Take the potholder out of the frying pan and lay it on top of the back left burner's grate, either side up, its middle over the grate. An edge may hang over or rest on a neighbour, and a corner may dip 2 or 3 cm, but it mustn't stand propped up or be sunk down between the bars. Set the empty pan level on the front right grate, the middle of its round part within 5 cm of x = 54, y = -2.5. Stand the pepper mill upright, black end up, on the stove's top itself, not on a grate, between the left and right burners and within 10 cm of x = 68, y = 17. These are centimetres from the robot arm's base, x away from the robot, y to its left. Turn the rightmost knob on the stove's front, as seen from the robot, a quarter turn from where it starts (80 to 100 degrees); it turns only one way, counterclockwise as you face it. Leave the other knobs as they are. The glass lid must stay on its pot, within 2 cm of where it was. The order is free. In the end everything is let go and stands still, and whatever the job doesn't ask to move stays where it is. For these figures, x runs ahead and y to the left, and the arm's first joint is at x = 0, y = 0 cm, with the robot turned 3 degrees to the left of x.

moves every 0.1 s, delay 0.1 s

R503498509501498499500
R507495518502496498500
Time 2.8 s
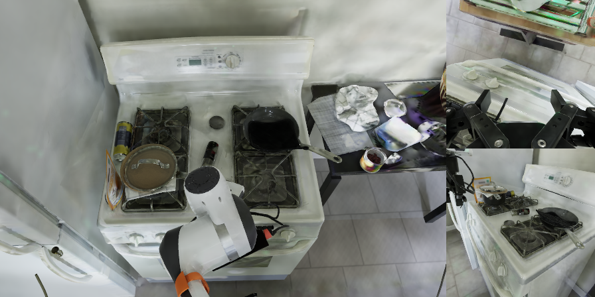C558 R508724311518598491592486537088e541638208

R515489540505490496493
R522484559507485494493
R528480576508482493489
R531478585508480492494
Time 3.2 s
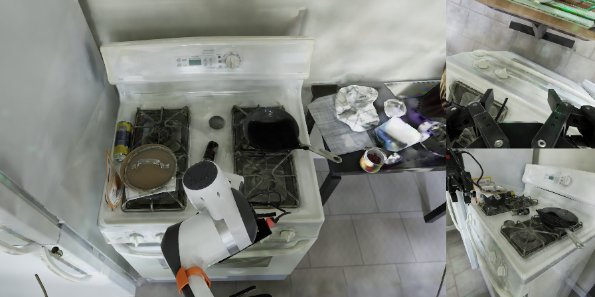C558 R512721320524597499587479544080e540636211

R531478589508479492489
R531479591508478491494
R527486592508478491490
R523492592509478491495
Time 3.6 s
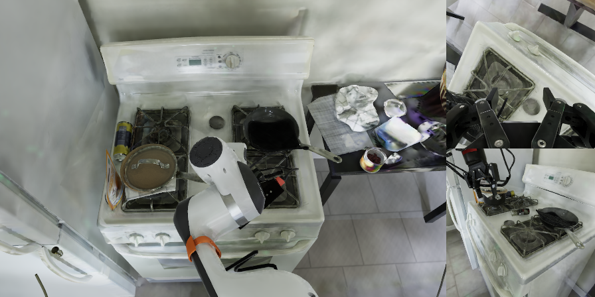C558 R520716341530595512577469556069e537633221

R516505593509478491490
R510514594509478491495
R506524588508478491489
R504530583508478491494
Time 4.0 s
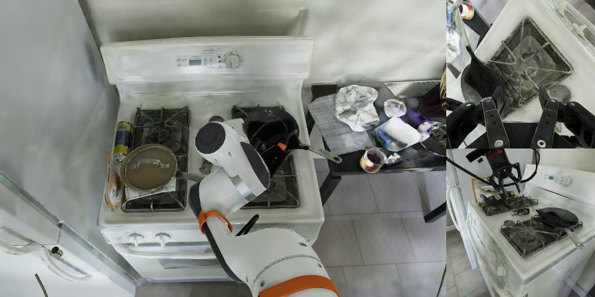C558 R526715367535589529560455567058e535629235

R503535570508479491488
R502537558509479491493
R501530542507484494493
R500523529506488496500
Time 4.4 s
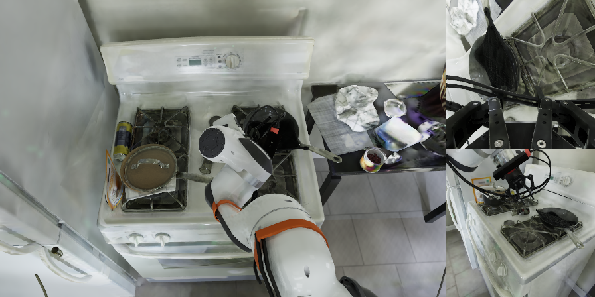C558 R527725388535583544539444574045e533629253

R500511518504493498500
R500501512504496499500
R500496508503498500500
R501494507503499501500
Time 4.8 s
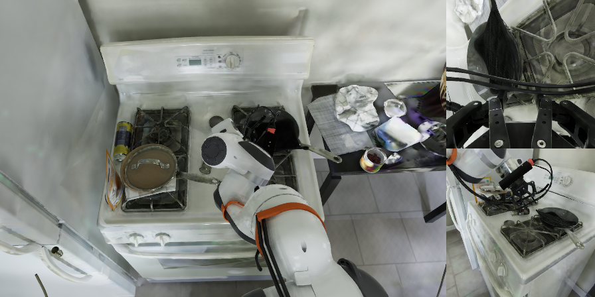C558 R527732393534580550529441575045e533630260

R501495506
R502496505
R502497504
R502498502
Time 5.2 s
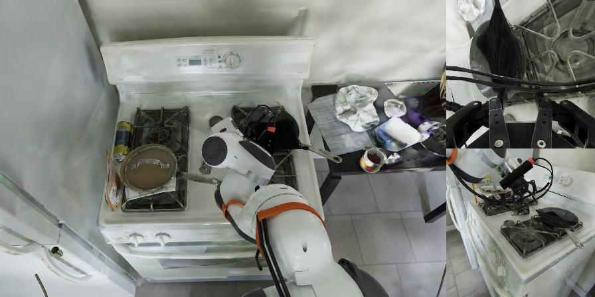C558 R526732394533579551528440575045e533630260

hold
hold
hold
hold
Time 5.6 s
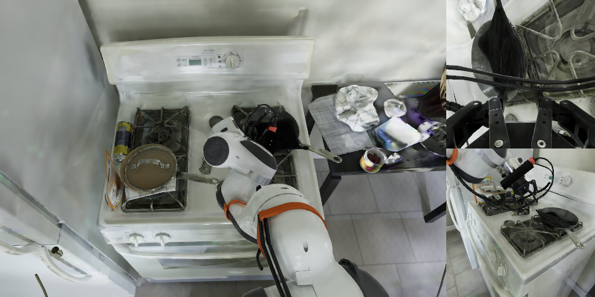C558 R527731395533579552529439574045e534630260

R501503502
R503506504
R506514509
R508521514
R509525517
R508526518
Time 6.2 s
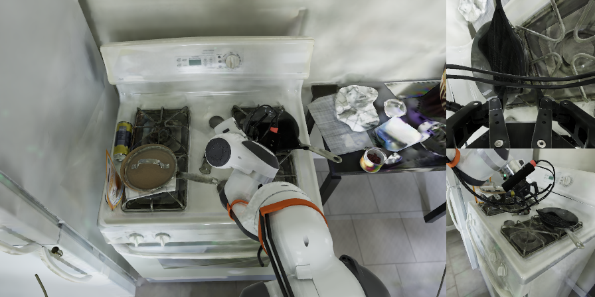C558 R529734396533578552528439574045e534631263

R506521516
R504516513
R501509510
R500505507
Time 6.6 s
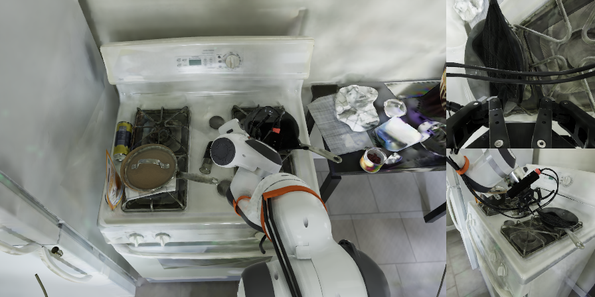C558 R531740400533579552529439574045e535632269

R499502504500500500460
R499501503500500500460
R499501502500500500460
R499501502500500500468
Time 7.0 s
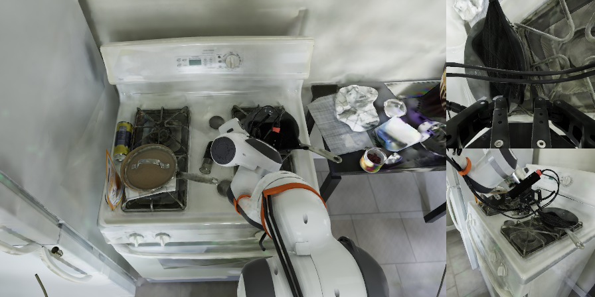C558 R531740401533579552529439574032e535633270

R499502502500500500478
R499502501500500500488
R498504499499500500494
R498503499499500500495
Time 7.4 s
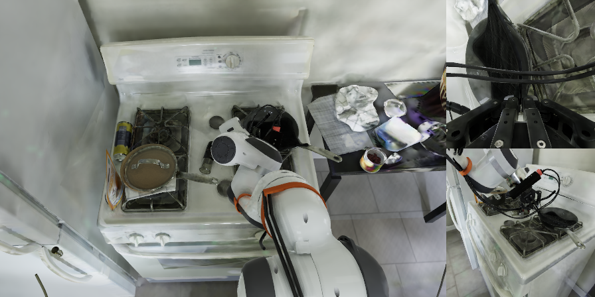C558 R532740402533579552529439574005e535633271

R498501499500500500495
R498501498
R498500498
R498500498
R498500498
R498500498
R498500498
R499500498
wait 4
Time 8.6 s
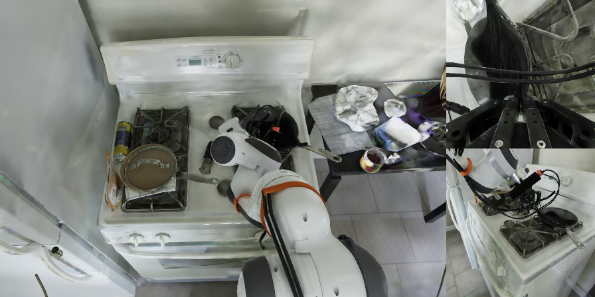C558 R531741402533579552529439574005e535633271

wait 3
R501492499500499501495
R502484499500497502495
R504465500499494505495
R508447500499491507495
R513430500500488508495
R518420499501486508495
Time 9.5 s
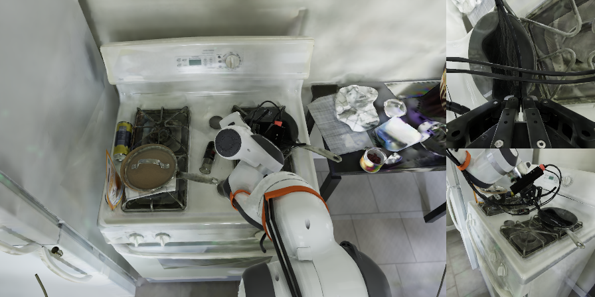C558 R529736402528581552529441576005e535632268

R516419498502485508495
R511422499502484509495
R490434503501484509495
R472444507500484508495
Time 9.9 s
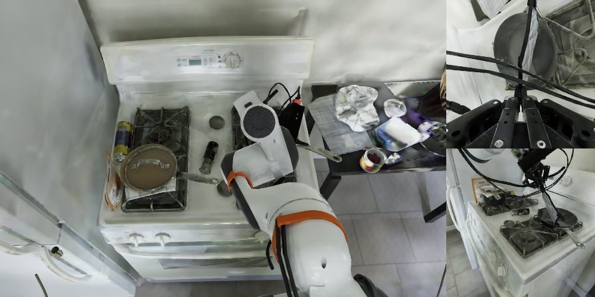C558 R532711403511582556525443579005e536630256

R449457514499484508495
R433466520498484509495
R426473525499484509495
R424477530499484508495
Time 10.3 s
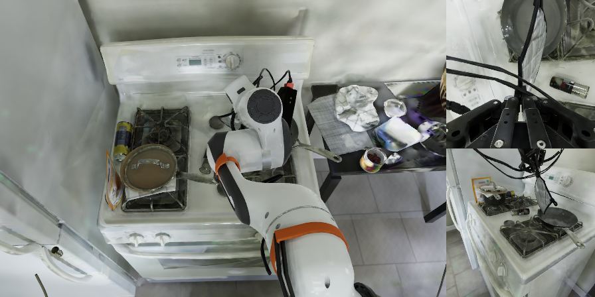C558 R516698404494582557519445581005e536629253

R426484536501484506495
R426490540502483504495
R427496543504483503495
R428499546506483502495
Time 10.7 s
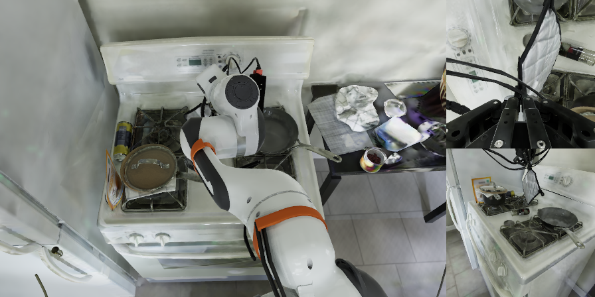C558 R493695410480581556510445583005e533631261

R428500549507483502495
R428500551509482502495
R427500552509482502495
R427500552510482503495
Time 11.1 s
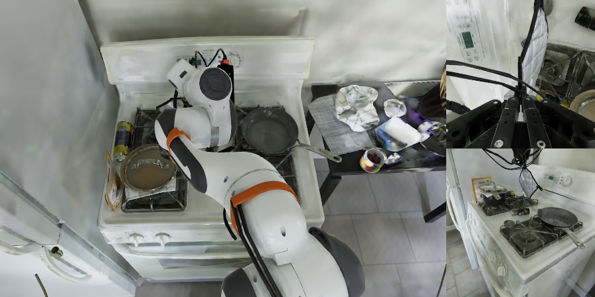C558 R470696419470578555497441581005e527634273

R427500552510483503495
R427500553511483503495
R434501555511483503495
R439503556511483503495
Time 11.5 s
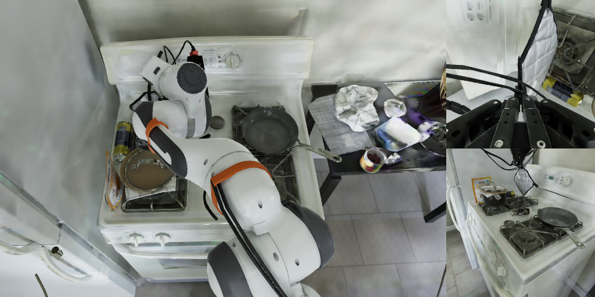C558 R448698428459573554485436575005e521642286

R452507558510483504495
R462510559510483504495
R473513556510483504495
R481515551510483504495
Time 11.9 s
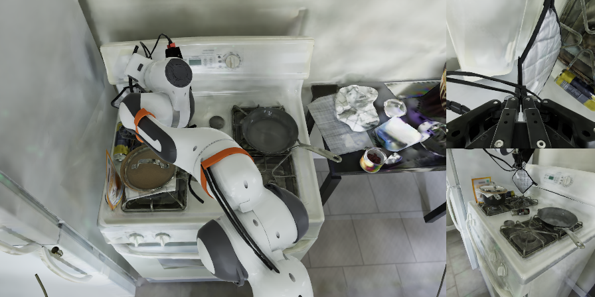C558 R433702437451569553475431568005e516652298

R488516542509483504495
R493516534508483504495
R500514523505486503495
R506513515503489502495
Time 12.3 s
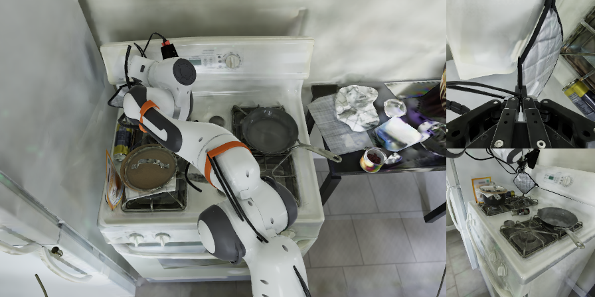C558 R427709446441564550467425558005e515665309

R513513503500492500495
R517513493497495499495
R523515483495496497495
R529519474494497496495
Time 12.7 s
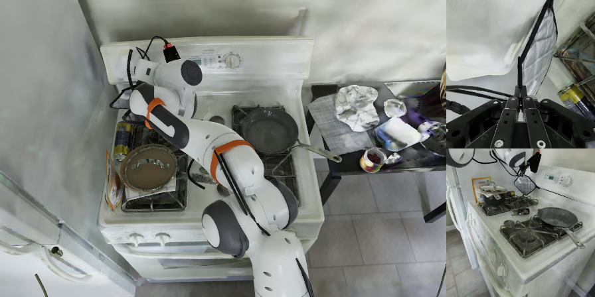C558 R427714448438564546463425555005e517669313

R535522465493498495495
R540523459493498494495
R543525455493498494495
R544527453493499493495
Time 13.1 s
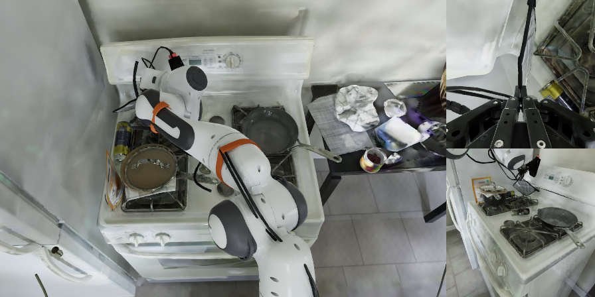C558 R432723440439569539460431560005e521663310

R544531454494499493495
R543533455495499494495
R541534459495500494495
R539535463495500494495
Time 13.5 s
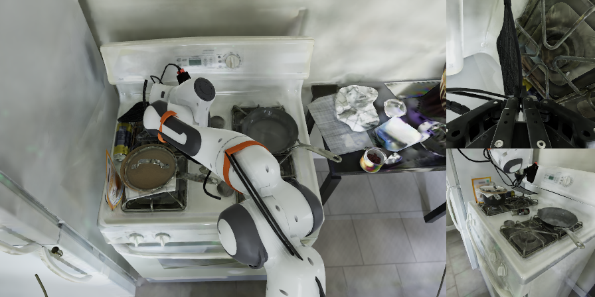C558 R440732429443575533455438564005e526656305

R535534469496500494495
R530531475497500495495
R525523483498500496495
R521515489
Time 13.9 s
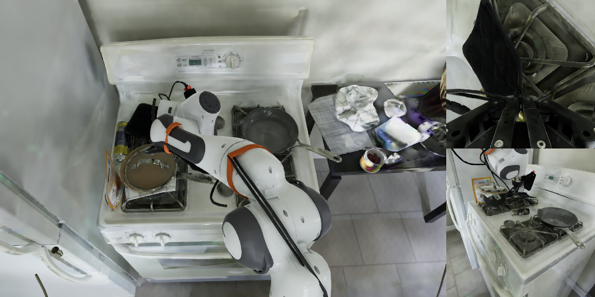C558 R448745418448581526451446569005e528653302

R517505496
R515499500
R514495502
R513493503
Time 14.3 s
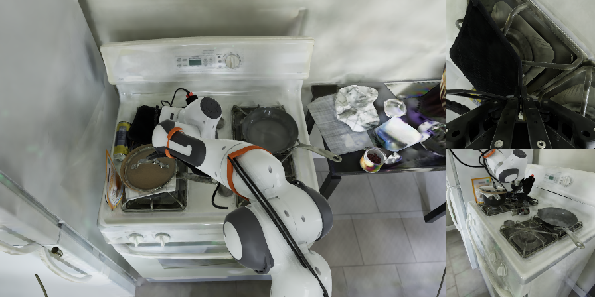C558 R449750415449582524451449570005e529652302

R513493504
R512493504
R511494503
R507497502
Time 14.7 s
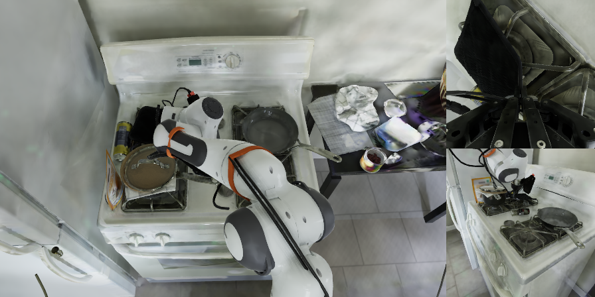C558 R451749416449582526451447569005e529652301

R504499501
hold
hold
hold
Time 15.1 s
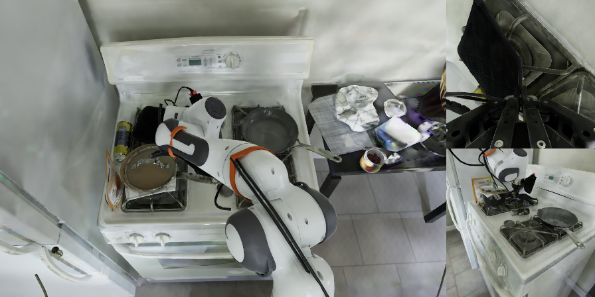C558 R453748416449582527450447569005e529651300

hold
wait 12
R499500501499500500525
R499500501499500500525
R499499501499500500524
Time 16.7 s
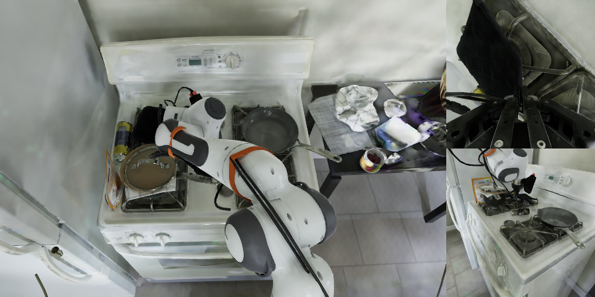C558 R453748416449582527450447569011e529651300

R499499501499500500514
R499499501499501500505
hold
hold
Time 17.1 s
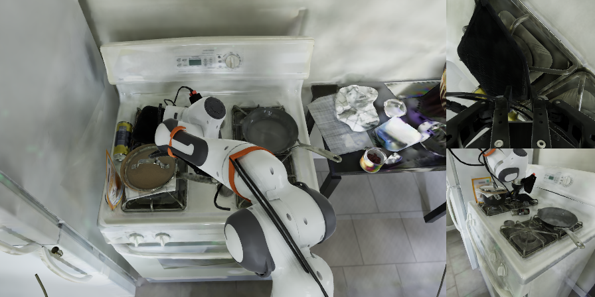C558 R452748416449582527450447569030e529651300

hold
hold
hold
hold
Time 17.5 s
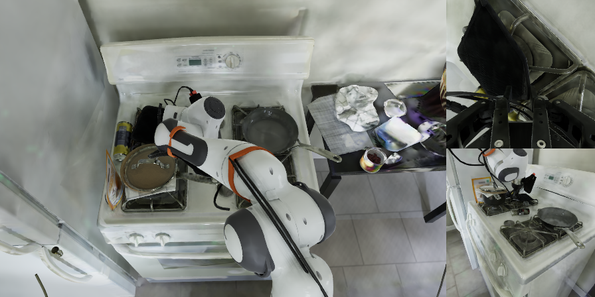C558 R452748416449582527451447569030e529651300

hold
hold
hold
hold
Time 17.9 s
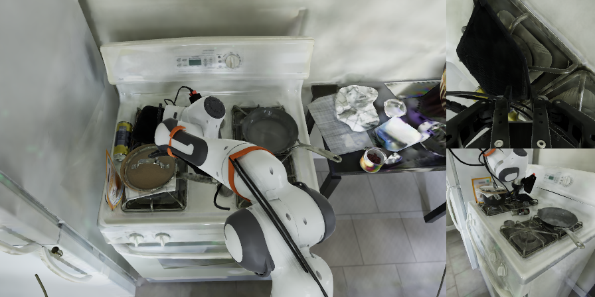C558 R452748416449582526451447570030e529651300

hold
R504496498500503499500
R507492496499506497500
R518481493498513493500
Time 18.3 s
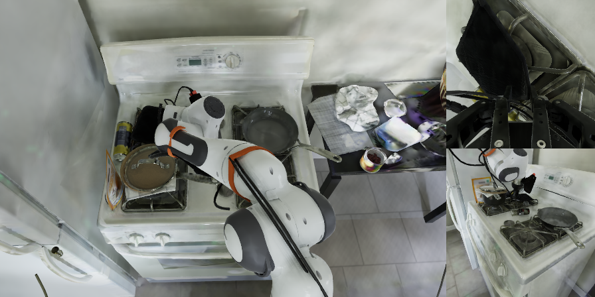C558 R453748416450582527452448570030e528651300

R528469489497519489500
R542456486497524486500
R553448483496526484500
R563447481495528484500
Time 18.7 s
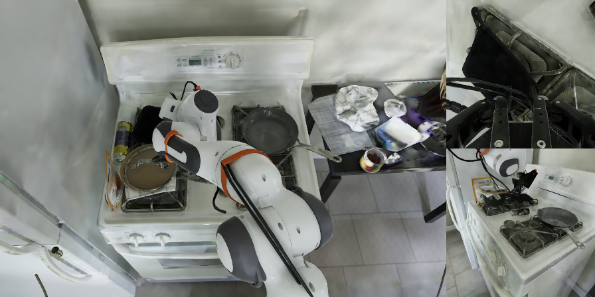C558 R459741417464588532460455580030e525647295

R568449481495529485500
R571463478497527488506
R571477475499526491506
R571496468501523495505
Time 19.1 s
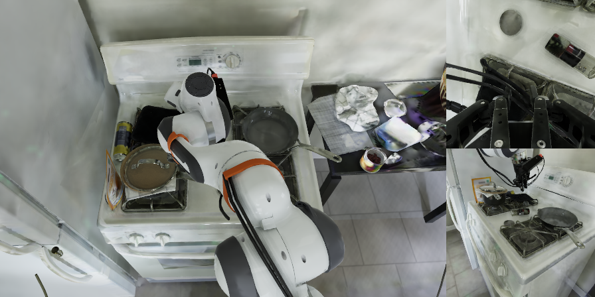C558 R479726416488593535478463590034e526640284

R572509462503521498500
R572515458504519500500
R571516457506518501500
R571515456507518501500
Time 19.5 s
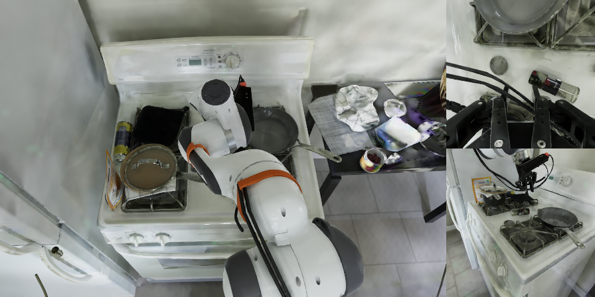C558 R501727410501593537498463593036e530635276

R570515456508518501500
R566514457508517502505
R562513459508516502505
R547510465507512502500
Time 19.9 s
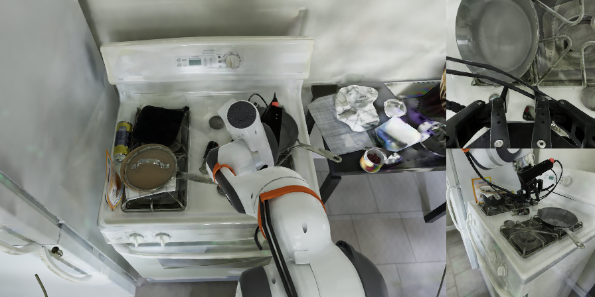C558 R524732401511591540516458589040e534632267

R534507471507508502500
R515503478505504502500
R503501484504501502500
R497499489504499502500
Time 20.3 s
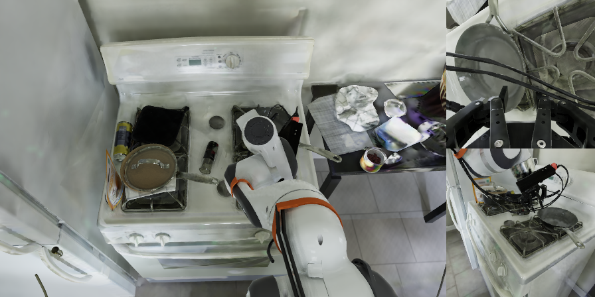C558 R536734395515589542525455586041e537631262

R495499492504498502500
R496500492503498502500
R496500492503498501500
R497500492
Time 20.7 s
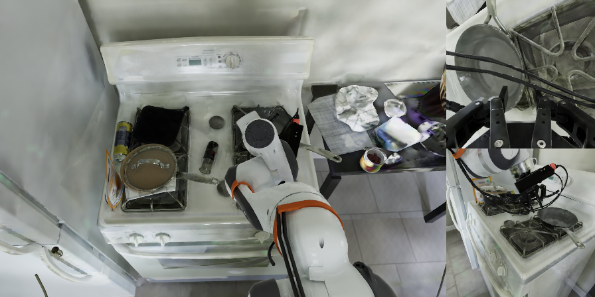C558 R536734394515589543526454585041e537630261

R498499494
R499499497
hold
hold
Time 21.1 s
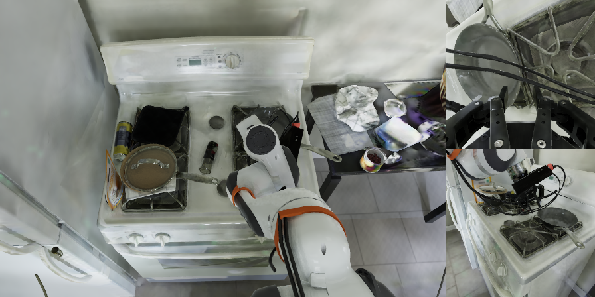C558 R536734392513588545525453585041e537630258

R500500502
R500501502
R500501502
R500501502
R500501502
R500501502
R500501502
R500501502
R500501502
R500501502
R500501502
R500500502
R500500502
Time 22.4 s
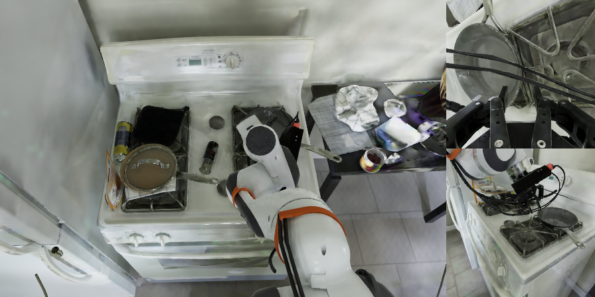C558 R535734392514588545525453585041e537630258

R500499502
hold
hold
hold
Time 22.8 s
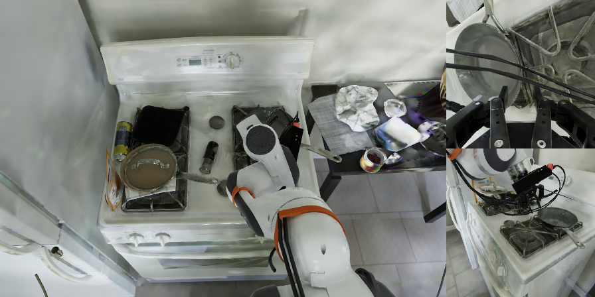C558 R535734393514588545525453585041e537630259

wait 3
R501504501
R501508503
R503517508
R504525513
R505530518
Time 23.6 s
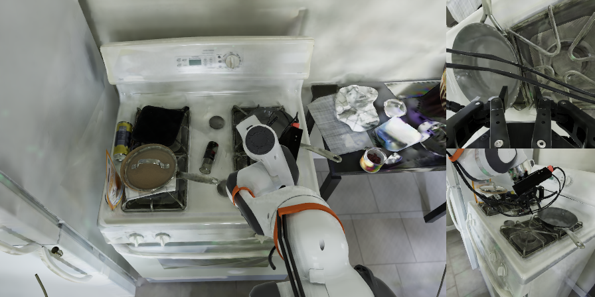C558 R536736393514588545525453585041e537630261

R505533520
R505530519
R505526518
R504518514
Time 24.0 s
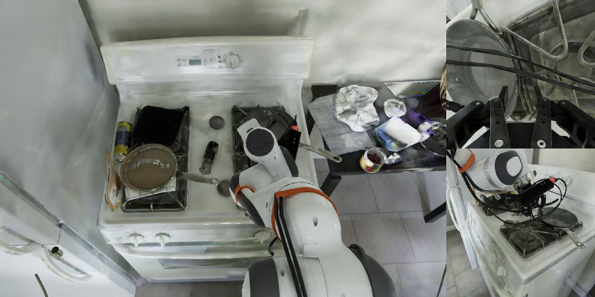C558 R537746397514589544525454585041e536632269

R504511512
R503505508501500501460
R502501505501500501460
R502499503501500500461
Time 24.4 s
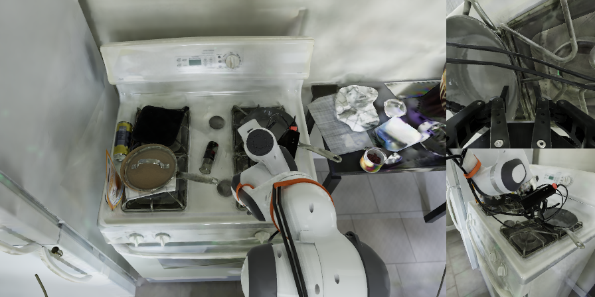C558 R537750400514589544525454585038e536634274

R501498502501500501472
R501499501501500501482
R501499501501500501492
R501499501501500500495
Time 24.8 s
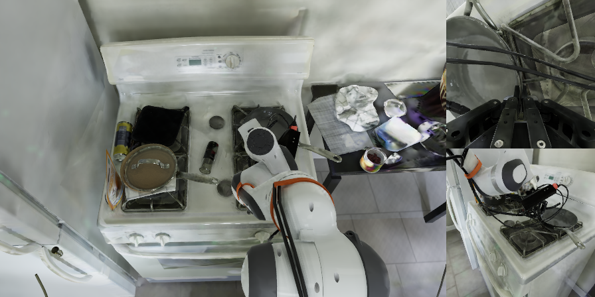C558 R538750401514589544525454585005e536634275

R500499500501500500495
R500499500501500500495
hold
hold
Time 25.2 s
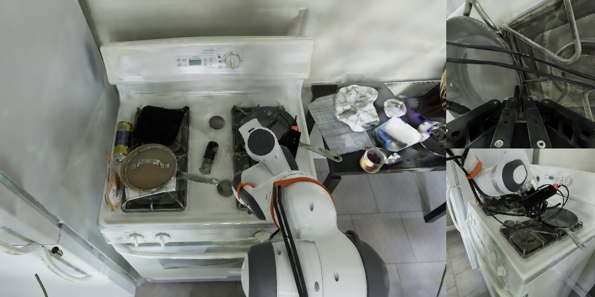C558 R538750401514589544526453585005e536634275

R499498499
R499498499
R499498499
R499498499
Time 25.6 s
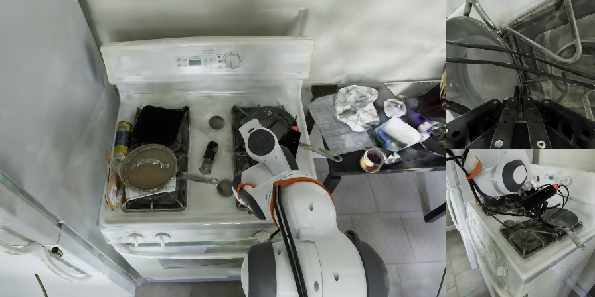C558 R538750401514588545526453585005e536634275

R499498499
R499498499
R499498499
R499498499
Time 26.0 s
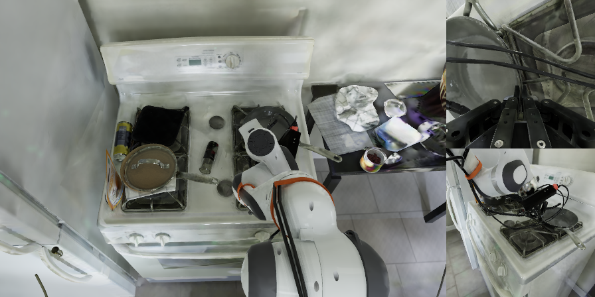C558 R538750401514588545526453584005e536634275

R499498499
R499498499
R500498499
R500498499
R500498499
R500498499
R501495499
R501491499
R501484495
R501477490
R502473475500499500495
R502473461
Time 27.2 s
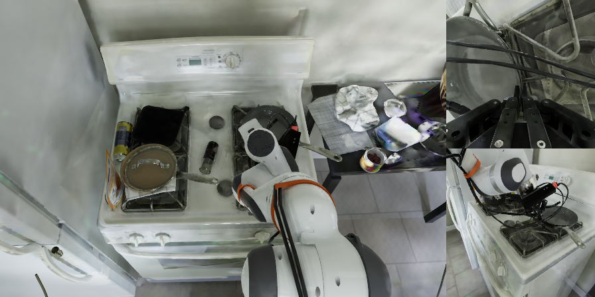C558 R537748400513588546526452584005e537633272

R502477445
R502480434498498499495
R500486428498497499495
R498490426498497499495
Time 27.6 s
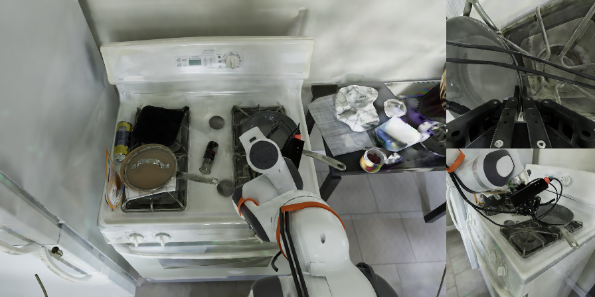C558 R537743390512588546526452584005e537630261

R495496428498497499495
R493499431499497498495
R493503443500497498495
R495504454
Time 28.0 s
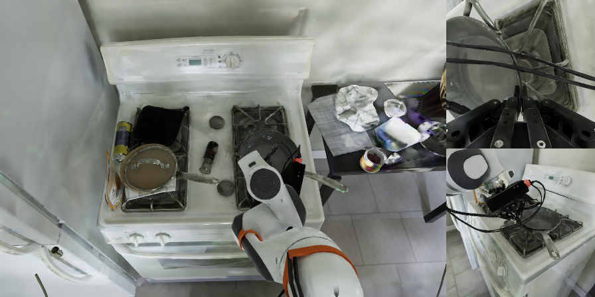C558 R534745367510589545523454586005e539629242

R499505472
R503505487
R505502499503501499495
R506501505
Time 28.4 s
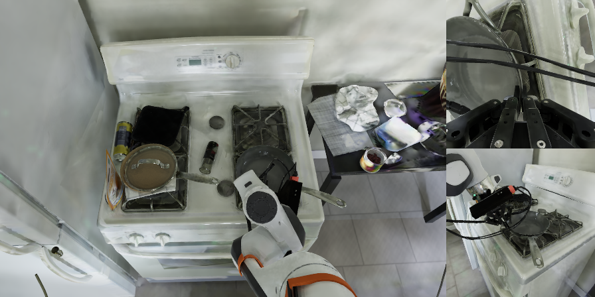C558 R532749356510589544521455587005e538630234

R506501506
R506500506
R506500506
R506500506
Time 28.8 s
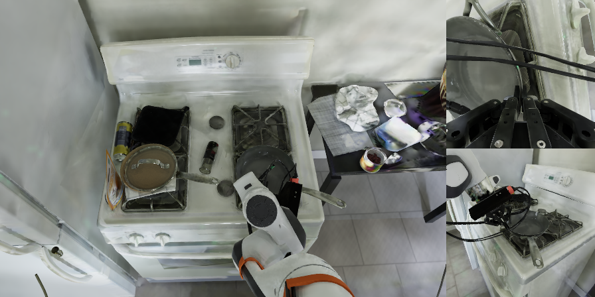C558 R532749356510588546521453586005e537630233

R506500506
R506500506
R505500506
R503500505
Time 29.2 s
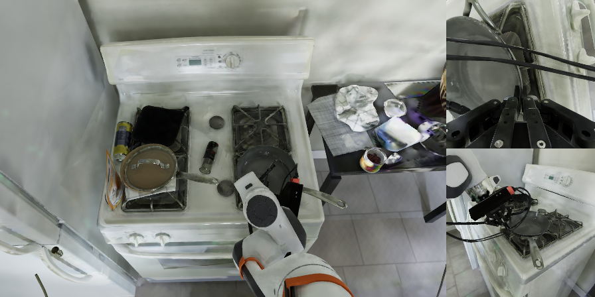C558 R533749356511588546522453586005e537630234

R501500505
R500500504
R500500504
R500500503
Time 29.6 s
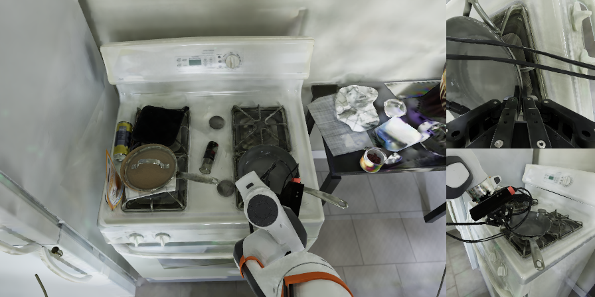C558 R534749357511588546522453585005e536630234

R499500502
hold
hold
hold
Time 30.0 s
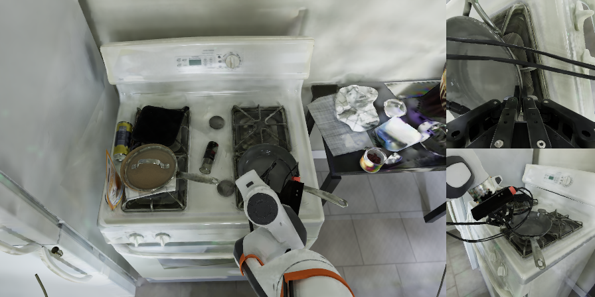C558 R534749358511588546522453585005e536629235

hold
R499499499500500500535
R499499499500500500535
R499500499500500500533
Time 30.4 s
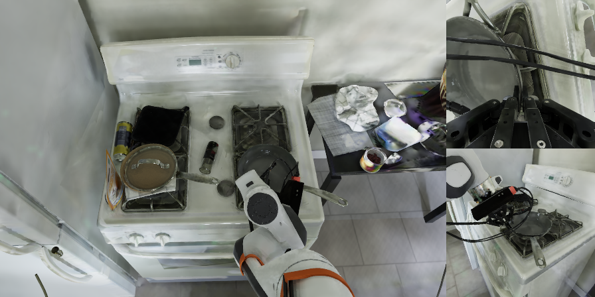C558 R534749358511588546522452585012e536629235

R500503496499500500523
R500504494499500500514
R500504494
R500504494
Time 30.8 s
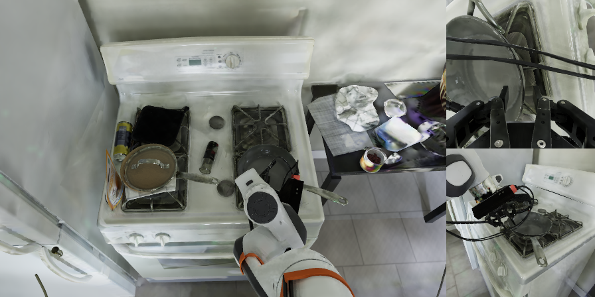C558 R534748359511588547522452585040e536629235

R500504495
R500502496
R500501498
hold
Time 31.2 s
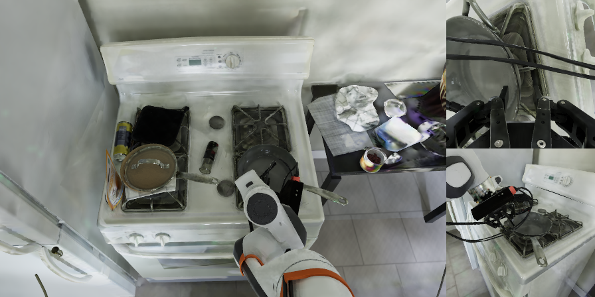C558 R533749358511588546522453585040e536629235

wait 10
R500496498498504500500
R500492496496508501500
R499482492491517501500
R499473490488525502500
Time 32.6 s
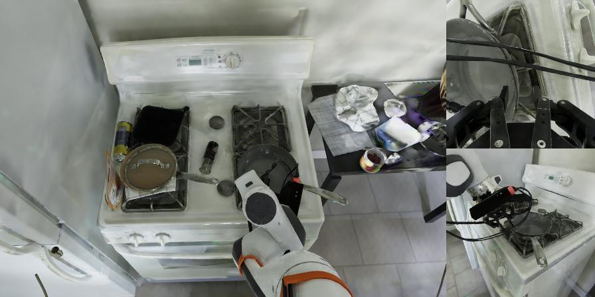C558 R533749357512589545524454585040e536630234

R497463495485531503507
R496459500484534504507
R496458514483535504509
R496460526482535505500
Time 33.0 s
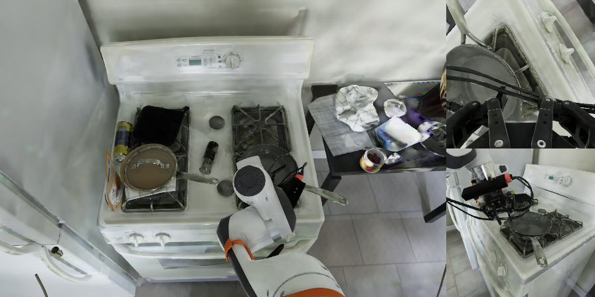C558 R534740353520594529549465580047e537631229

R492470541480536505506
R487480551479536506500
R480496560478537506506
R474508566478537506500
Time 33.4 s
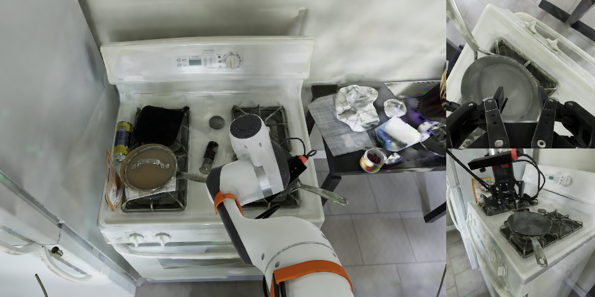C558 R534725360523597504579479558054e536630243

R470516567478536506507
R468519566479535506500
R472518556482528506500
R476515546485522506500
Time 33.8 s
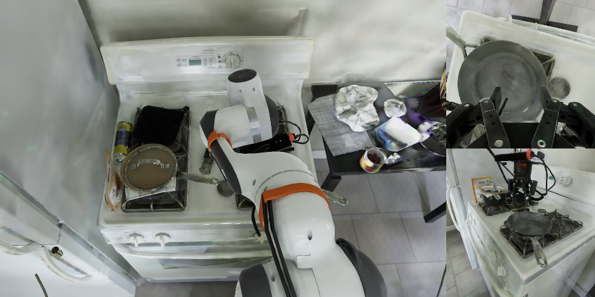C558 R528726373517597483594489532061e534632269

R483511531489513505500
R488506520493507504500
R490504511495503504500
R491503506496502504500
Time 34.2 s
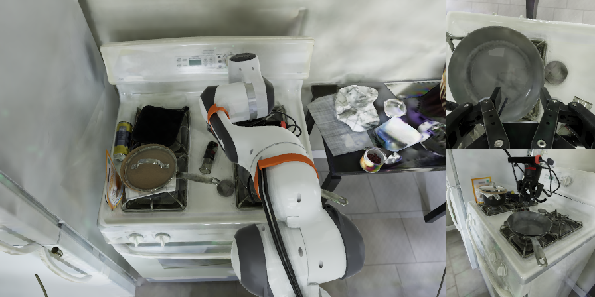C558 R524729383511595471599493516061e533640286

R492503503497501504500
R492505502497501504500
R494506502497501503500
R496506502498500502500
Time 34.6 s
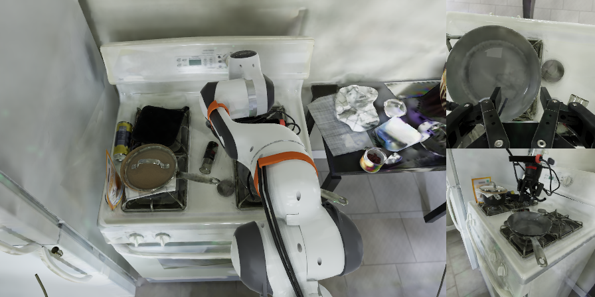C558 R523728384509595470599495515061e533641288

R498504502
hold
hold
R501497499
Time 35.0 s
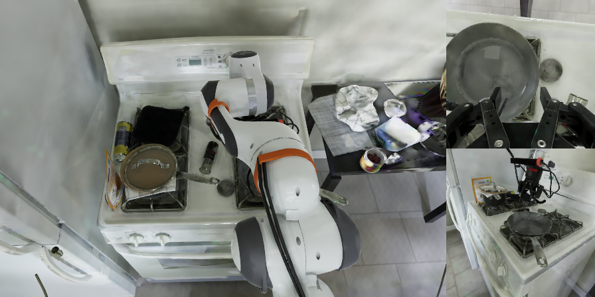C558 R522730385507595468599497514061e533642290

R501498499
R501499498
R501499498
R501499498
R501499498
R501499498
R501499498
R501499498
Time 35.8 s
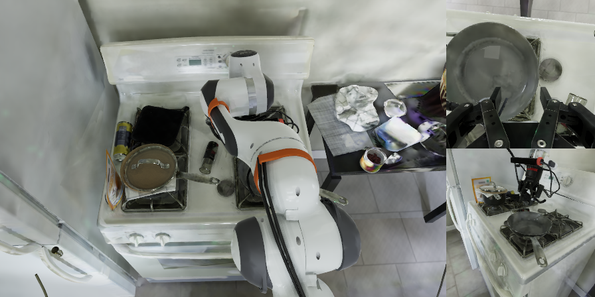C558 R522730385507595468599497514061e533642290

R501499498
R501500498
R501501498
R501501498
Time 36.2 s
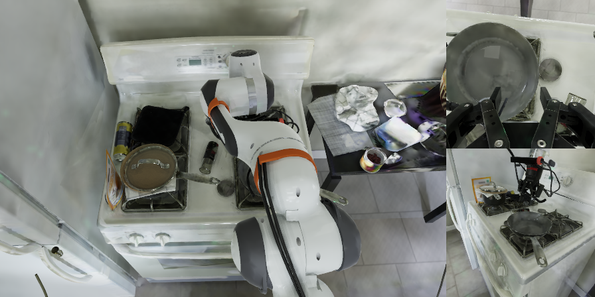C558 R522729385507595469599497515061e533642290

R501501498
hold
hold
hold
hold
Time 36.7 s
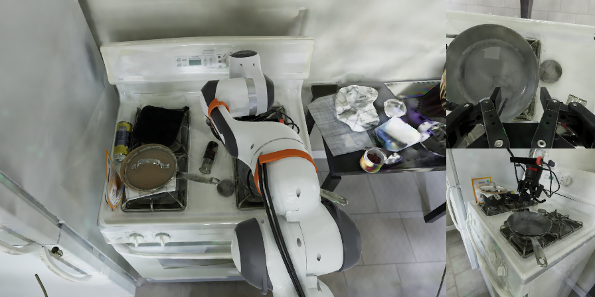C558 R522730384508595468599497515061e533642290

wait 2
R494504504499503500500
R487506506498505500500
R470513512496510501500
R455520518493515501500
R441525525491519501500
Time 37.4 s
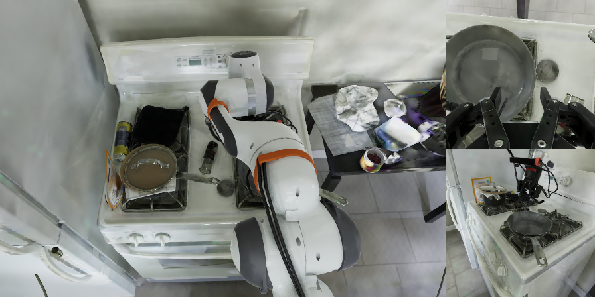C558 R521730384506594468599498512061e533642290

R433529530489521501500
R431532534488522501500
R431533535488523501500
R443534535489520501500
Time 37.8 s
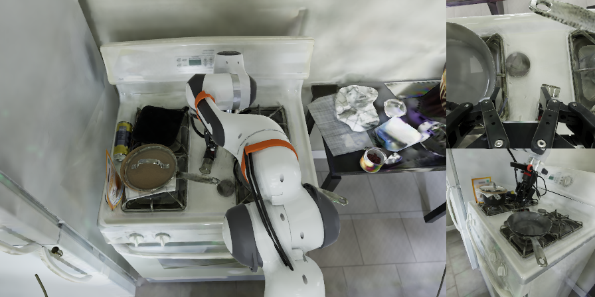C558 R501738389496591459600501492061e529653302

R453535534491517500500
R472537531493512500500
R485538529495509499500
R493536524497506499500
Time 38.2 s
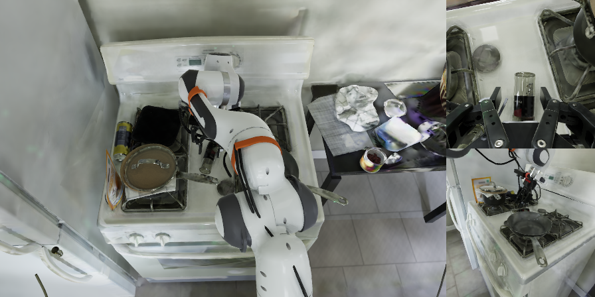C558 R490747396489588453598501478061e525669314

R497534520498504499500
R498529515498504499500
R498525512498503499500
R499519510498503499500
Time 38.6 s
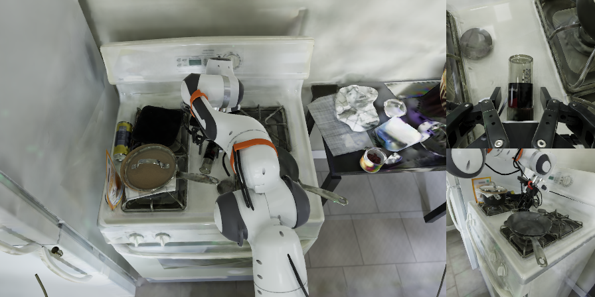C558 R489757401487587452597501476061e524679319

R499515507499503499500
R499510505499503499460
R498507504499502499460e498516505
R498505504499502499460
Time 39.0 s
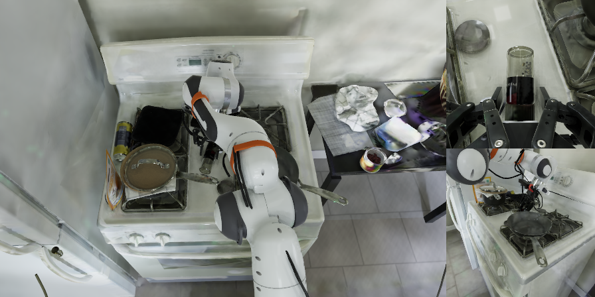C558 R489760402487587452597501476053e524682321

R498505503499502499460
R498506502499502499460
R498506502498502499460
R498506502499502499460
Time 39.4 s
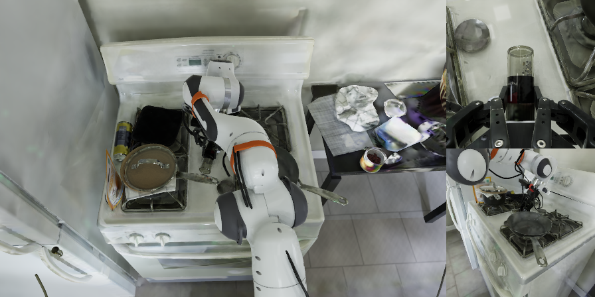C558 R489760403487587452597501475041e524683321

R498505502
R498506502
R498506502
R498506502
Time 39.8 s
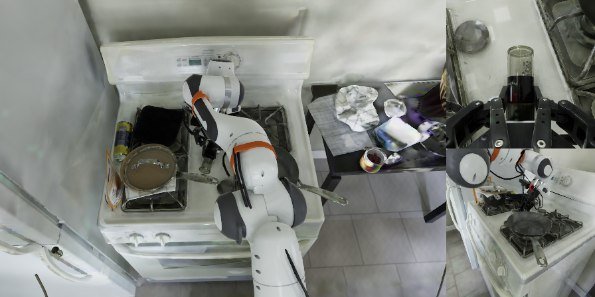C558 R489760403487587452597501474041e524684322

R498505501
R498506501
R498506501
R498506501
R498505501
R498505501
R498505501
R498505501
R498502500
R498498498
R498491497502499501490
R498483495503497502490
R498477496508491507490
R499472498513486511490
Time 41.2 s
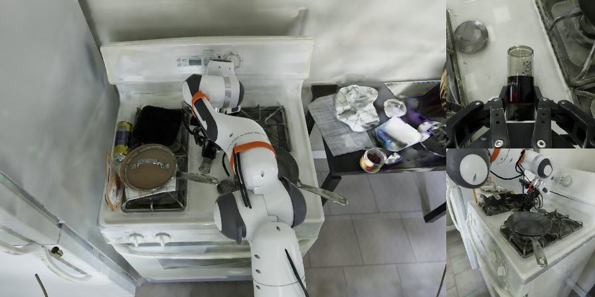C558 R489760403487586452597501474041e524685322

R501469498518480515490
R504467496520477518490
R506469493521474519490
R507471491522474520490
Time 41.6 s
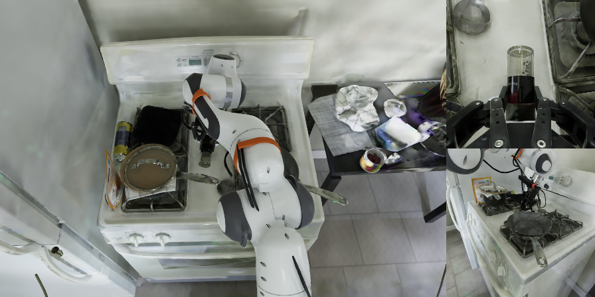C558 R487754408481592465598518494041e526673317

R506473490522473520490
R505475490523473520490
R504475491523473520490
R504476492524474520490
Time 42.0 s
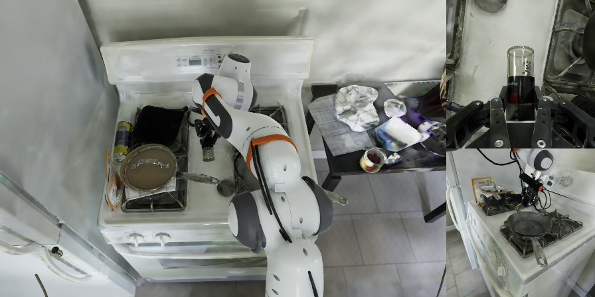C558 R488749410470592476592535520041e532663311

R504476492524474519490
R504476493525474519490
R503477495525474518490
R502478496526474518490
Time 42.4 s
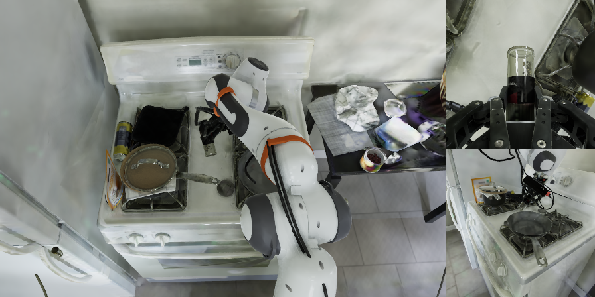C558 R488744412453587487571546553041e538656306

R502482499526474518490
R502486502526474519490
R502490505526475519490
R500495509527475519490
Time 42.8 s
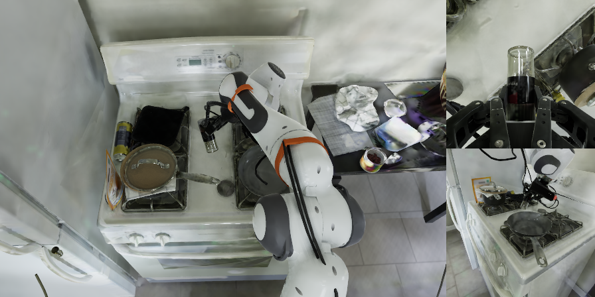C558 R488740414439578492545543578041e544655305

R499499513527475520490
R497500516527475520490
R496498519526475521490
R496495520526474521490
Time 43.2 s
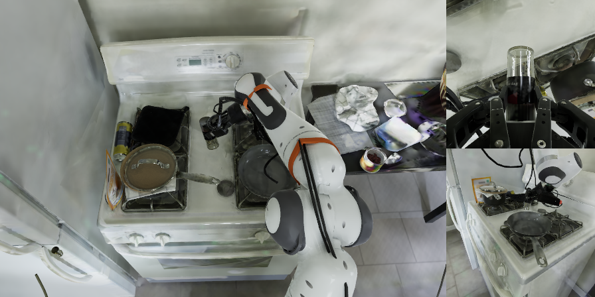C558 R489741416428569493521531593041e550659307

R496496518523476520490
R497498517521478519490
R497504513517483515490
R497510510513487511490
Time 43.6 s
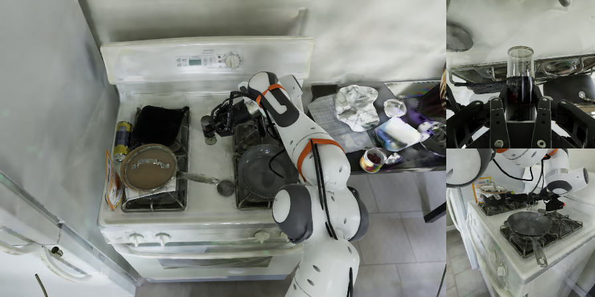C558 R489744421417555488493511599041e555672315

R498511506509492507490
R498509503506494503490
R498503501505495501490
R498502499505496499490
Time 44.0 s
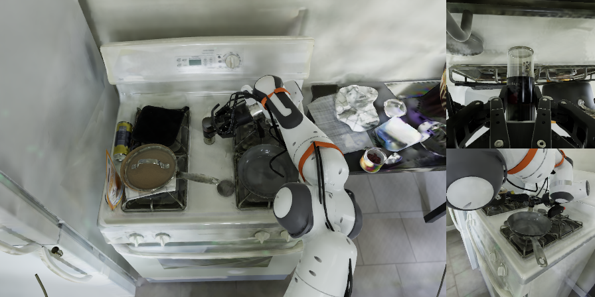C558 R489748424414549487487504599041e557680318

R499502498505496499490
R499502497504496498490
R499502497504496498490
R499502497504497498490
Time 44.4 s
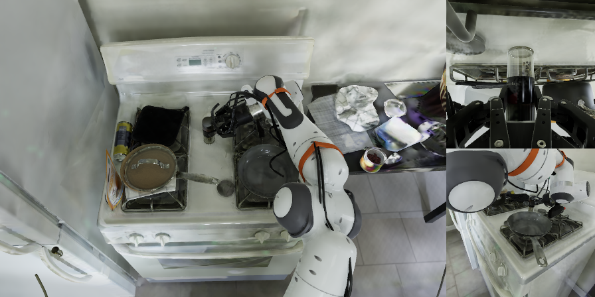C558 R489748424413548487486503599041e557681319

R499502497504497498490
R499502497503497498490
R499502497502498498490
R500502498
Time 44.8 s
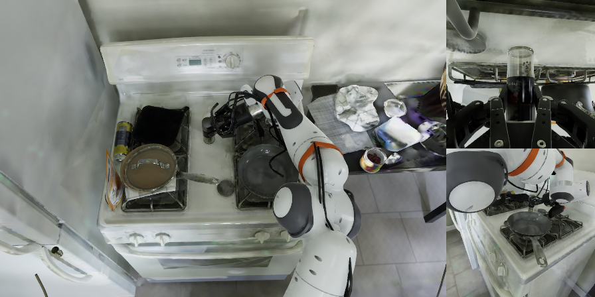C558 R488749424414549486484501599041e557681319

R500502498
R501502498
R501502498
R501502498
R501501498
R501501498
R501500498
R501499498
R501497498500500499523
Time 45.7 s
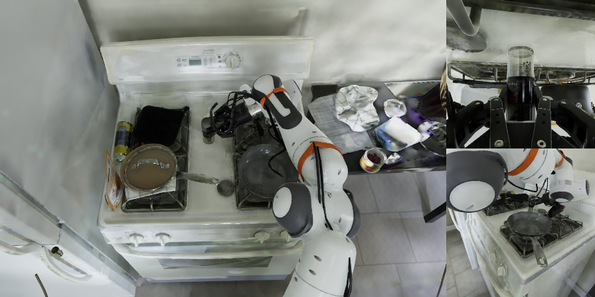C558 R488749424414549486483500599041e556681319

R502495498500500499523
R503487499500500499528
R504478499499501500521
R510464501499501500512
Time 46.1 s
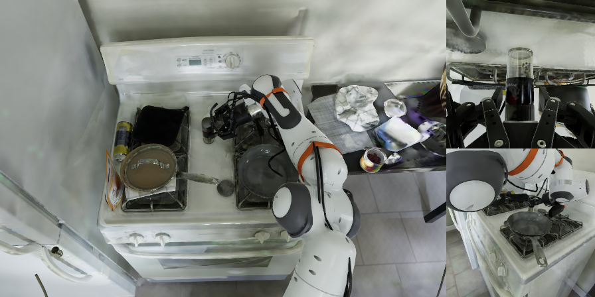C558 R488749424415550485483500598062e556681319

R516453501
R526444499498503499500
R533440496497506498500
R539439485496512494500
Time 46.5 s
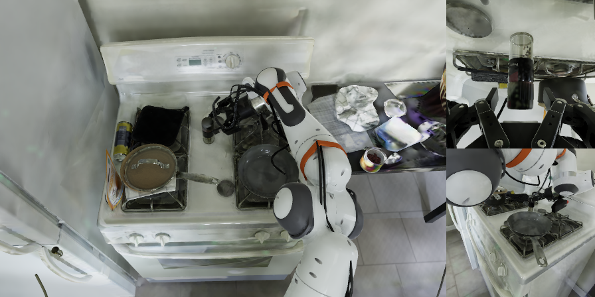C558 R491741424415551486482498598070e556678318

R540439474495517491500
R540441461494522487500
R539444453494526484500
R538450449494528482500
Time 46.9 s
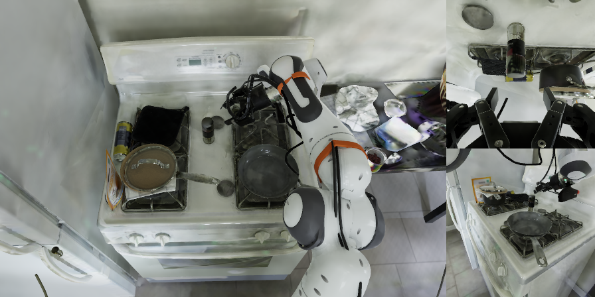C558 R504722421419558496495501600070e559662306

R537456447494529482500
R530467454495525485500
R523477462496521489500
R512488475498516494500
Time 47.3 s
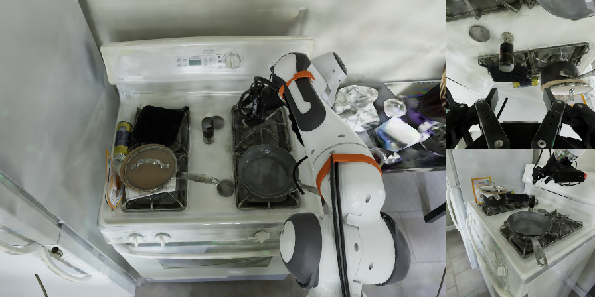C558 R514709411429570508514504599070e553643288

R504496486499511498500
R500500494499508500500
R498500498499507502500
R497498501499506503500
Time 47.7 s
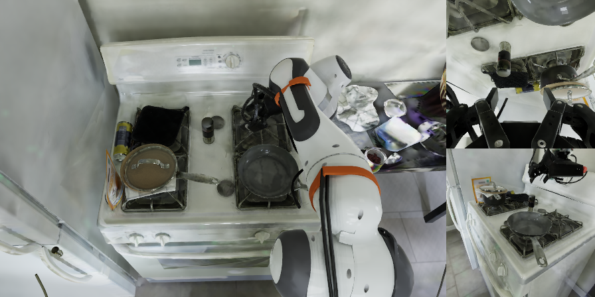C558 R518707405436576512523504597070e548637279

R497496501500506503500
R497495501500504502500
R497496499
R497497499
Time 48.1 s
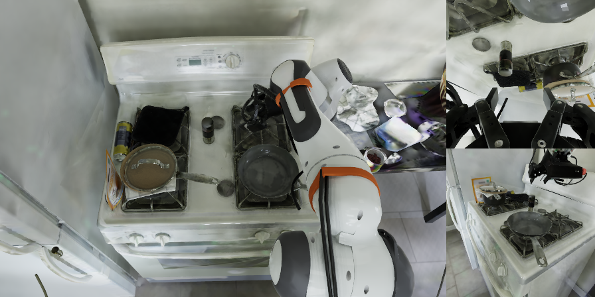C558 R517707405435574515527504596070e548637278

R498498500
R498500500
hold
hold
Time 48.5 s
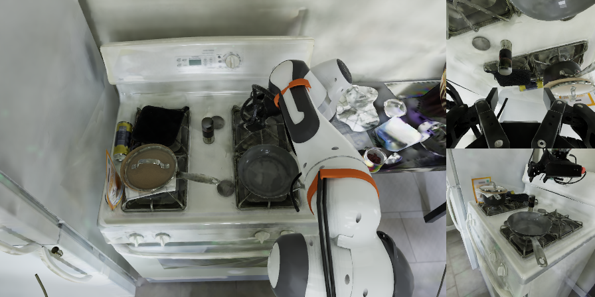C558 R517706405435574515528505596070e547636277

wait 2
R501501500500500499500e500500500
R505506496498502497500e498499498
R511512490495505493500e494497494
R520519481491508489500e489494488
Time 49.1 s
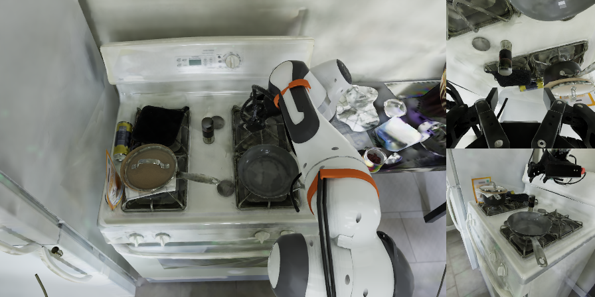C558 R517707405435575516529505596070e547636277

R529523472488511484500e484491481
R538523464487515480500e479488473
R544521456486518477500e477487465
R550518449486522475500e476486457
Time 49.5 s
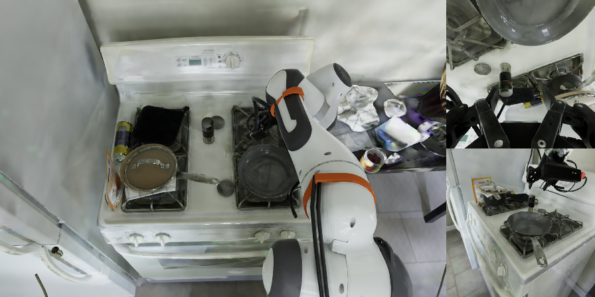C558 R525714398447584513541512590070e544634273

R556514442487525474500e476486450
R560509437489527474500e479487443
R562506432491529476500e483489437
R560503429494530478500e489492432
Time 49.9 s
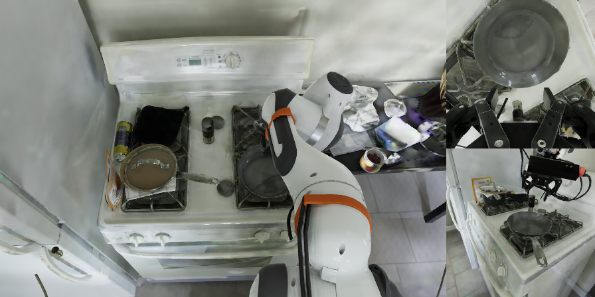C558 R542719383472596510565511575070e538631261

R556503427496531480500e496495428
R550505427498531483500e503499425
R542510429500530486500e511504425
R533515432502528490500e519509426
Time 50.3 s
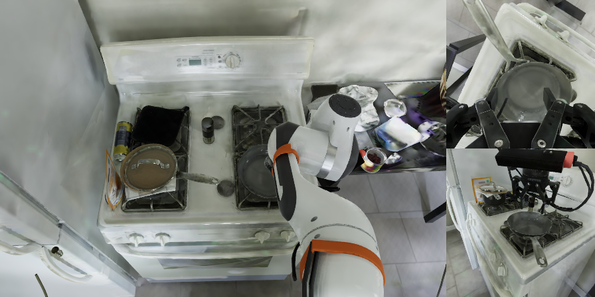C558 R561720363495599509586500550070e537629243

R524522437503525493500e527513428
R513527443504523496500e533518431
R503532449505520499500e539522436
R493535456506517501500e543525442
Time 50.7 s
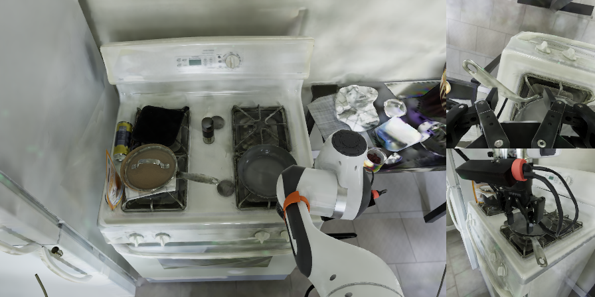C558 R570726345506599509597492525070e543632225

R484537463506514503500e545528448
R478536469505511505500e546529455
R474533475505509505500e545529463
R473529480505507506500e542528470
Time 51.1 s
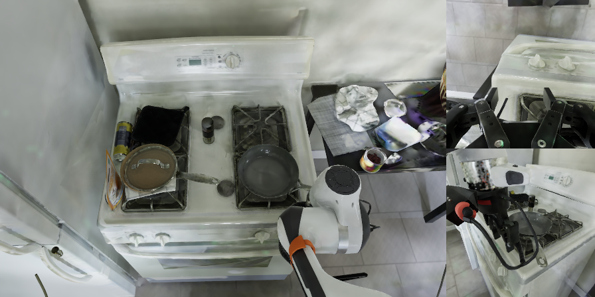C558 R566738333505599512599494509070e553638212

R475524485504505505500e537525476
R480518489503504504500e530521483
R487511494503503503500e523516489
R495504499e516510494
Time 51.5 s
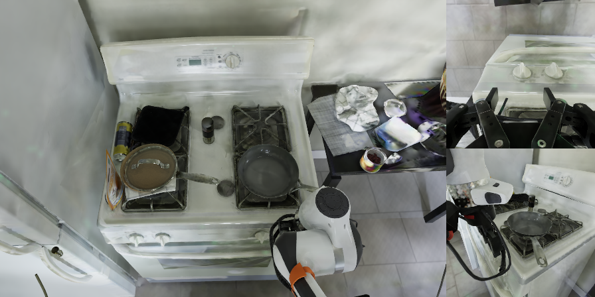C558 R558745328501599514600499504070e561644205

R501501502
R505499503
R506499504
R507499504
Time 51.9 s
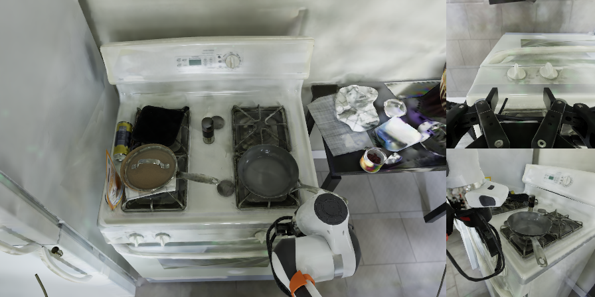C558 R555747327498599516600501503070e564646203

R507500503
R506499503
R505498503
R504497503
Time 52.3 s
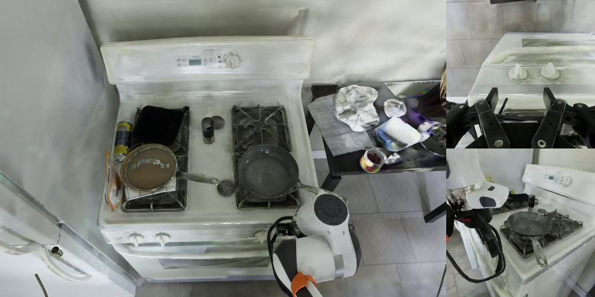C558 R556747327499599517600501502070e565647203

R503498502
R503499501
R502500500
R502501499
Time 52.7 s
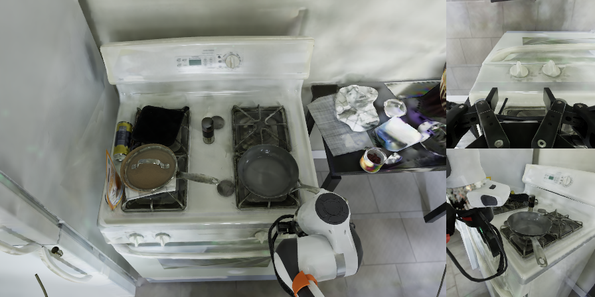C558 R557746328499598517600501502070e565647203

R501501498
R501501498
R501501498
R501501498
R501501499
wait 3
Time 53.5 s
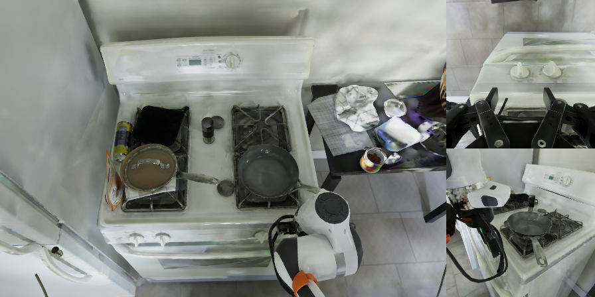C558 R557747328499599517600500502070e565646204

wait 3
R499507500
R499513500
R499530501500499500485
R499546503500499500485
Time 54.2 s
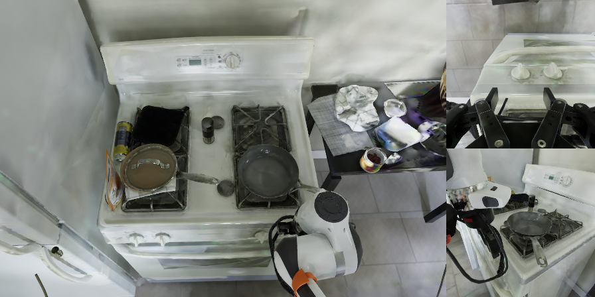C558 R558747328500599516600500502070e565646204

R497559504501500501475
R496566504501500501485
R497564506501501500483
R498560507501501500492
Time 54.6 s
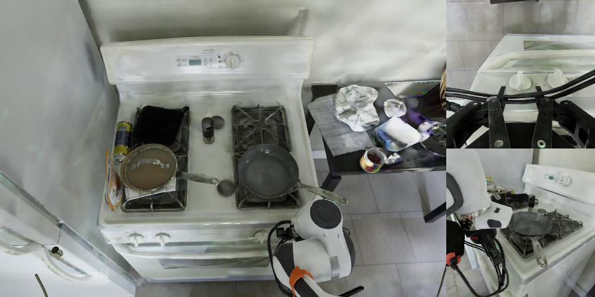C558 R557762329499599515600501503044e564639217

R500552508501501499495e483477585
R501545508e481484580
R502533507
R504523508
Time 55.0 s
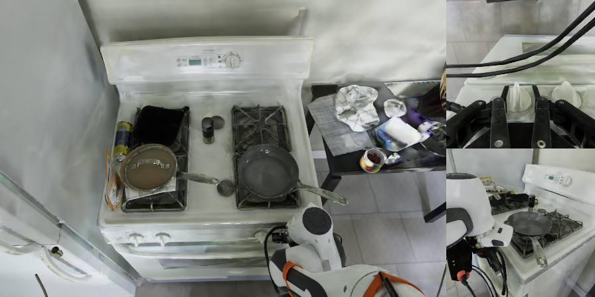C558 R556776329498599515600501503036e561633237

R504514507
R503508506
R501503504502501501463
R500501503502501502463
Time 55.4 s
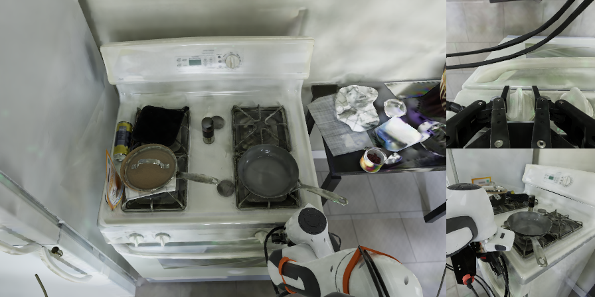C558 R557781331501599514600498504035e557631248

R498500503503501502467
R498500502503501502477
R498500502503500502481
R498500502503500502481
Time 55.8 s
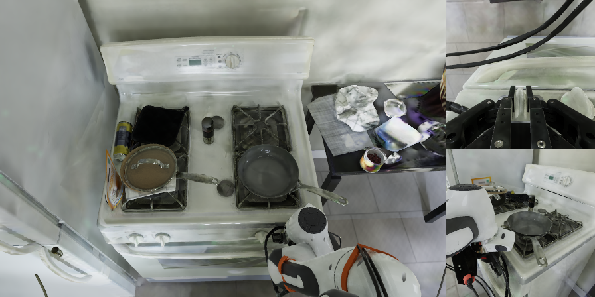C558 R558782331501599514600498503019e556631249

R498500502503500502481
R498500502503500502490
R498500502503500502490
R498500502503500502490
R498500502503500502490
R498500502503500502490
R498500502503500502490
R498500502503500502490
R498500502503500502490
R498500502502500502490
R498500502502500502490
R498500502502500502490
R498500502
R499500502502499499490
R499500502502498496490
R500500503502496488490
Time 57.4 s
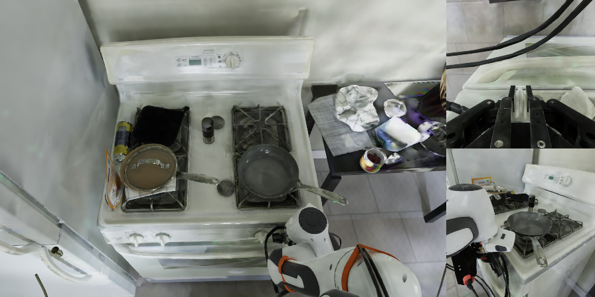C558 R558782331501599514600498503019e556631250

R501500503502495482490
R502501504501495477490
R502501504501494474490
R502500505501494472490
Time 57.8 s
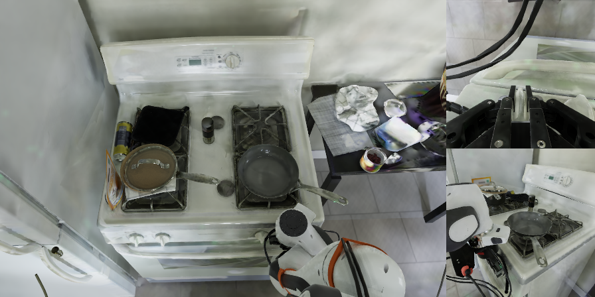C558 R558782331515598515598484507018e551630252

R502500505502494472490
R502500505502493472490
R502500505503493472490
R502500505503492472490
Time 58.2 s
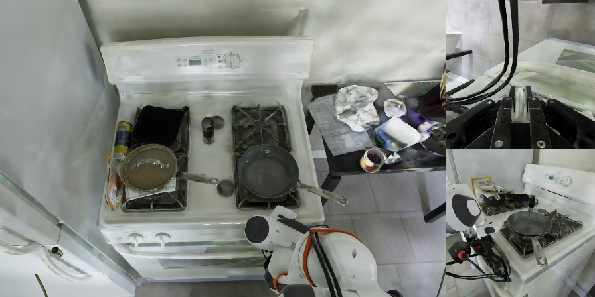C558 R559782331544588517587454514018e545630256

R502500505504491472490
R502500505504490472490
R501500506504490472490
R501499506504489472490
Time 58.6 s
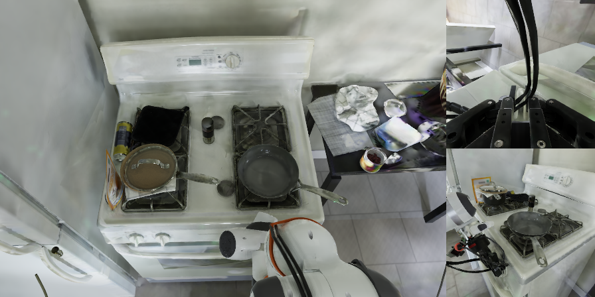C558 R560782331563574523572433519017e538631262

R501499507505488472490
R501499507505487472490
R500499508505486472490
R500499508504485472490
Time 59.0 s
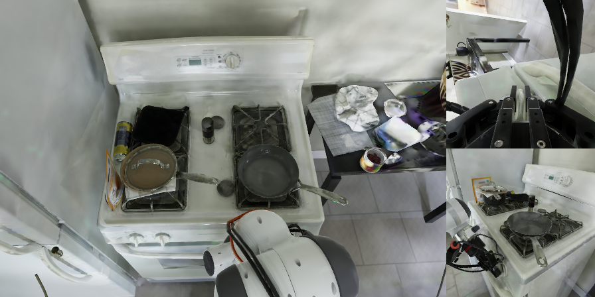C558 R560781330579551533546414523014e524635273

R499499508504485472490
R499499509504484474490
R498499509504484475490
R498500509503487480490
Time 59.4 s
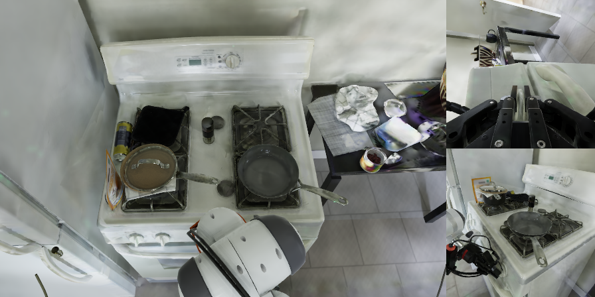C558 R561780330584528546518405525013e508643281

R497500509502489484490
R497501509502493491490
R496502509501496495490
R496502508
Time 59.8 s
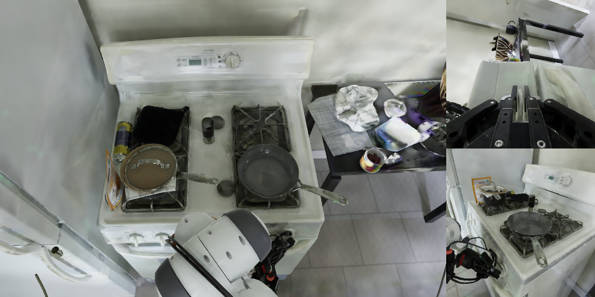C558 R562780331583514554500403525012e498651285

R496502508
R496502508
R496502508
R496502508
R496502508
R498501504
R500500500500500500490
R500500500500500500528
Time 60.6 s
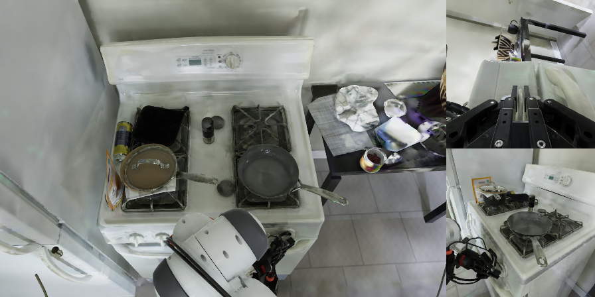C558 R562780331583513554499403524012e497652286

R500500500500500500528
R500500500500500500527
R502500498500500500518
R503500497499500500509
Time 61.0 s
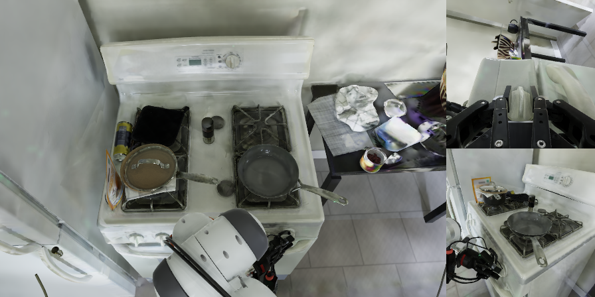C558 R561780331583513555500403524031e497652286

R503500496
R502500497
R502500497
R502499497
R502499498
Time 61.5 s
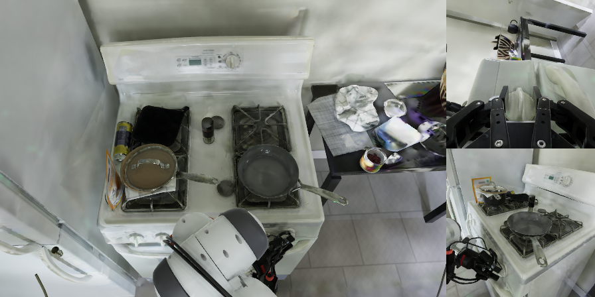C558 R561780331583513554499403524040e497652286

hold
hold
R499497496
R499496492
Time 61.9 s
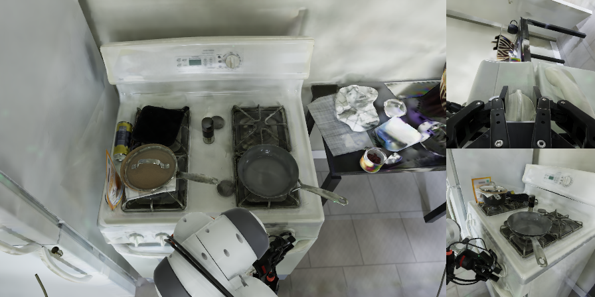C558 R562780330583513554499403525040e497652286

R492491487500502504500
R486486483500503508500
R471477484499507515500
R459470485497509522500
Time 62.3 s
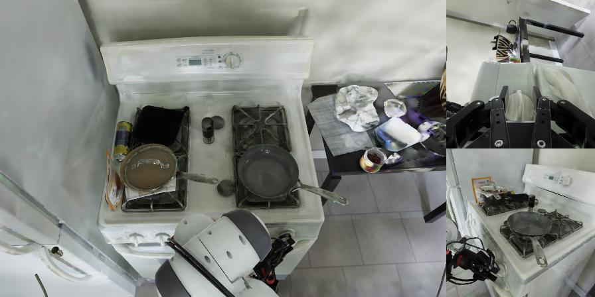C558 R560779328583515554502403524040e500649283

R448466488494511529500
R441463489492512533500
R440463489492511535500
R440465489492510535500
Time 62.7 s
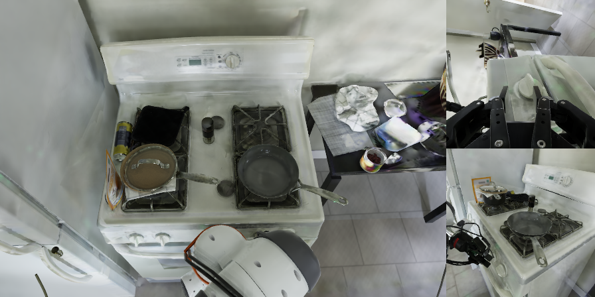C558 R550772327584530546521405524040e514636270

R450474489493506529500
R459482490494504524500
R472493490495501516500
R481501491495500510500
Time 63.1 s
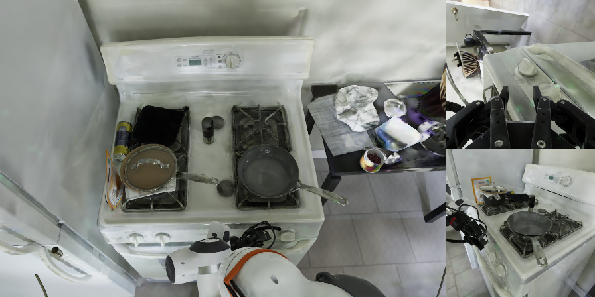C558 R535760326575555536549416523040e537629251

R487506492496499507500
R488508494496499505500
R489508495496499505500
R488508496496499505500
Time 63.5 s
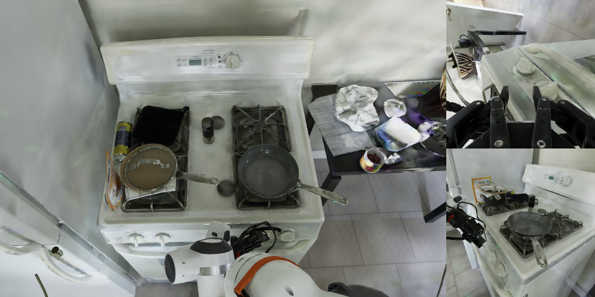C558 R534759325573558536553418524040e540629248

R491506496496500504500
R494503498497500502500
R497501500
R498499502
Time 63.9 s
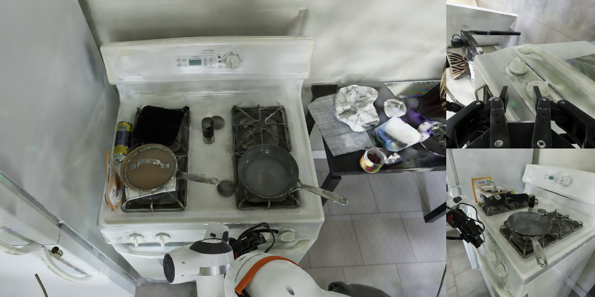C558 R532761324571561534555421526040e541629248

R499499502
R500499502
R500499502
hold
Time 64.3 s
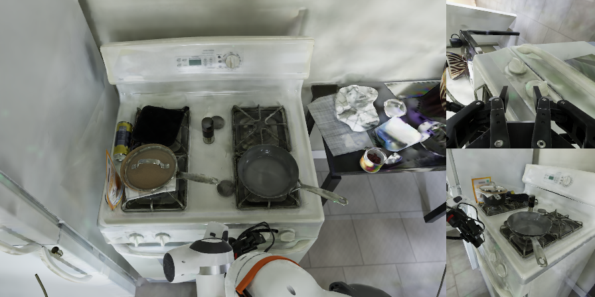C558 R531761324571562534556421527040e541629248

hold
hold
hold
hold
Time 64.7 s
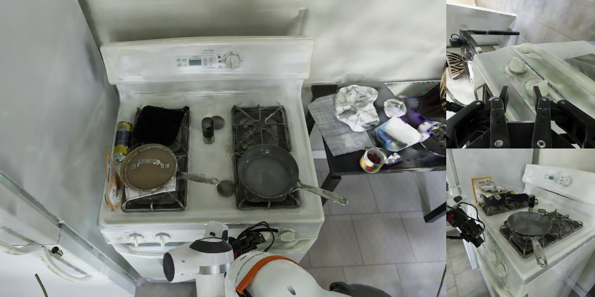C558 R531761324571562534556421527040e541629248

hold
hold
hold
hold
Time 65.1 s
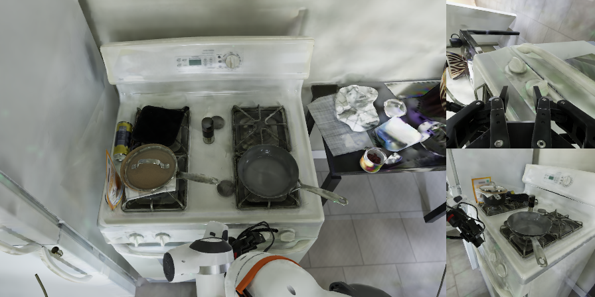C558 R531761324571562534556421527040e541629248

hold
hold
hold
hold
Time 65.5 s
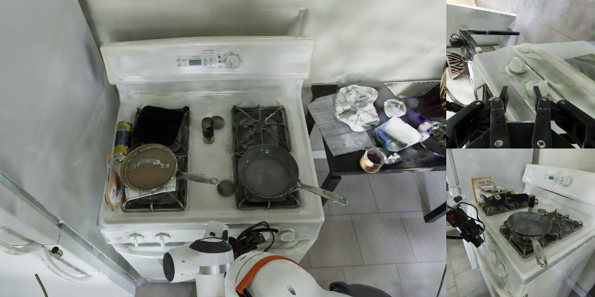C558 R531761324571562534556421527040e541629248

done
